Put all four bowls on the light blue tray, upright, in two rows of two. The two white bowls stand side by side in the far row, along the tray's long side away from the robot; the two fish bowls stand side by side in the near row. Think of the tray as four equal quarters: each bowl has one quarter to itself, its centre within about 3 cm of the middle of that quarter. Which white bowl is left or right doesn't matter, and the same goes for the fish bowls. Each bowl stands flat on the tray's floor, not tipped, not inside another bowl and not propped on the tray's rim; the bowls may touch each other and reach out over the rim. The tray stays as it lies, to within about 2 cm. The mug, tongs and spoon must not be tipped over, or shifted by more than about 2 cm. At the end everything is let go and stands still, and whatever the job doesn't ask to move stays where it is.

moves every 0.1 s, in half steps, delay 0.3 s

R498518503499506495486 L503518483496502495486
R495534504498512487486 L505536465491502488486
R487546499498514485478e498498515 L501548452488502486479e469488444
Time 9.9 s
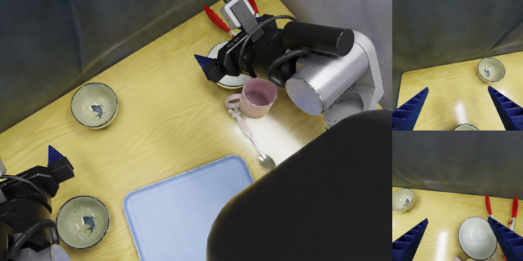C573 R507661349442558557571501570104e577655269 L420660287464557574590501543103e471656191

R486550501496514484484e503496525 L502550450488502486485e463482433
R489552503498514480477 L506554448486502485478
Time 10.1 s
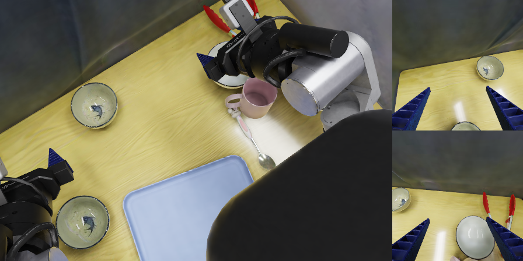C573 R508664350449561560575498566092e577655269 L421663284467560573591498542091e470655188

R489552503497516482484 L507552450488502486485
R485554498496516484478e483494527 L503552448488502486479
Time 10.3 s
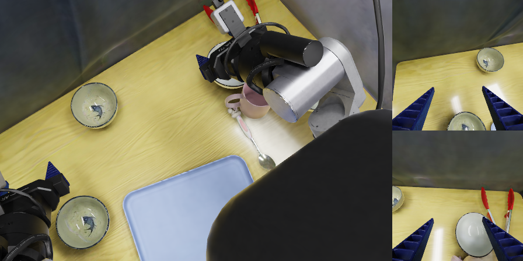C573 R507669350456565562579494561078e575655271 L421668279472565571591495541077e467654183

R488554500497516482484e488490539 L503552448487502483485e487484459
R492554505499514478477 L502554450486502485478e486484461
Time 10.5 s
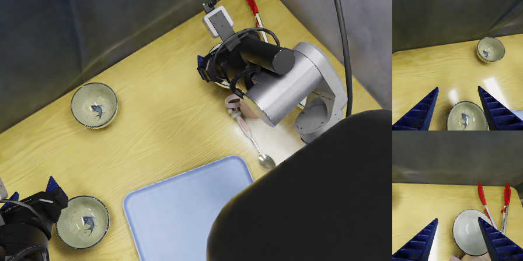C573 R506675351465568565582489556063e573655273 L423673274476569568591492540063e466653178

R493552503497514482484 L504550455489502487485
R493534500497510489492e484490530 L503534472494502491493
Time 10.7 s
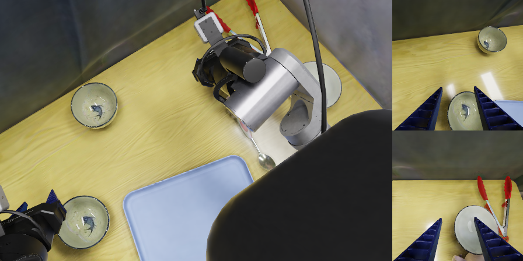C573 R506680351474570566585484550049e571654275 L423678269482574565591488539049e466652175

R496524500498506492500e500488539 L499528478492500493500
R500518504501504491500 L503528483494502491500
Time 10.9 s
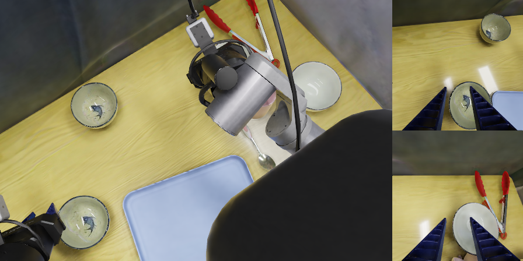C573 R505686352482572567587479545035e568653277 L424684264486577563591484539035e465651172

R499518502500506493500 L503528483494502491500
R500514500499506495500 L500524484494500494500
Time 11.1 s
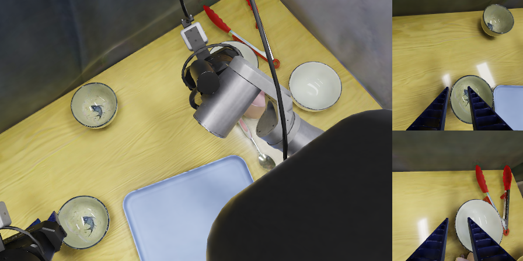C573 R505688352486573567587477543035e567652280 L424686262488579561591483539034e465650171

R498512499499504495500e502488532 L501520487
R498510499e508486537 L502516489498500496500
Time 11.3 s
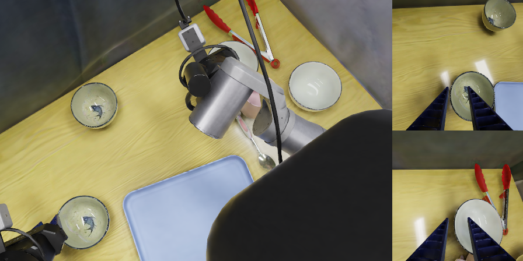C573 R505690352490573567588475541035e566652281 L425689261492580559590481538034e464650170

R501504503 L502512492
R500506500499502497500 L500510493498500496500
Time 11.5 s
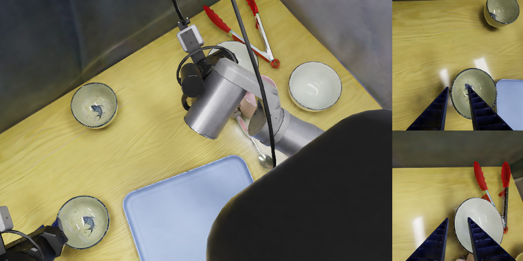C573 R505692352492574566588474540035e566651283 L425691259492581558590481539034e464650170

R501508503 L501512494
R497506501499502497500e499492518 L500510493497500498500
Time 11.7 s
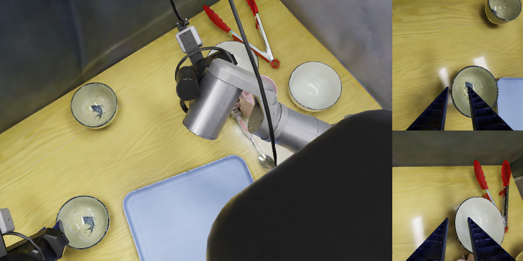C573 R505692352493574567588473540035e566650286 L425692259494581558590480539034e465650169

R498506499e501490522 L501510494
L502506497
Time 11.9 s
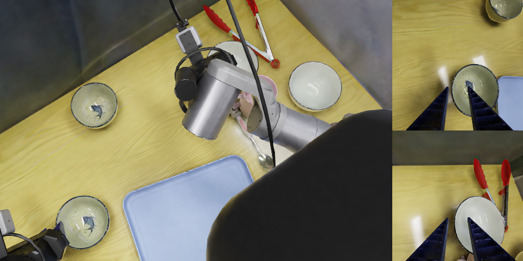C573 R505693353494574567588472539035e566649287 L425693258494582557590479539034e464650169

hold
hold
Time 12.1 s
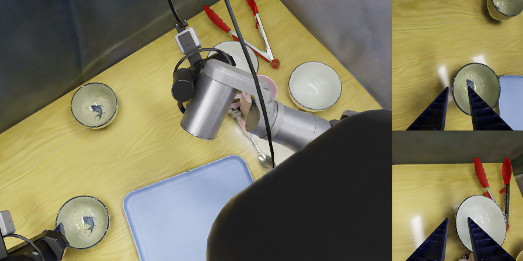C573 R505693352495575566588472538035e566649288 L425694258495583556590479539034e464650169

hold
R508502491501486498500
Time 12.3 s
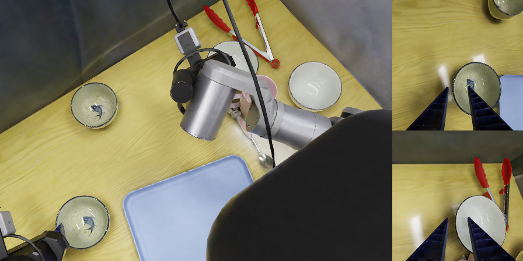C573 R505694352495575566588472538035e566649289 L425694257495583556590479539034e464650169

R513506482501470498500
R515524486500472500500 L500522500
R512534496500478500500 L501542503
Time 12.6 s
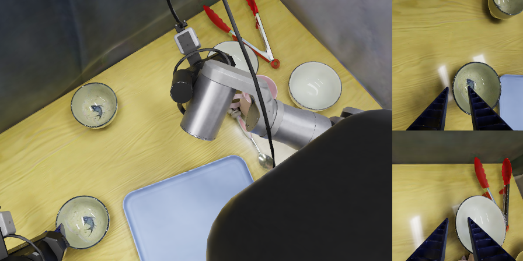C573 R505693352493574567586471542035e569649289 L425695257495583556590479539034e465650169

R513548501500488500500 L506554501
R516556505 L510556503
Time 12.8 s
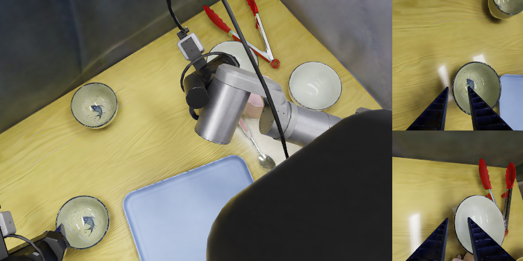C573 R506695351485574566581471551035e575649288 L425696258495582557590479539034e465650169

R515550502 L509548501
R512538503 L507536500
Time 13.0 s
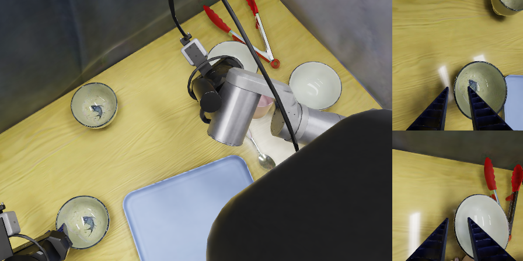C573 R507700351481574565578471555035e578649288 L425701258495582556590479539034e467651170

R506518501499500497465 L503518499499500497465
R503508499499500497465 L503506499499502497465e492496498
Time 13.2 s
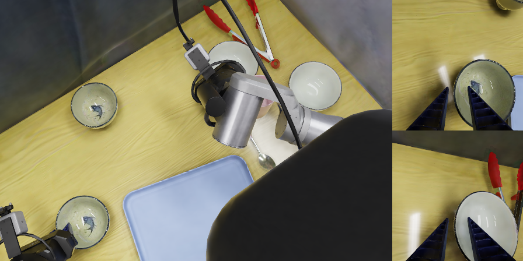C573 R509705351482574565578471555035e580650287 L426706258495582556590479539034e469651170

R498500499500500500479 L500500500500502500480
R498500499500500500492 L500500500500500500490
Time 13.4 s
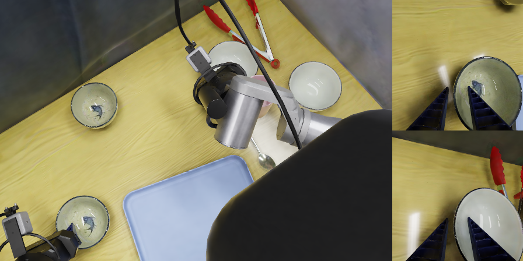C573 R510707352482574565578471555021e580650286 L427709258496583556589478539019e469651170

R498500499500500500492 L500500500500500500490
R498500499500500500492 L500500500500500500490
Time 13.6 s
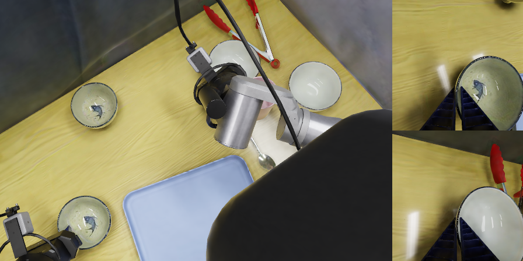C573 R510707352483574565578470555008e580650286 L427709258496583556590478538010e469651170

R498486499 L500486500
R498474499 L500474500
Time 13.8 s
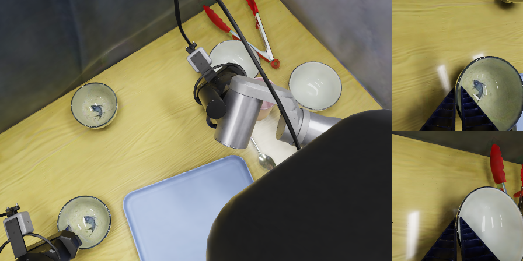C573 R510707352483574565578470555008e580650286 L427709258496583556590478538010e468651170

R496444502 L496446502
R499424506 L496426502
R495448509 L494448506
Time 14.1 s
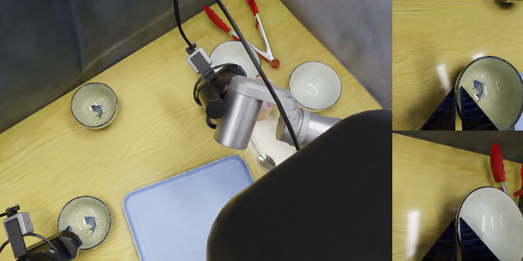C573 R509706351483575564578470555008e580650287 L427707258497583556590478538010e468651169

R498480508 L495480504
R503498502 L497496501
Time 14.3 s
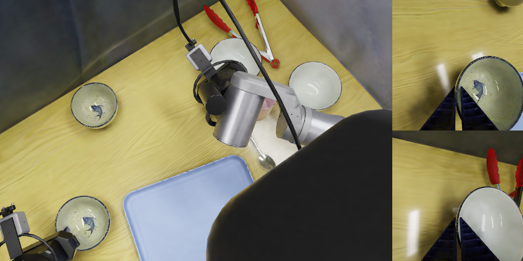C573 R510699351483575564578470555008e580649288 L427700258497583555589478539010e466650169

R502498504 L497496501
R502498504 L499496502
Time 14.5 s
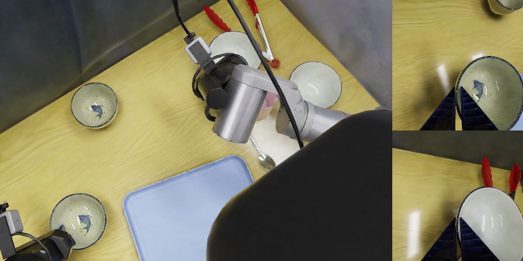C573 R509697351483575564578471555008e579649289 L427698258496583556590478538010e465650169

R502498504 L499496502
R502498504
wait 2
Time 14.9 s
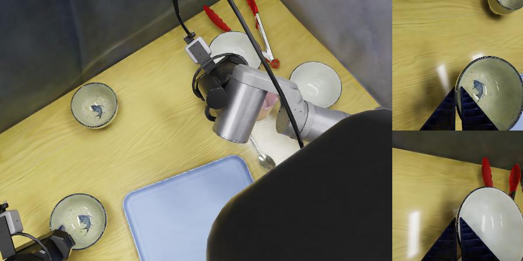C573 R509696351483575564578470555008e580649289 L427698258496583556590478538010e465650169

hold
hold
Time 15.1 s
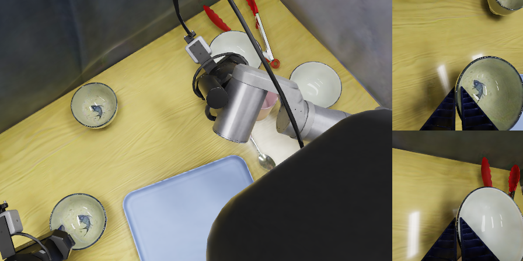C573 R509696352483574565578470555008e580649289 L427698258496583556590478538010e465650169

R498472496
R494446494
R476434481501490503492
R466440463501480503492
R461462448501472503492
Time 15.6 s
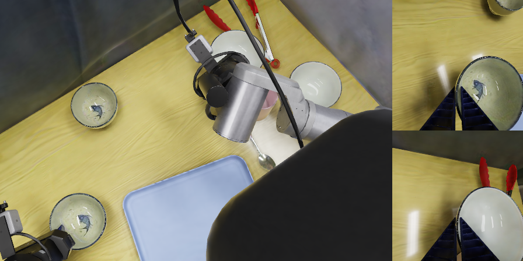C573 R509691351483575564578470555008e579648290 L427698258496583556590478538010e465650169

R458482442501468503492
R463498438500468500492
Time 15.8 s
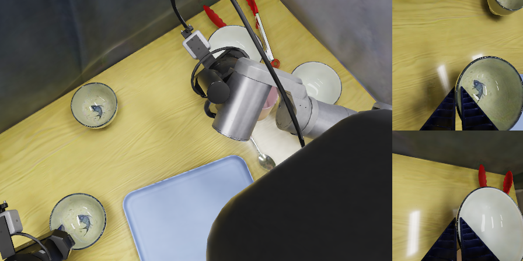C573 R507685347479575563574470560008e579648291 L427698258496583556590478538010e465650169

R461500437498468499492
R462502435498468499492
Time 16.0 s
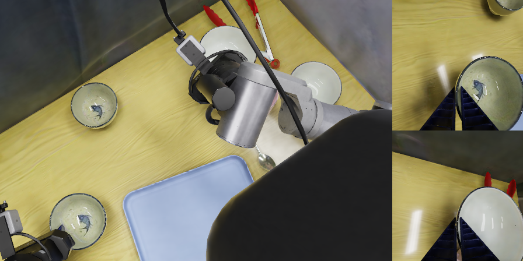C573 R502683342471574561567471568008e580648291 L427698258496583556590478538010e465650169

R464500436500468500492e510506487
R468502434499466502492e513506487
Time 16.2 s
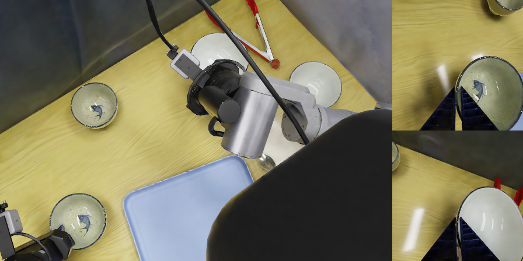C573 R498683335465574557558470576008e581648291 L427698258496583556590478538010e465650169

R467502431498466503492
R471502431500468500492
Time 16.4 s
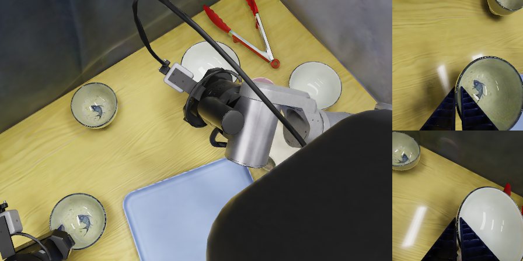C573 R495683329459574553549469582008e582648290 L427698258496583556590478538010e465650169

R472500430500466500492
R475500429499466502492
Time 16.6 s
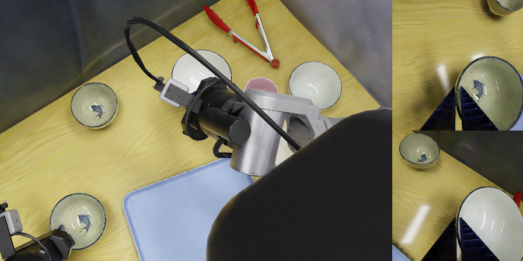C573 R491683322451574546539470587008e583648289 L427698258496583556590478538010e465650169

R479500431500466500492
R481502428498466499492
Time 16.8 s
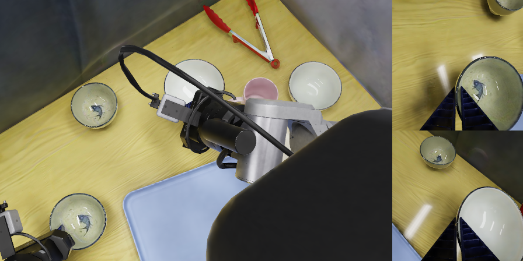C573 R489683315446574540527470591008e584648289 L427698258496583556590478538010e465650169

R481498428499466502492
R483498427499464502492
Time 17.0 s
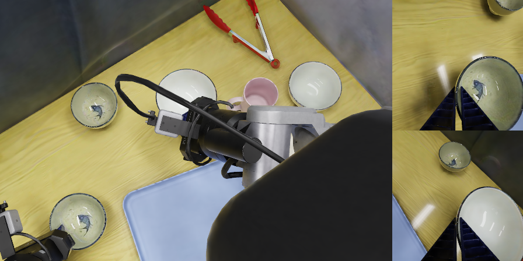C573 R487683308442574533516470594008e585647290 L427698258496583556590478538010e465650169

R488498427500464500492
R490498428500466500492
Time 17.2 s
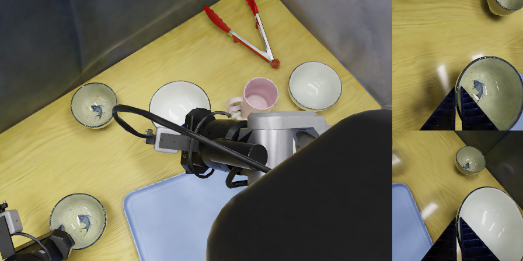C573 R485683301438574526504470595008e587647290 L427698258496583556590478538010e465650169

R492498425499464502492
R495498427499464502492
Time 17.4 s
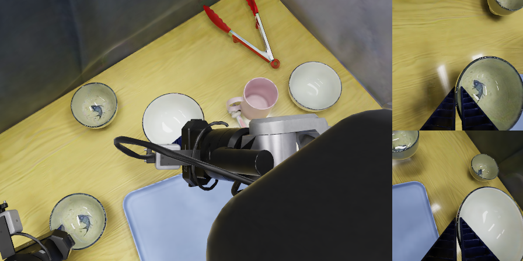C573 R484683294436574517491470595008e587646291 L427698258496583556590478538010e465650169

R497498428500464500492
R498498426500464500492
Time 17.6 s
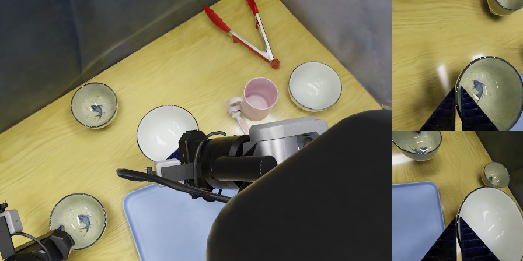C573 R483683286434574509479471593008e588645293 L427698258496583556590478538010e465650169

R498498426499464502492
R502512431499464502492
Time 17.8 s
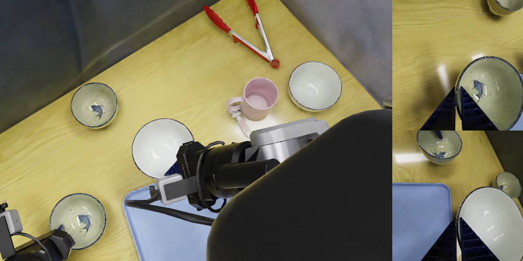C573 R483683279433575500467471590008e588644294 L427698258496583556590478538010e465650169

R503524437500464500492
R505548456499470497492
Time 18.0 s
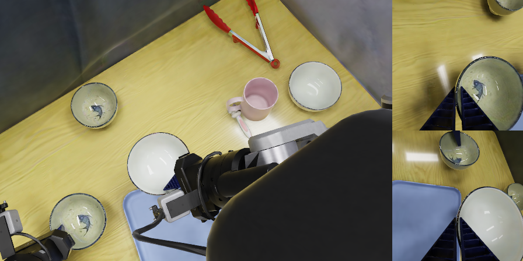C573 R483683271434574491455471584008e587643296 L427698258496583556590478538010e465650169

R502560473500478500492
R503568488501490498492e511510481
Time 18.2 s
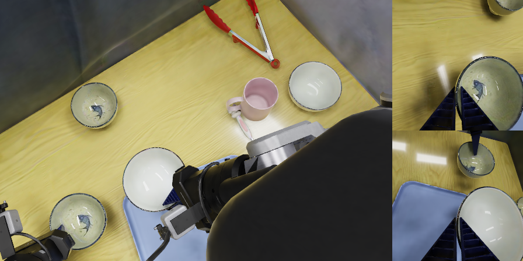C573 R483686264435574482444470578008e587642297 L427698258496583556590478538010e465650169

R503568488e510518471
R502558489
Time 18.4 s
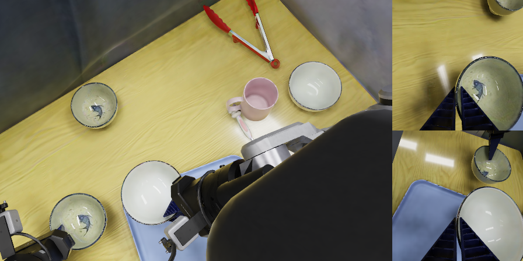C573 R483692262437574477438469572008e588642297 L427698258496583556590478538010e465650169

R501548494
R499532495
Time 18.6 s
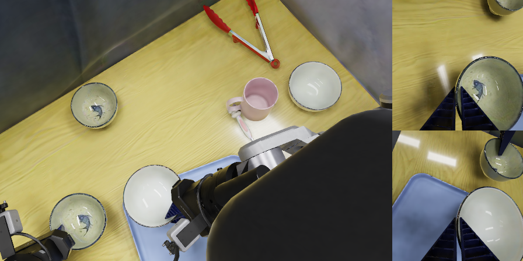C573 R483698261437574477437469571008e589643295 L427698258496583556590478538010e465650169

R500522493
R500510493497500501519
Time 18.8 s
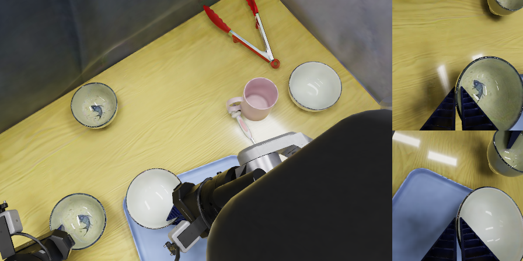C573 R483704261438575476437470571008e589644294 L427698258496583556590478538010e465650169

R500502493497500501519
R501498494498500499515
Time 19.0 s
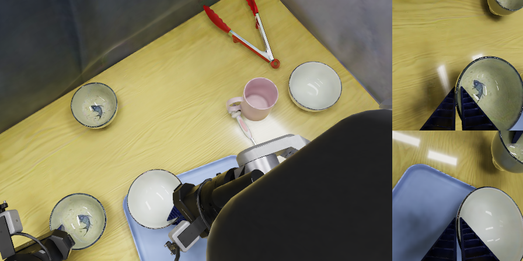C573 R483706261438575477437470571008e589645293 L427698258496583556590478538010e465650169

R503498495
R504486493
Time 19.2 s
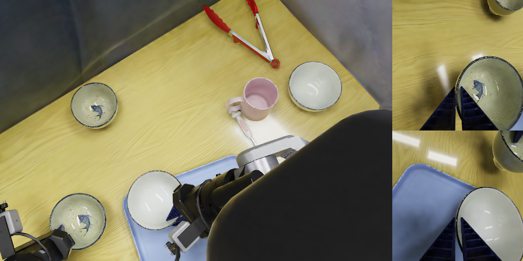C573 R483706261437574476437470572023e589645293 L427698258496583556590478538010e465650169

R505472491
R507454488
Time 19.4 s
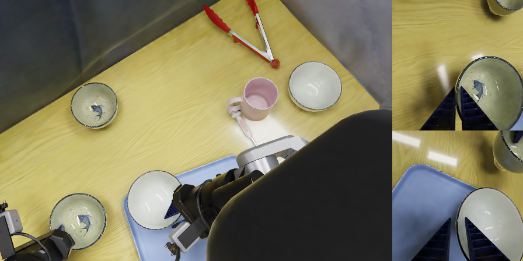C573 R483706261438574476437470571026e589645293 L427698258496583556590478538010e465650169

R510440487
R504428505498510503500
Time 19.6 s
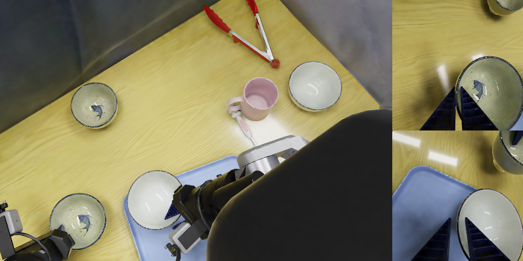C573 R484703260438575476437470572026e589644293 L427698258496583556590478538010e465650169

R500426523495520504500
R505446543495522504505
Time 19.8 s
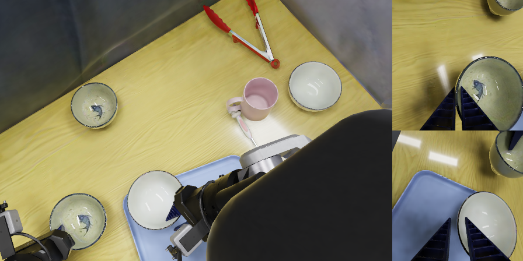C573 R485697259438575476437471572026e590644294 L427698258496583556590478538010e465650169

R504466559495520504505
R506478560495520504500
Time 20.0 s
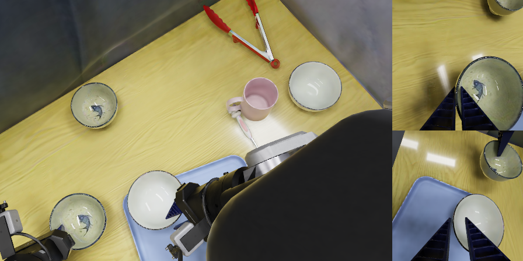C573 R485689261435574480443471577026e591643294 L427698258496583556590478538010e465650169

R504484563495520504500e530490497
R507492565493520503500
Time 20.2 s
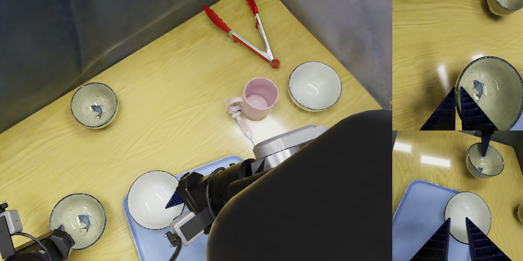C573 R486686267433572483449471581030e593642295 L427698258496583556590478538010e465650169

R507496565496520502500
R507496565496520502500
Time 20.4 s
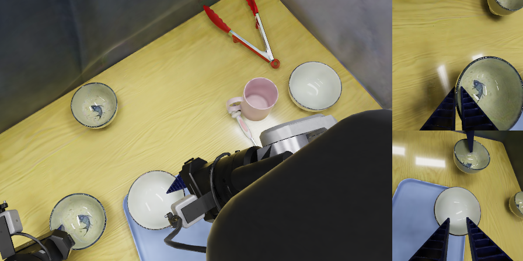C573 R486683274430571487455471585030e596641295 L427698258496583556590478538010e465650169

R506496567495520504500
R507498565496520502500
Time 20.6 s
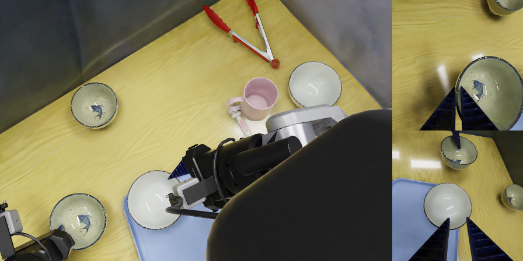C573 R487683281429570492462472588030e599639295 L427698258496583556590478538010e465650169

R507498565495520501500
R505496569493522503500
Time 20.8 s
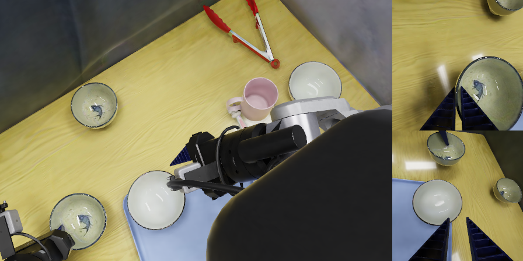C573 R487682288427568496469472591030e601638296 L427698258496583556590478538010e465650169

R506496567496520502500
R508498563496520502500
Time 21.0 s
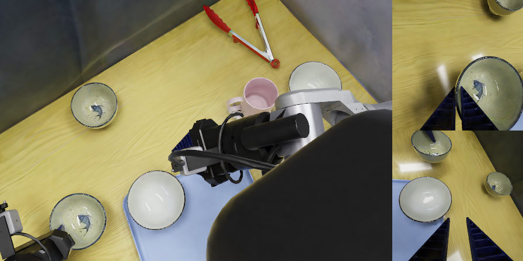C573 R487681295426567500476473593030e603637296 L427698258496583556590478538010e465650169

R508496568493522503500
R508498563495520501500
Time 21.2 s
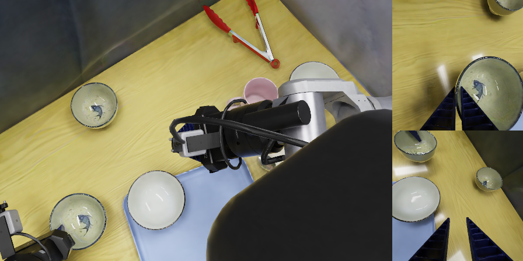C573 R488680302426567505483474595030e604636296 L427698258496583556590478538010e465650169

R507498565496518502500
R506496560495516504500
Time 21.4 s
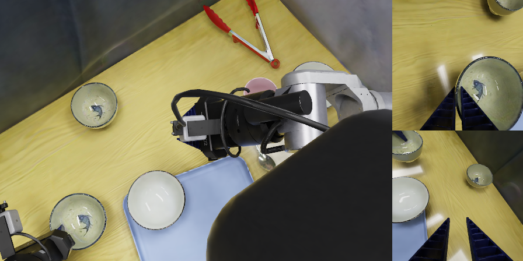C573 R489680309425566509491476597030e604635297 L427698258496583556590478538010e465650169

R505496554496516502500
R503498542497514501500
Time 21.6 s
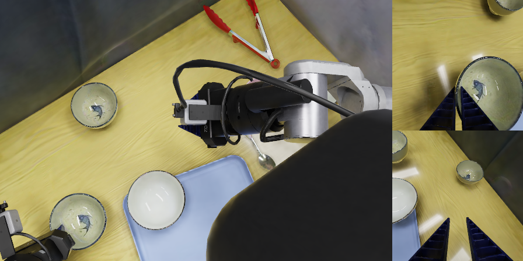C573 R489679316425565513497477597030e605635297 L427698258496583556590478538010e465650169

R501500522497508501500
R500500516497506501500
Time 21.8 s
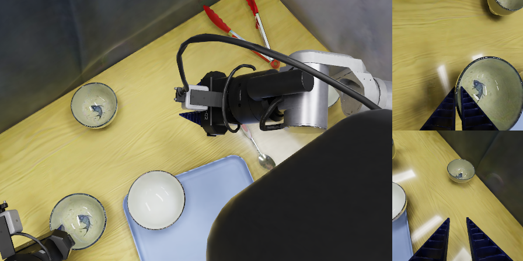C573 R490679322426565517503478598030e605634298 L427698258496583556590478538010e465650169

R500500519497506501500
R500498519499506502500
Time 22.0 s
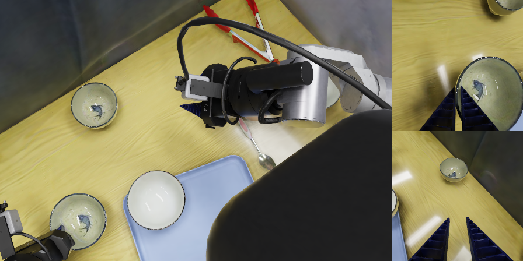C573 R490678324426565519506478597030e604634298 L427698258496583556590478538010e465650169

R501500514
R500500512496504502500
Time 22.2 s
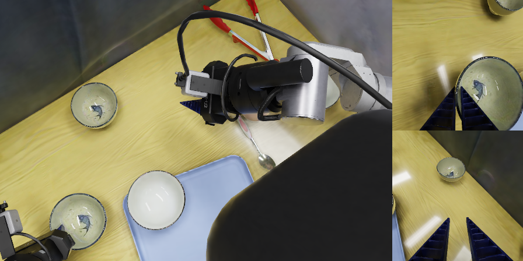C573 R491678327426564520508479597030e604634298 L427698258496583556590478538010e465650169

R500502512
R500500512497504501500
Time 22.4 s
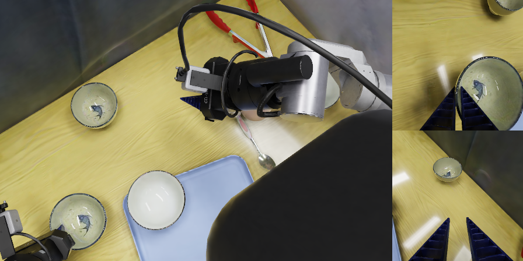C573 R491678328426564521510478597030e604634298 L427698258496583556590478538010e465650169

R500500512500506500500e494508494
R501500510e495508492
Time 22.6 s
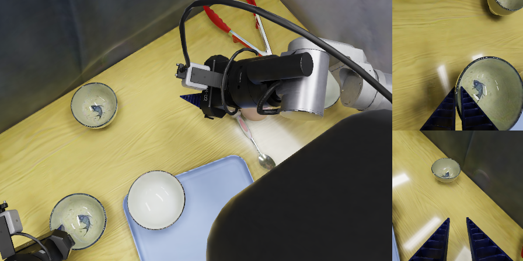C573 R491678329426564521511480597030e604634298 L427698258496583556590478538010e465650169

hold
R501504498
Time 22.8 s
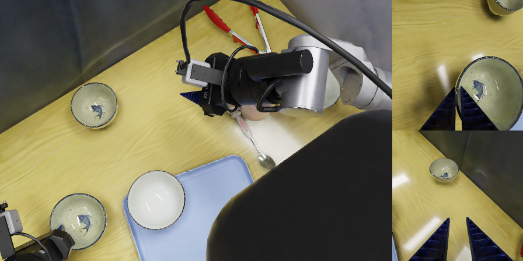C573 R491677331426564523513479597030e604634298 L427698258496583556590478538010e465650169

R500506496
R500506496
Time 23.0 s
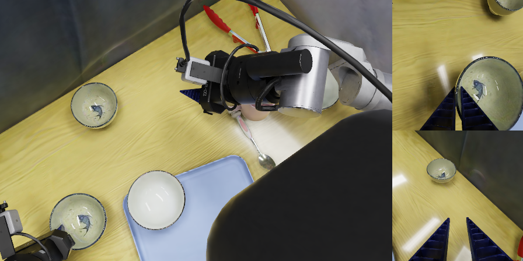C573 R491677332426563524513479597030e604635298 L427698258496583556590478538010e465650169

R501504498
hold
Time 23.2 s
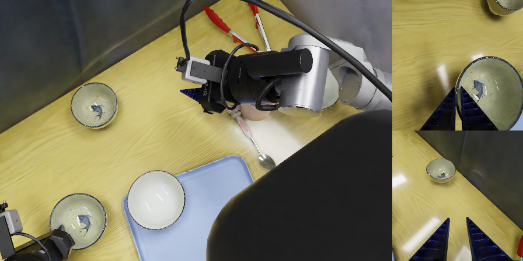C573 R491677332426563524513479597030e603635298 L427698258496583556590478538010e465650169

hold
hold
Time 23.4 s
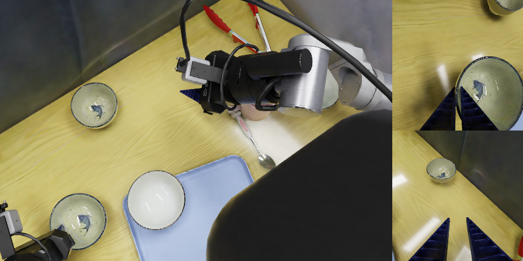C573 R491678332426564524513479597030e603635298 L427698258496583556590478538010e465650169

L511484490500510500490
L522468478500520500490
L532474463499526502490
L543484456499528502490
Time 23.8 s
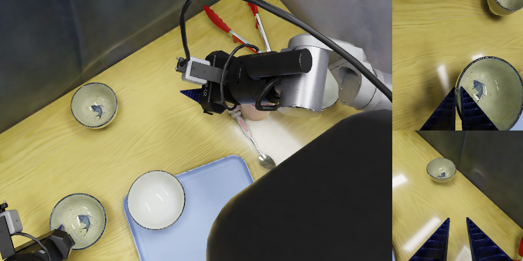C573 R491678331427564524513480597030e603635298 L428696258498583556591478535010e464649168

L550492456498528499490
L553496459500528500490
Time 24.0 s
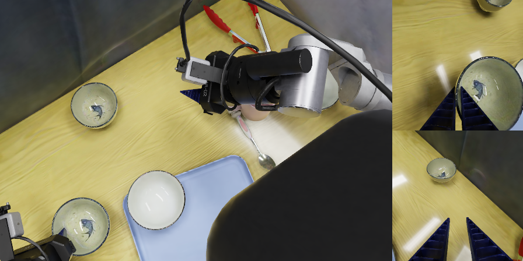C573 R491678331427564524513480597030e603635298 L432693255503582556594478526010e464647165

L557500467500528500490
L562500474500526500490
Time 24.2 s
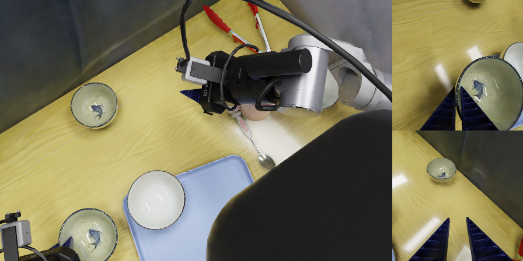C573 R491678331427564524513480597030e603635298 L437692250510583556596478516010e464645161

L569500483498526499490
L570502489498526499490
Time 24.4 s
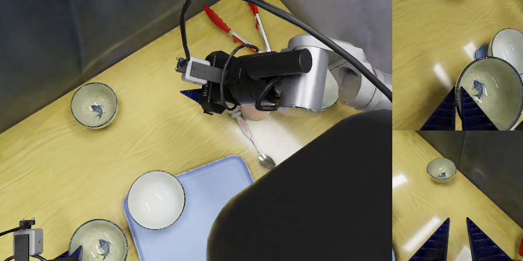C573 R491678331427564524513480597030e603635298 L443692247515582554598479506010e465644157

L570504500500526500490
L570506505500526500490
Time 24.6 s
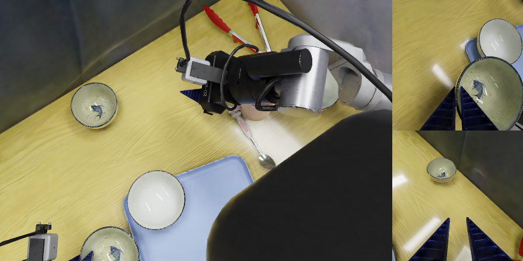C573 R491678331427564524513480597030e603635298 L449691245520583552598478496010e467643155

L569508509500526500490
L569510514500526500490
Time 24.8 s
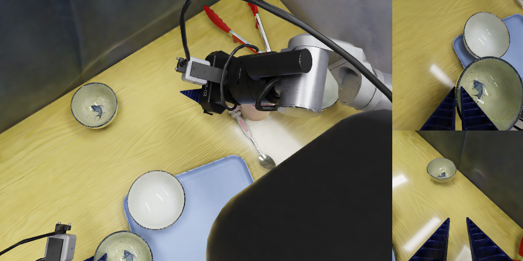C573 R491678331427564524513480597030e603635298 L456692245525583550597479487010e467643155

L567516517499524497490
L566522519499524497490
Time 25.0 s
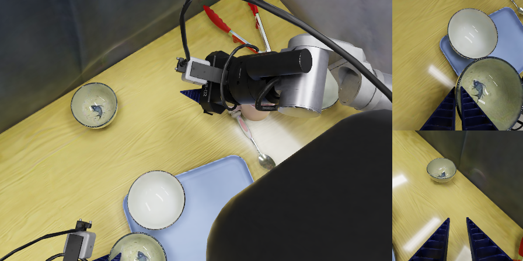C573 R491678331427564524513480597030e603635298 L463693245529583548595479478010e467643156

L550538514500520500490
L540548510500516500490
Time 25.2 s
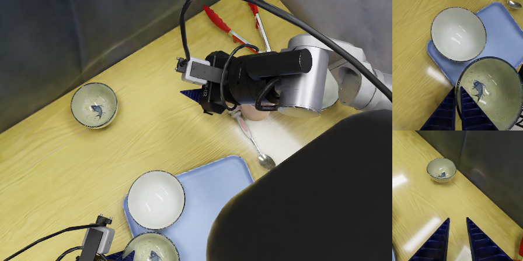C573 R491678331427564524513480597030e603635298 L470694247534583545593479470010e467644158

L523548505499508497490
L508544502
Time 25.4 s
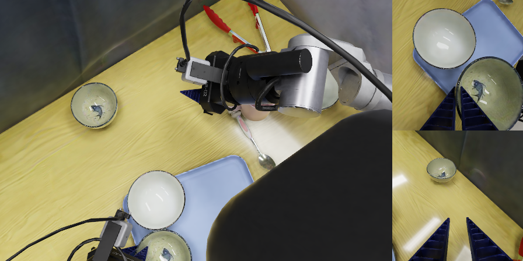C573 R491678331427564524513480597030e603635298 L475697249537583542590479462010e467646160

L501534498
L504524498
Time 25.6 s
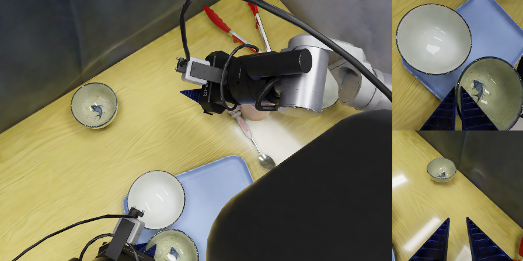C573 R491678331427564524513480597030e603635298 L478702250538583541589479459010e468647161

L505512499500500500517
L504504498500500500517
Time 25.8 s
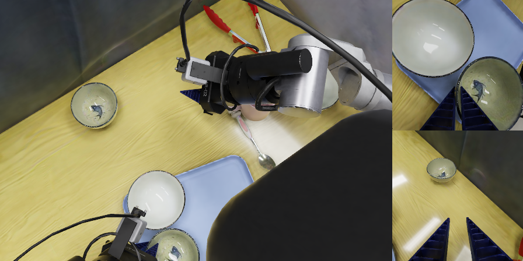C573 R491678331427564524513480597030e603635298 L477706250539583541589479459010e468647161

L503500499498500499513
L503498499
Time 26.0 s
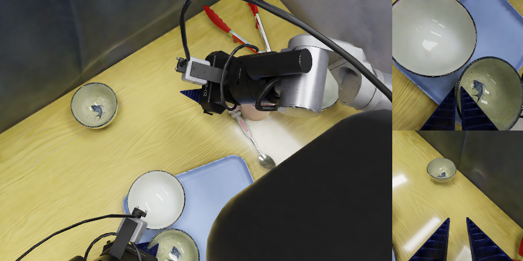C573 R491678331427564524513480597030e603635298 L477707250538583541589479459013e469647161

L499484502
L497472501
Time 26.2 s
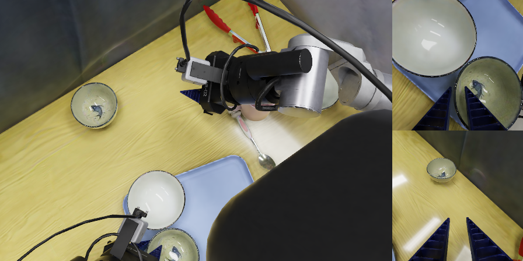C573 R491678331427564524513480597030e603635298 L478707250539583541589478459026e469647161

R524502503495512504500 L491454504
R551506505493524508500 L490442505
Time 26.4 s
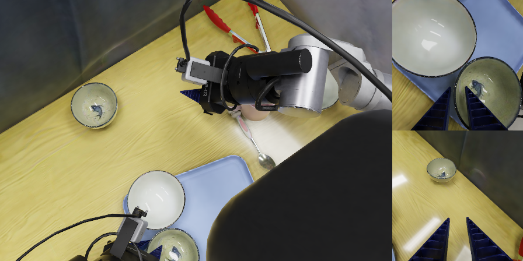C573 R491678331427564524513480597030e603635298 L478706250539583540589478459026e468647161

R566506507493530508500 L477444523502490501500
R567504505493532508500 L466452538502480501500
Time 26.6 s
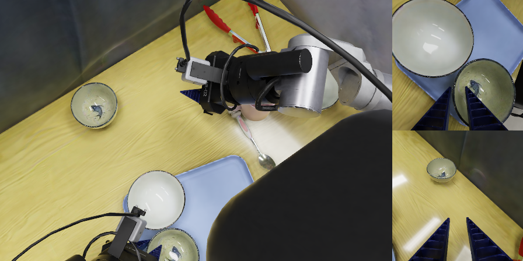C573 R493678332427563525517481597030e606636295 L477701250539583540589477460026e467647162

R568504508494534510500 L461468549502478501500
R568504508494534510500 L460482555502478501500
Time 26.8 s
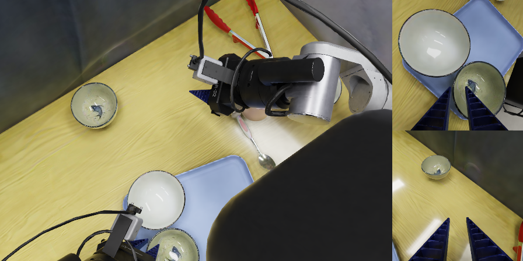C573 R500679332428562531528485595030e610637289 L475695252538583541590478463026e465647164

R572506508492532509500 L460492555500478500505e473506540
R570504507492532509500 L460496555500478500505e471504541
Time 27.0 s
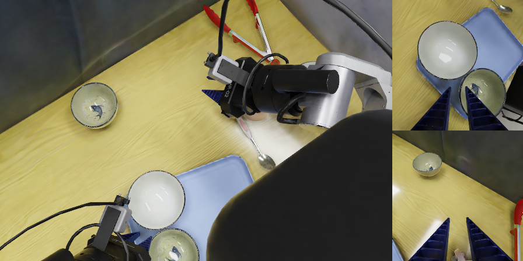C573 R506680333431561539540488591030e614638282 L471691257534583545593478470026e463648168

R571506510493534508500 L459502557499478502500
R569506509493534508500 L462502559500478500500
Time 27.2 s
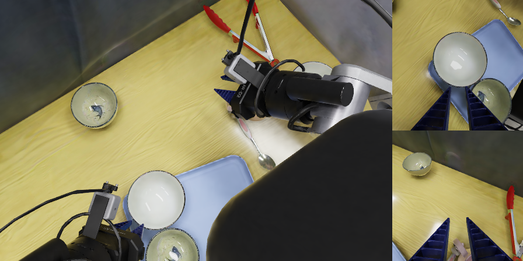C573 R514681334434560545551493586030e617638274 L467690263530582548595478478028e461649172

R572506508492534509500 L463502557500480500500
R572504508494532510500 L461502556500480500500
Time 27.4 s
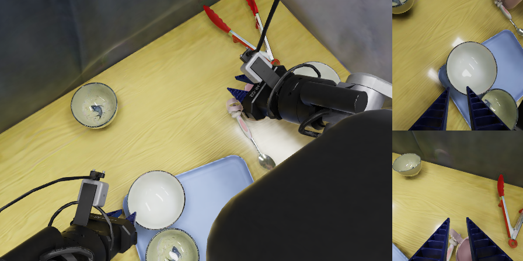C573 R521682335438559551562496579030e619638266 L462690269525583550597479487030e459650176

R571504510495532509500 L463502557500478500500
R571506510493534508500e489498430 L463502557500478500500
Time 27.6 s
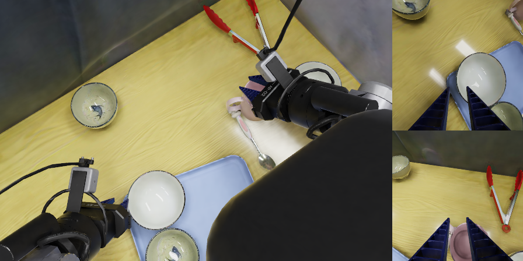C573 R529683335443559557571501570030e621638258 L458690275521583552598479494030e458651181

R571504510493534508500 L463502557499478497500e484496546
R574504510493534508500 L463502557499478497500e483494548
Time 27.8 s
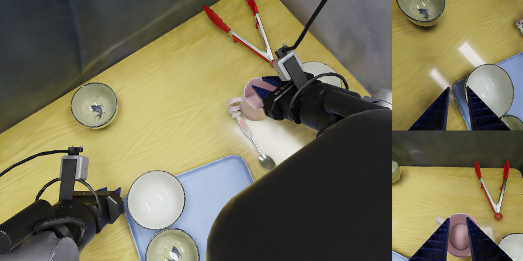C573 R536684336448559562579505561030e621637250 L453690281516583554598479503030e457651187

R574506510493534508500 L460504555499480502500
R571506510495534509500 L463504557500480500500
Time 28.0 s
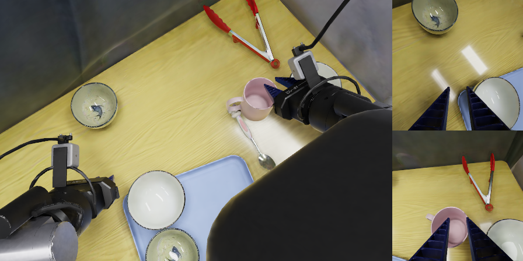C573 R543684337454559566586510551030e619637244 L450690287513583555597478511030e456651192

R571504510495534509500 L463504557500478500500
R574506510493534508500 L461504556500478500500
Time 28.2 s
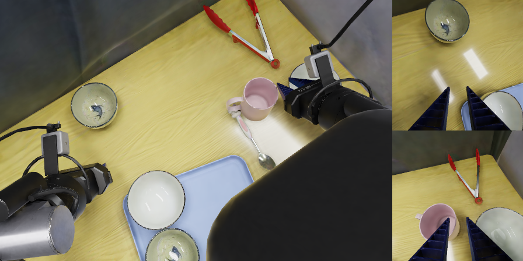C573 R551685338461560570591514539030e618636238 L445690293508583556596479519030e455651197

R574508510493532508500 L463504557498478499500e484484549
R574510510493532508500e499492486 L463504557498478499500e480480549
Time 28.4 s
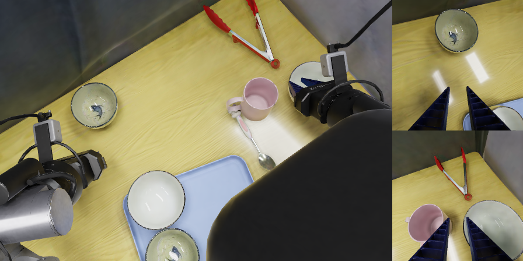C573 R558686338468560573595518527030e616636234 L441690299503583556594479527030e454650202

R574514510493534508500e502494492 L462506554499480502500
R566514507494530506500 L468508546500482500500
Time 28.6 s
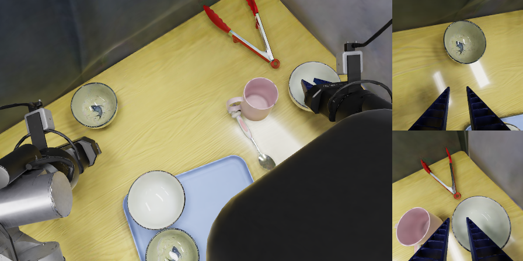C573 R565687339475562574597521515030e615636231 L437690305499583556591478535030e453649208

R546508505495520504500 L480508533498488499500
R530510504496514502500 L484512526498490499500
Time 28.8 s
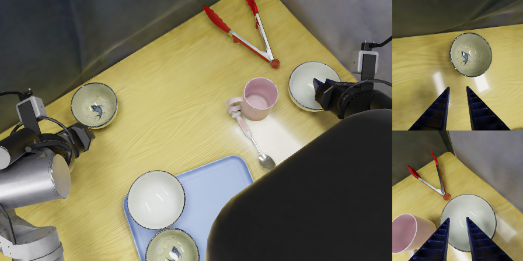C573 R573688340482563575597525502030e614636230 L432690311493583556588479542030e452647213

R523512505499514502500e509498508 L484514526500490500500e487486518
R519510507499512502500e514494511 L488516521500490500500e485484514
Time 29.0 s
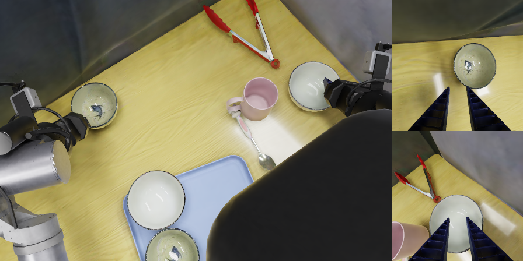C573 R578690340487565575596527494030e613636229 L430691314491583555586479546030e452645216

R512510503499506502500 L489516514497492501500
R511508504499506502500 L493514512497494501500
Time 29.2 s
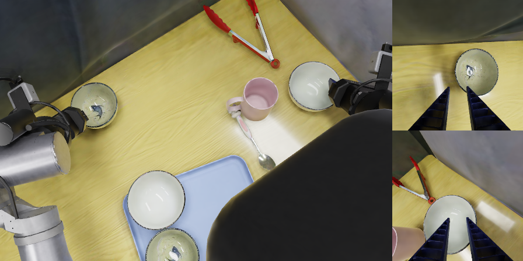C573 R581691341491565576595528487030e614636230 L428692317489582556584478550030e451644218

R509504505499506502500 L496510511500496500500
R509502505e514494511 L497508510500496500500
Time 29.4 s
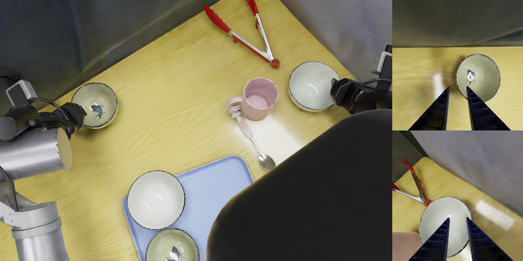C573 R582693341492566575595528485030e614635230 L427693319487583555582478552030e450643220

R509502505500504500500e519490511 L498508508e487490506
R506504501500504500500 L498508508500496500500e485488505
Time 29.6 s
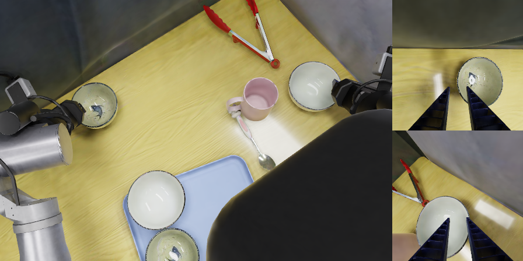C573 R583693341493566575594528483030e615635231 L426694320486583555582478554030e450642221

R503504502499504502500 L492510505
R503502502 L496508507497498501500
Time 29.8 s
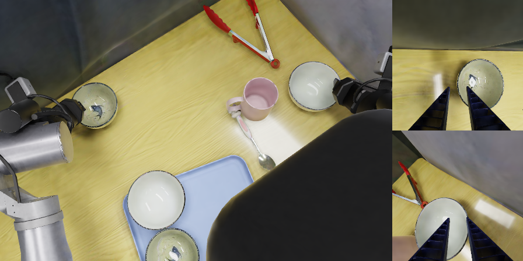C573 R584693341495566575594529481030e616635231 L426694321486582555581478555030e450642222

R502498504 L498506503
R502498504e509496508 L503504499
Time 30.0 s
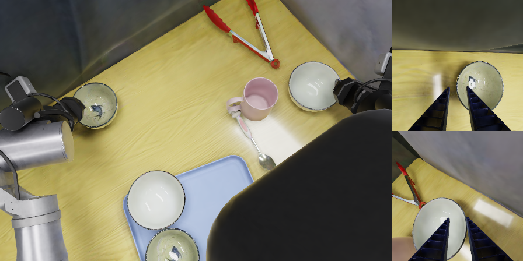C573 R585694341495567574594529480030e616635232 L425695322485582555580478556030e449641222

R502498504e509496508 L504504498
L504504498
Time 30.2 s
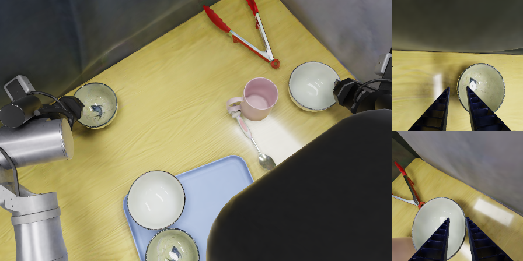C573 R585694341495567574593529479030e616635232 L425695323484583554580478556031e449640223

L501504498
hold
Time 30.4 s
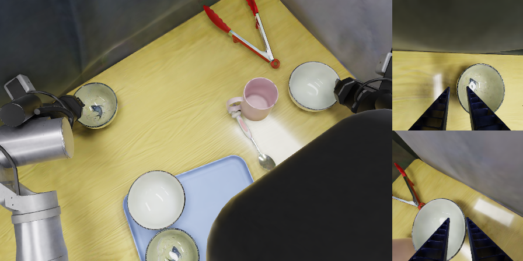C573 R585694341496567574593529479030e617635232 L425695323484583554580479556031e449640223

hold
hold
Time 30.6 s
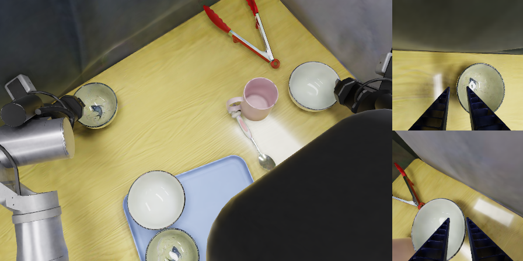C573 R585694341495567574593529480030e617634232 L425695322484583554580479557031e449640223

hold
R501516498 L505518503
R500532496 L510536506
R494550494 L511550504
R486556501 L510556503
R486546501 L506546501
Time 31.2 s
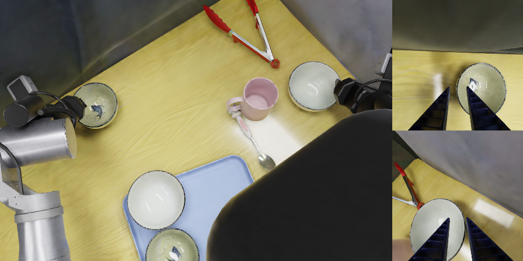C573 R585697341496566575594529480030e616635232 L426699323484583554580479556031e450641224

R488534500e499508513 L504534500e493496500
R495518501500502500469e506500513 L501516503500500500469e488494500
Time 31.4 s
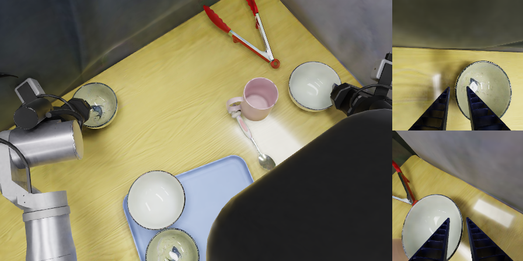C573 R584703341496566575594529480030e614637232 L427704324484583554580479556031e452641224

R495506501500500500469 L497504501500500500469
R496500502500500500483 L498496503502500501483
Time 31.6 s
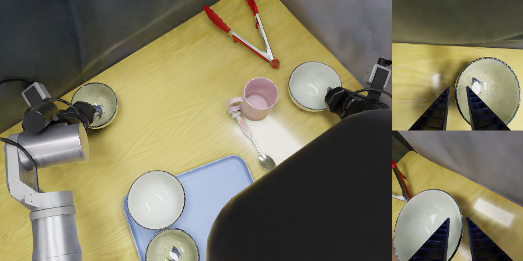C573 R584707341496566575593529479030e613638232 L428708324485583554579478557031e452641225

R496498502500500500491 L497498501502500501490
R497498501500500500491 L497498501500500500490
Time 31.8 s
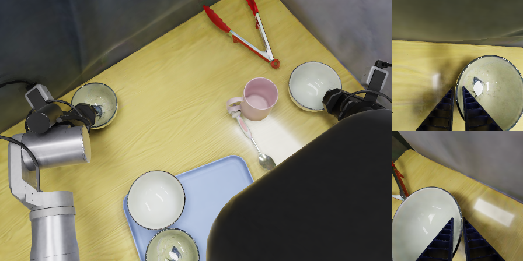C573 R583707341496567575593529479009e613638233 L428709324485583554580478556010e451641225

R497498501502500501491 L497500498500500500490
R497486501 L498486499
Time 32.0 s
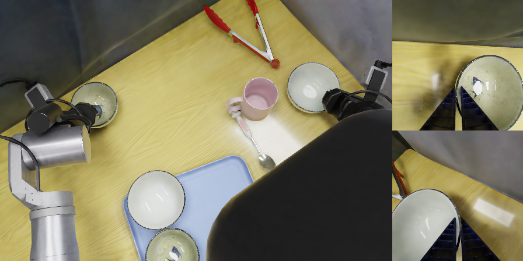C573 R583707341496567574593529479009e613638233 L428709324484583554580478556010e451641225

R500474500 L498474499
R501446503 L500446504
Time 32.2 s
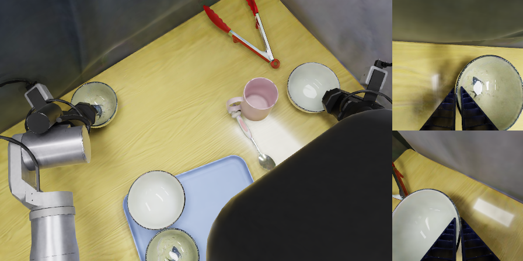C573 R583707341496566575593529479009e613638233 L428709324485583554580478556010e451641224

R502426504e534474509 L499424506
R500448504e525482508 L498444511
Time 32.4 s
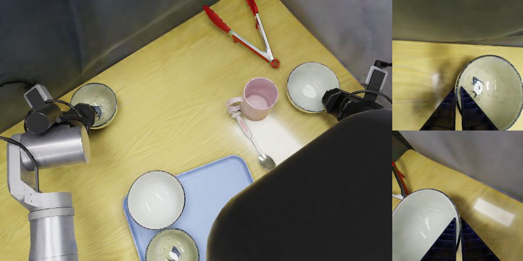C573 R583705341496567574593529479009e614637233 L428707323484583553580479556010e450641224

R499482502 L499476509
L501496503
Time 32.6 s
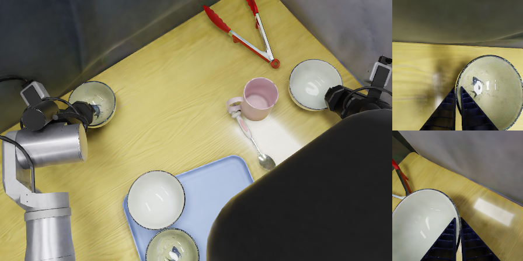C573 R583698341496567574593529478009e617635234 L428701323484584553580479557010e449640224

L501496503
L501496503
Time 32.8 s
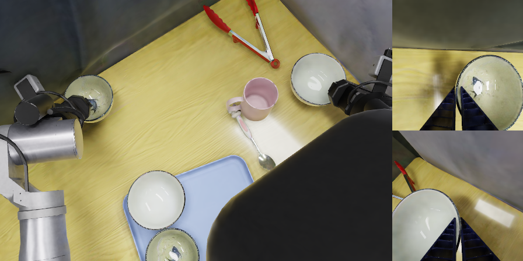C573 R583696341496566575593529479009e618634234 L427698324484583553580479556010e448640224

L500496504
L501496503
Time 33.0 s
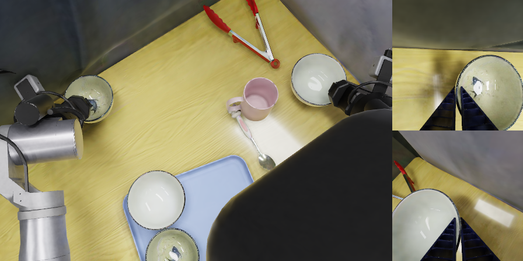C573 R583696341496566575593529479009e618634234 L427698324484583554580479556010e448640224

L499496502
hold
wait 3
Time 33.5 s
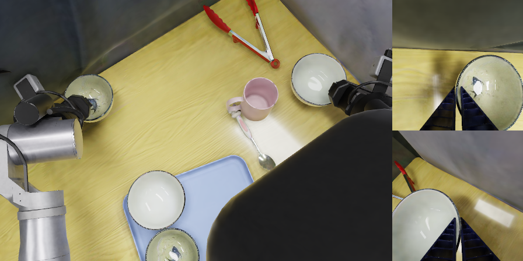C573 R583696341496566575593529479009e618634234 L427698324484583554580478556010e448640224

L508474495500508500490
L515448490500516500490
L531452479502522501490
L548468466500524500490
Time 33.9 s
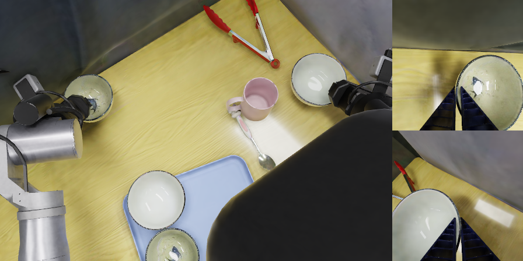C573 R583696341496566575593529479009e618634234 L428696323486583554581478554010e447639223

L553480459498522499490
L555486459500522500490
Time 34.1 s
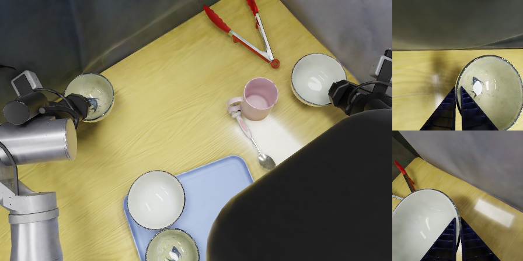C573 R583696341496566575593529479009e618634234 L431690322490582556585478548010e446639221

Re508496507 L559494456500524500490
Re508496507 L560500455500524500490
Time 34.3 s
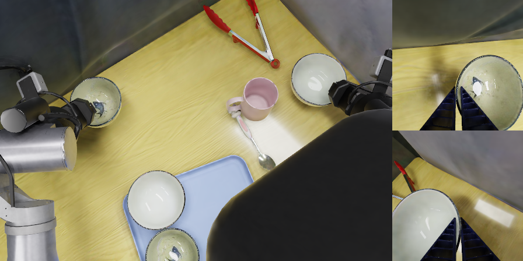C573 R583696341496566575593529479009e618634234 L436687318495583556589478541010e445640217

L558500458499522502490
L562502456499522502490
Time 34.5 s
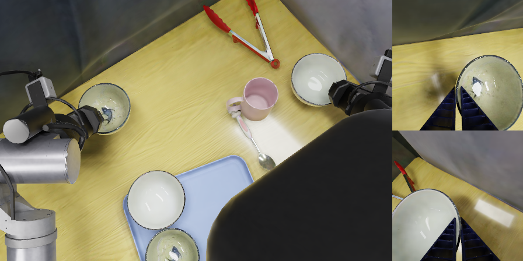C573 R583696341497566575593530478009e619634234 L442686313500583556592478533010e444642213

L561502457500524500490
L560504455498524499490
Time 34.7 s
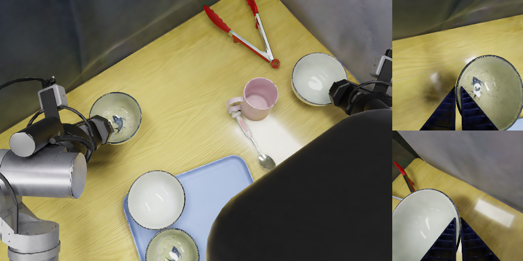C573 R583696341496566575593529479009e619634234 L448686309504583556594478526010e444643209

L559504456500522500490
L561504457500522500490
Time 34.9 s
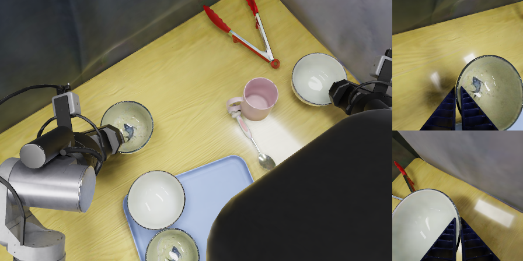C573 R583696341496566575593529479009e619634235 L454686305509583556596478517010e444644206

L564502457498522499490
L564502457498522499490
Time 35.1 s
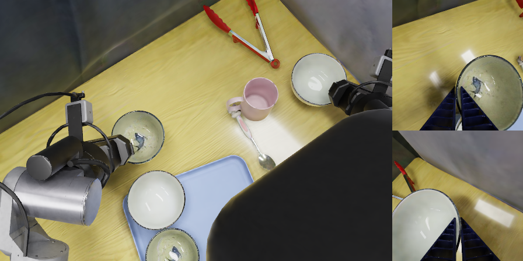C573 R583696341496566575593529479009e619634235 L460686300513582555597478509010e444644202

L561502457500524500490e514512476
L561504457500524500490e516512477
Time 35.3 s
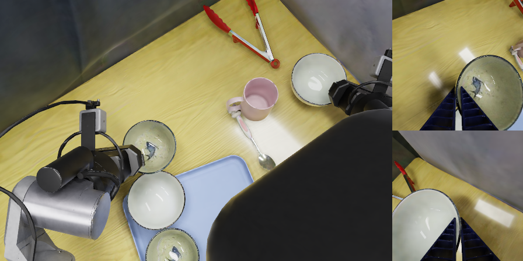C573 R583696341496566575593529479009e619634235 L467686296517583554598478502010e445645200

L564502457498522499490
L564502457498522499490
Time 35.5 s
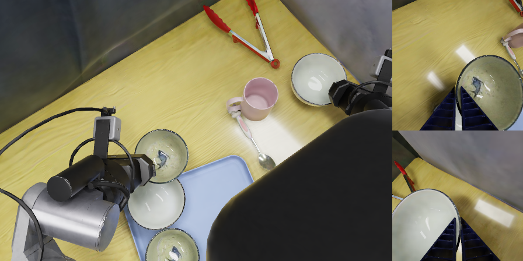C573 R583696341496566575593529479009e619634235 L473686292522583552597479493010e446646197

L563502458500522500490
L562502456500522500490
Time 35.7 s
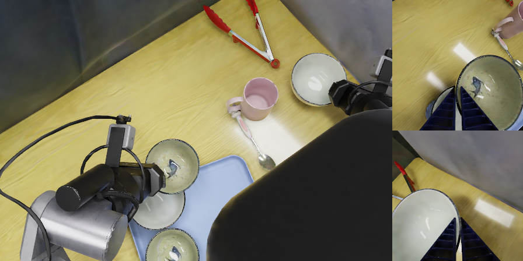C573 R583696341496566575593529479009e619634235 L479686288526583550597478485010e447647195

L562502456498522499490
L562504456497522501490
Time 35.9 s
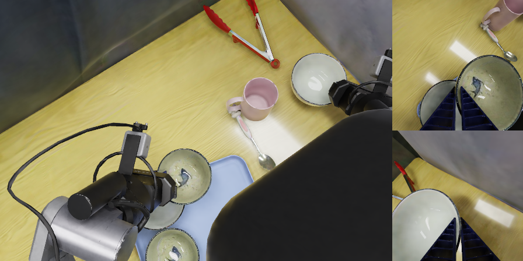C573 R583696341496566575593529479009e619634235 L485686284530582548595478478010e448647193

L564506457500522500490
L563504458500522500490
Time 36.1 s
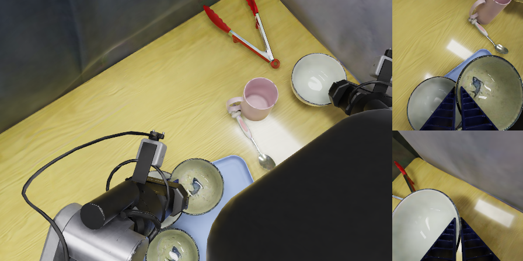C573 R583696341496566575593529479009e619634235 L491686279534582545593478470010e448647192

L563512458498520499490
L562518460498522499490
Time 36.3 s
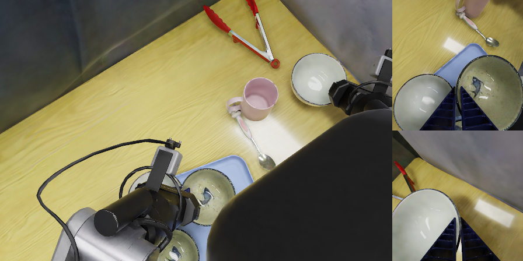C573 R583696341496566575593529479009e619634235 L498687275537583543590479463010e449648191

R498484485500488500491 L558530462498522499490
R494466468500476500491 L552540468500520500490e522510483
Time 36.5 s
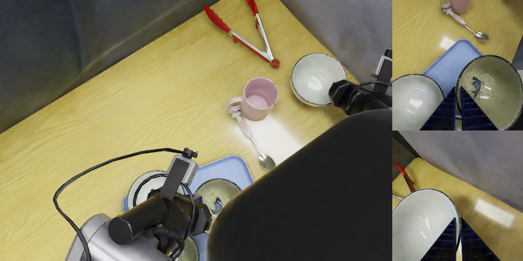C573 R583696341496566575593529479009e619634235 L503688271540583540588479457010e450648190

R493470449498472499491 L538556476498516499490e520508482
R489482437498470499491 L525564485498514499490
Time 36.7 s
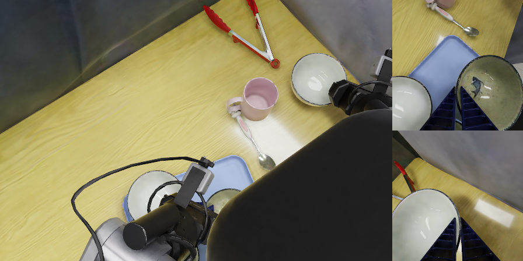C573 R582695340493566575594530482009e622630234 L509690267543583536584479449010e452649189

R486492431498468499491 L511560490498506499490
R482498429498468499491 L504552493
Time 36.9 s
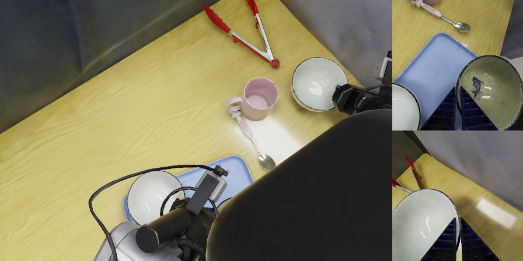C573 R581691335485566574595530493009e627623232 L513695265545582534580479444010e453650188

R477500430498470499491e516438482 L501536494
R471502431500470500491e513448489 L501524494
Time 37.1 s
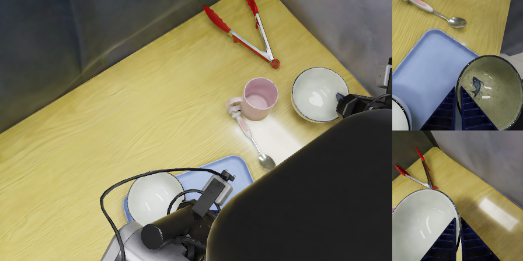C573 R579690328476566571595530504009e631614230 L515701265546582533578479442010e454650187

R463502441500472500491 L503512495497502501517
R461504441498472499491 L502506497497502501517
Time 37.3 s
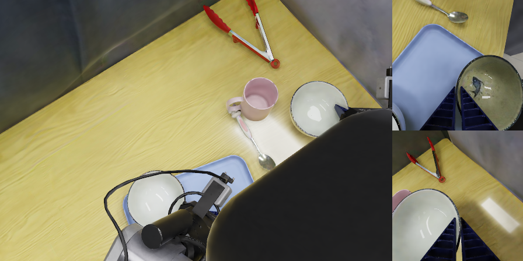C573 R577690321469567568594529515009e633607229 L514705265546582533579479442010e455650186

R448500450499472502491 L503500499500500500513
R445502452498472499491
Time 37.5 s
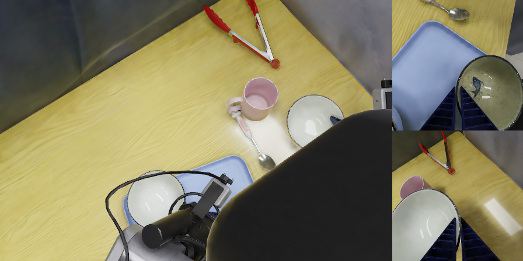C573 R573690314462566564592529525009e634603229 L514706264546583532579478442013e455650186

R438500463500472500491 L501486498
R433498471499474502491 L498474499
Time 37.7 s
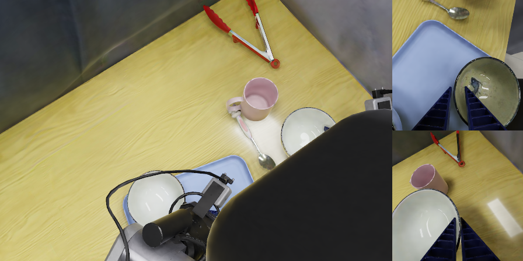C573 R568690309455566560589529535009e636600230 L514706265546583532579479442026e455650186

R431498479500476500491 L494452506
R427498482502474501491 L489440507
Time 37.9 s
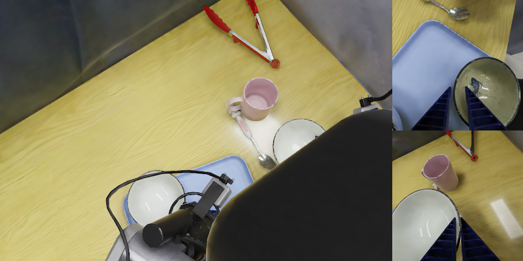C573 R562690305449567554585529544009e637600234 L515705264546583532579478442026e455650186

R426498488501474503491 L481438500502500501540
R426502490500476500491 L474442489502500501540
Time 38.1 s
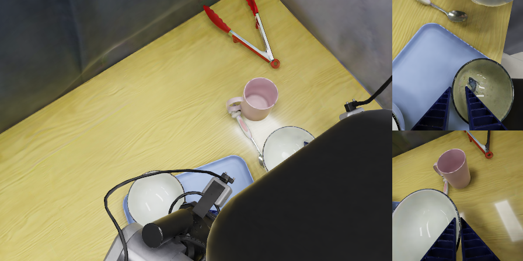C573 R555690302445567549581529551009e638602238 L514701264546583531579478442026e454650187

R425500492502476501491 L473444483500500500533
R424502494501476503491 L466454482502500501514
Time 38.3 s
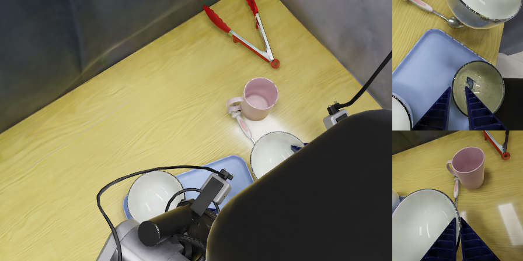C573 R548690300440567544576529559009e638606244 L513694264546583532579478442041e452649188

R427506498500476500491 L460464478502500501505
R428508499500476500491 L458470472
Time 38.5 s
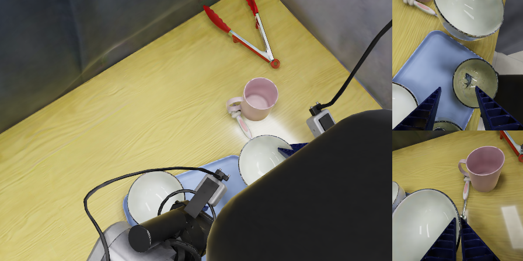C573 R540691300436567539570529565009e638611251 L510688262547583531578477442069e449648188

R430514500502476501491 L474484484
R432522501502476501491e461548565 L492498498
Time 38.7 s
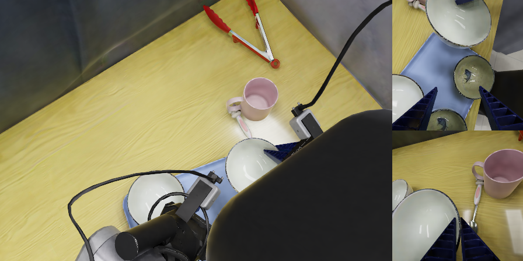C573 R533691299433567533565529571009e636616259 L506684260547582532578478442074e446645186

R445536502500480500491 L500502500
R456544504500484500491 L498500499
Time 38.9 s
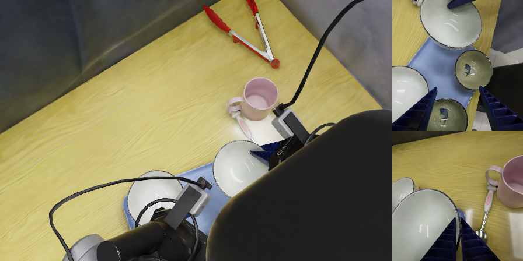C573 R525693299430567527558529576009e633621266 L503682258547583532578478442074e444644184

R477548503500492500491 L498502499
R492544502 L498502499
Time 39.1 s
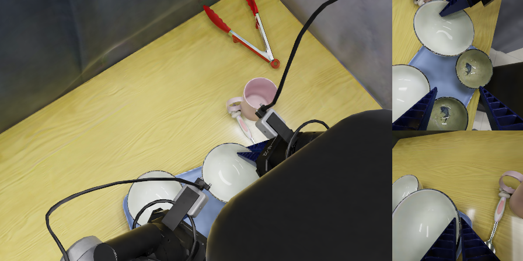C573 R519696299428566522552529580009e630625272 L503682258547583532578478442074e444644184

R498534499
R497522501
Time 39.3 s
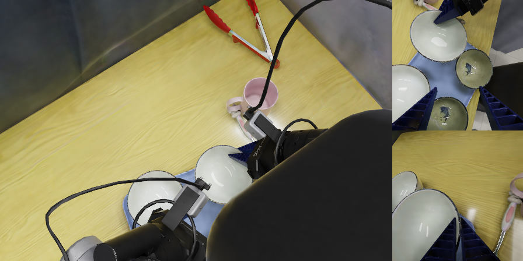C573 R516701299428566519549529582009e627628275 L503682258547583532578478442074e444644184

R496508502502500501518
R497502501500500500518
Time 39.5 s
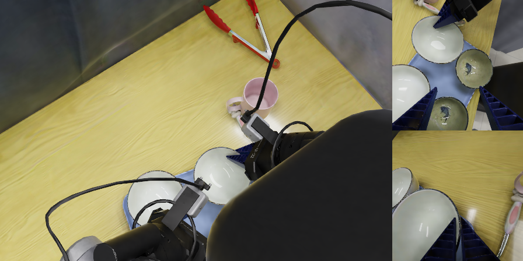C573 R517705299428567519549529582009e626629274 L503682258547583532578478442074e444644184

R498498499500500500514
R501498503
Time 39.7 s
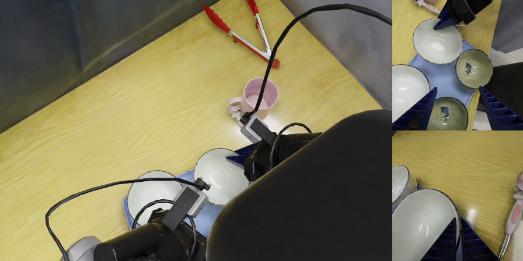C573 R516706299428566519549529582012e625630274 L503682258547583532578478442074e444644184

R504486505
R506474509
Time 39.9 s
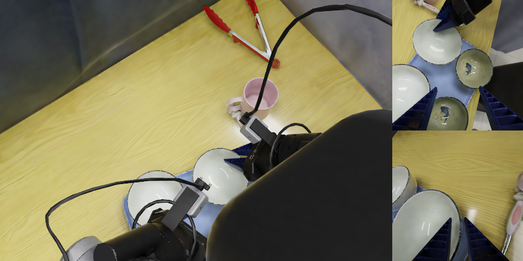C573 R516705299427566519549529582026e625630274 L503682258547583532578478442074e444644184

R507456511
R509442512
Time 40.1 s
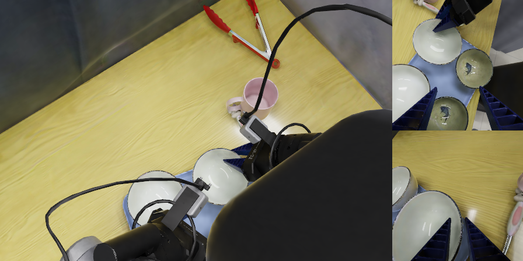C573 R516704299427566519548529582026e626629275 L503682258547583532578478442074e444644184

R501440510500500500540
R494450506500500500540
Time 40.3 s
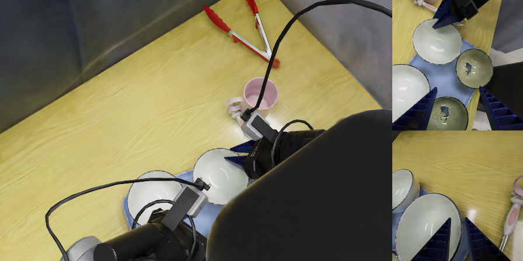C573 R517700300428566519549529582026e627627276 L503682258547583532578478442074e444644184

R492458505500500500535
R495472504500500500516
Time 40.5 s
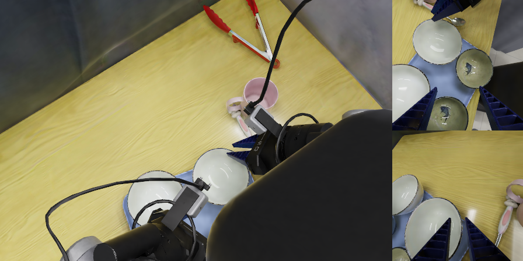C573 R517693301428566519549530582039e629624278 L503682258547583532578478442074e444644184

R494480506503500499506e497504501
R491484506e493510500
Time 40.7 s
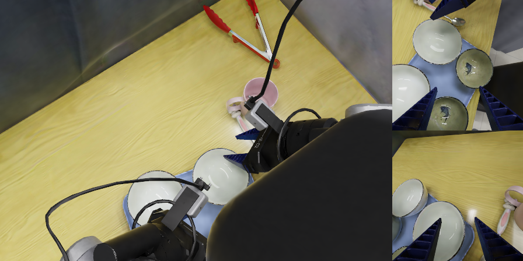C573 R516689301428566519549530582068e629623279 L503682258547583532578478442074e444644184

R487482506
R490486505
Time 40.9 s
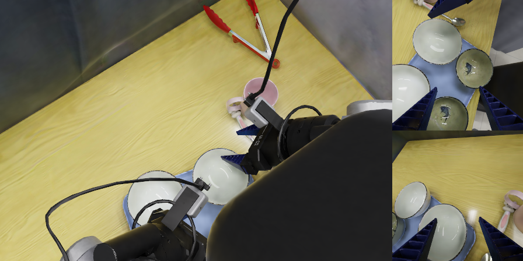C573 R516687301428567519549529582073e629622280 L503682258547583532578478442074e444644184

R491488504
R493490503
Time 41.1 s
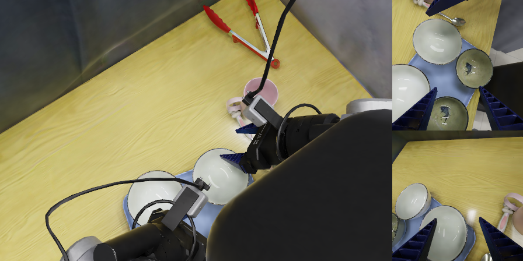C573 R515685301428566519549529582073e628623280 L503682258547583532578478442074e444644184

R492490505
R492490505
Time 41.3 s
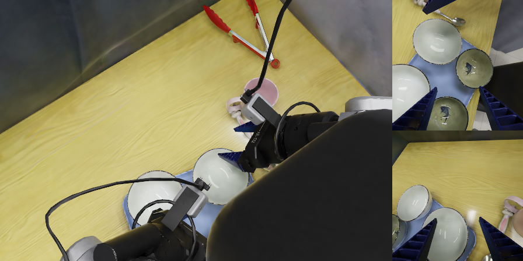C573 R514684302428566519549529582073e628623281 L503682258547583532578478442074e444644184

R492490505
R496494502
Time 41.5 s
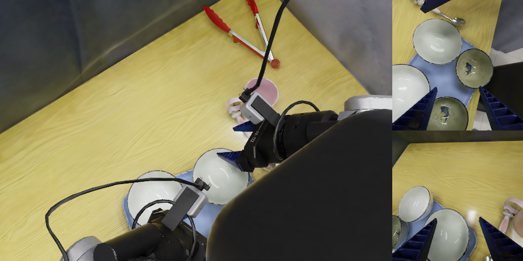C573 R514683302428566519549529582073e627624281 L503682258547583532578478442074e444644184

hold
hold
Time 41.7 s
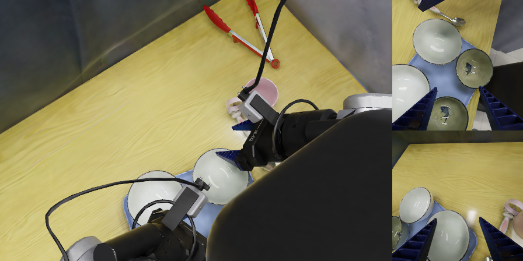C573 R513682302428566519549529582073e627624282 L503682258547583532578478442074e444644184

hold
hold
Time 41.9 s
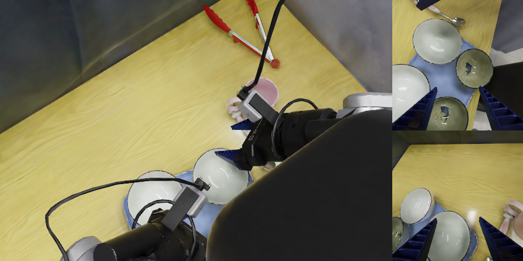C573 R513682302428566519548529583073e627624282 L503682258547583532578478442074e444644184

hold
hold
hold
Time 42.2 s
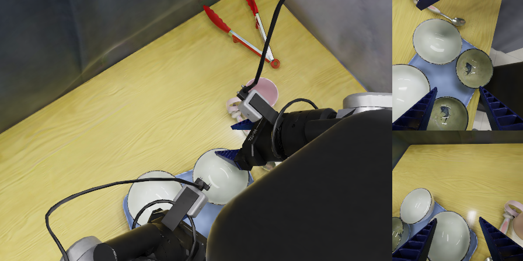C573 R513682302428566519549529582073e627624282 L503682258547583532578478442074e444644184

hold
hold
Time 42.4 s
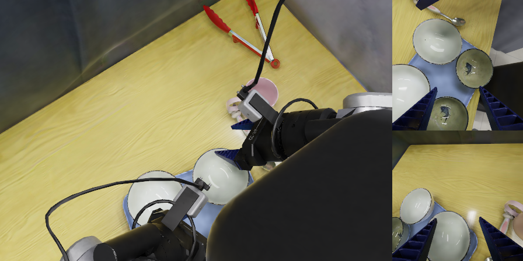C573 R513682302428566519549529582073e627624282 L503682258547583532578478442074e444644184

hold
hold
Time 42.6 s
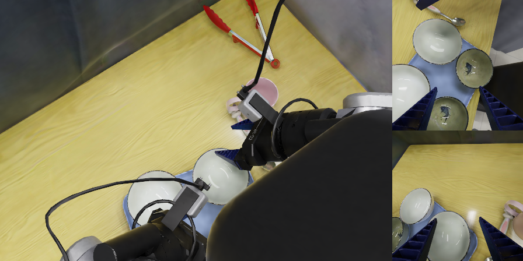C573 R513682302428566519549529582073e627624282 L503682258547583532578478442074e444644184

hold
hold
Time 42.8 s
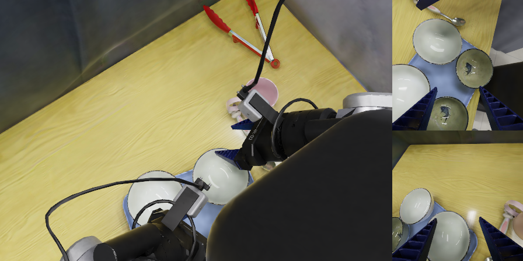C573 R513682302428566519549529582073e627624282 L503682258547583532578478442074e444644184

hold
hold
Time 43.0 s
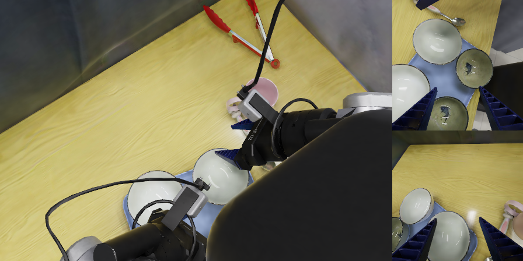C573 R513682302428566519549529582073e627624282 L503682258547583532578478442074e444644184

done
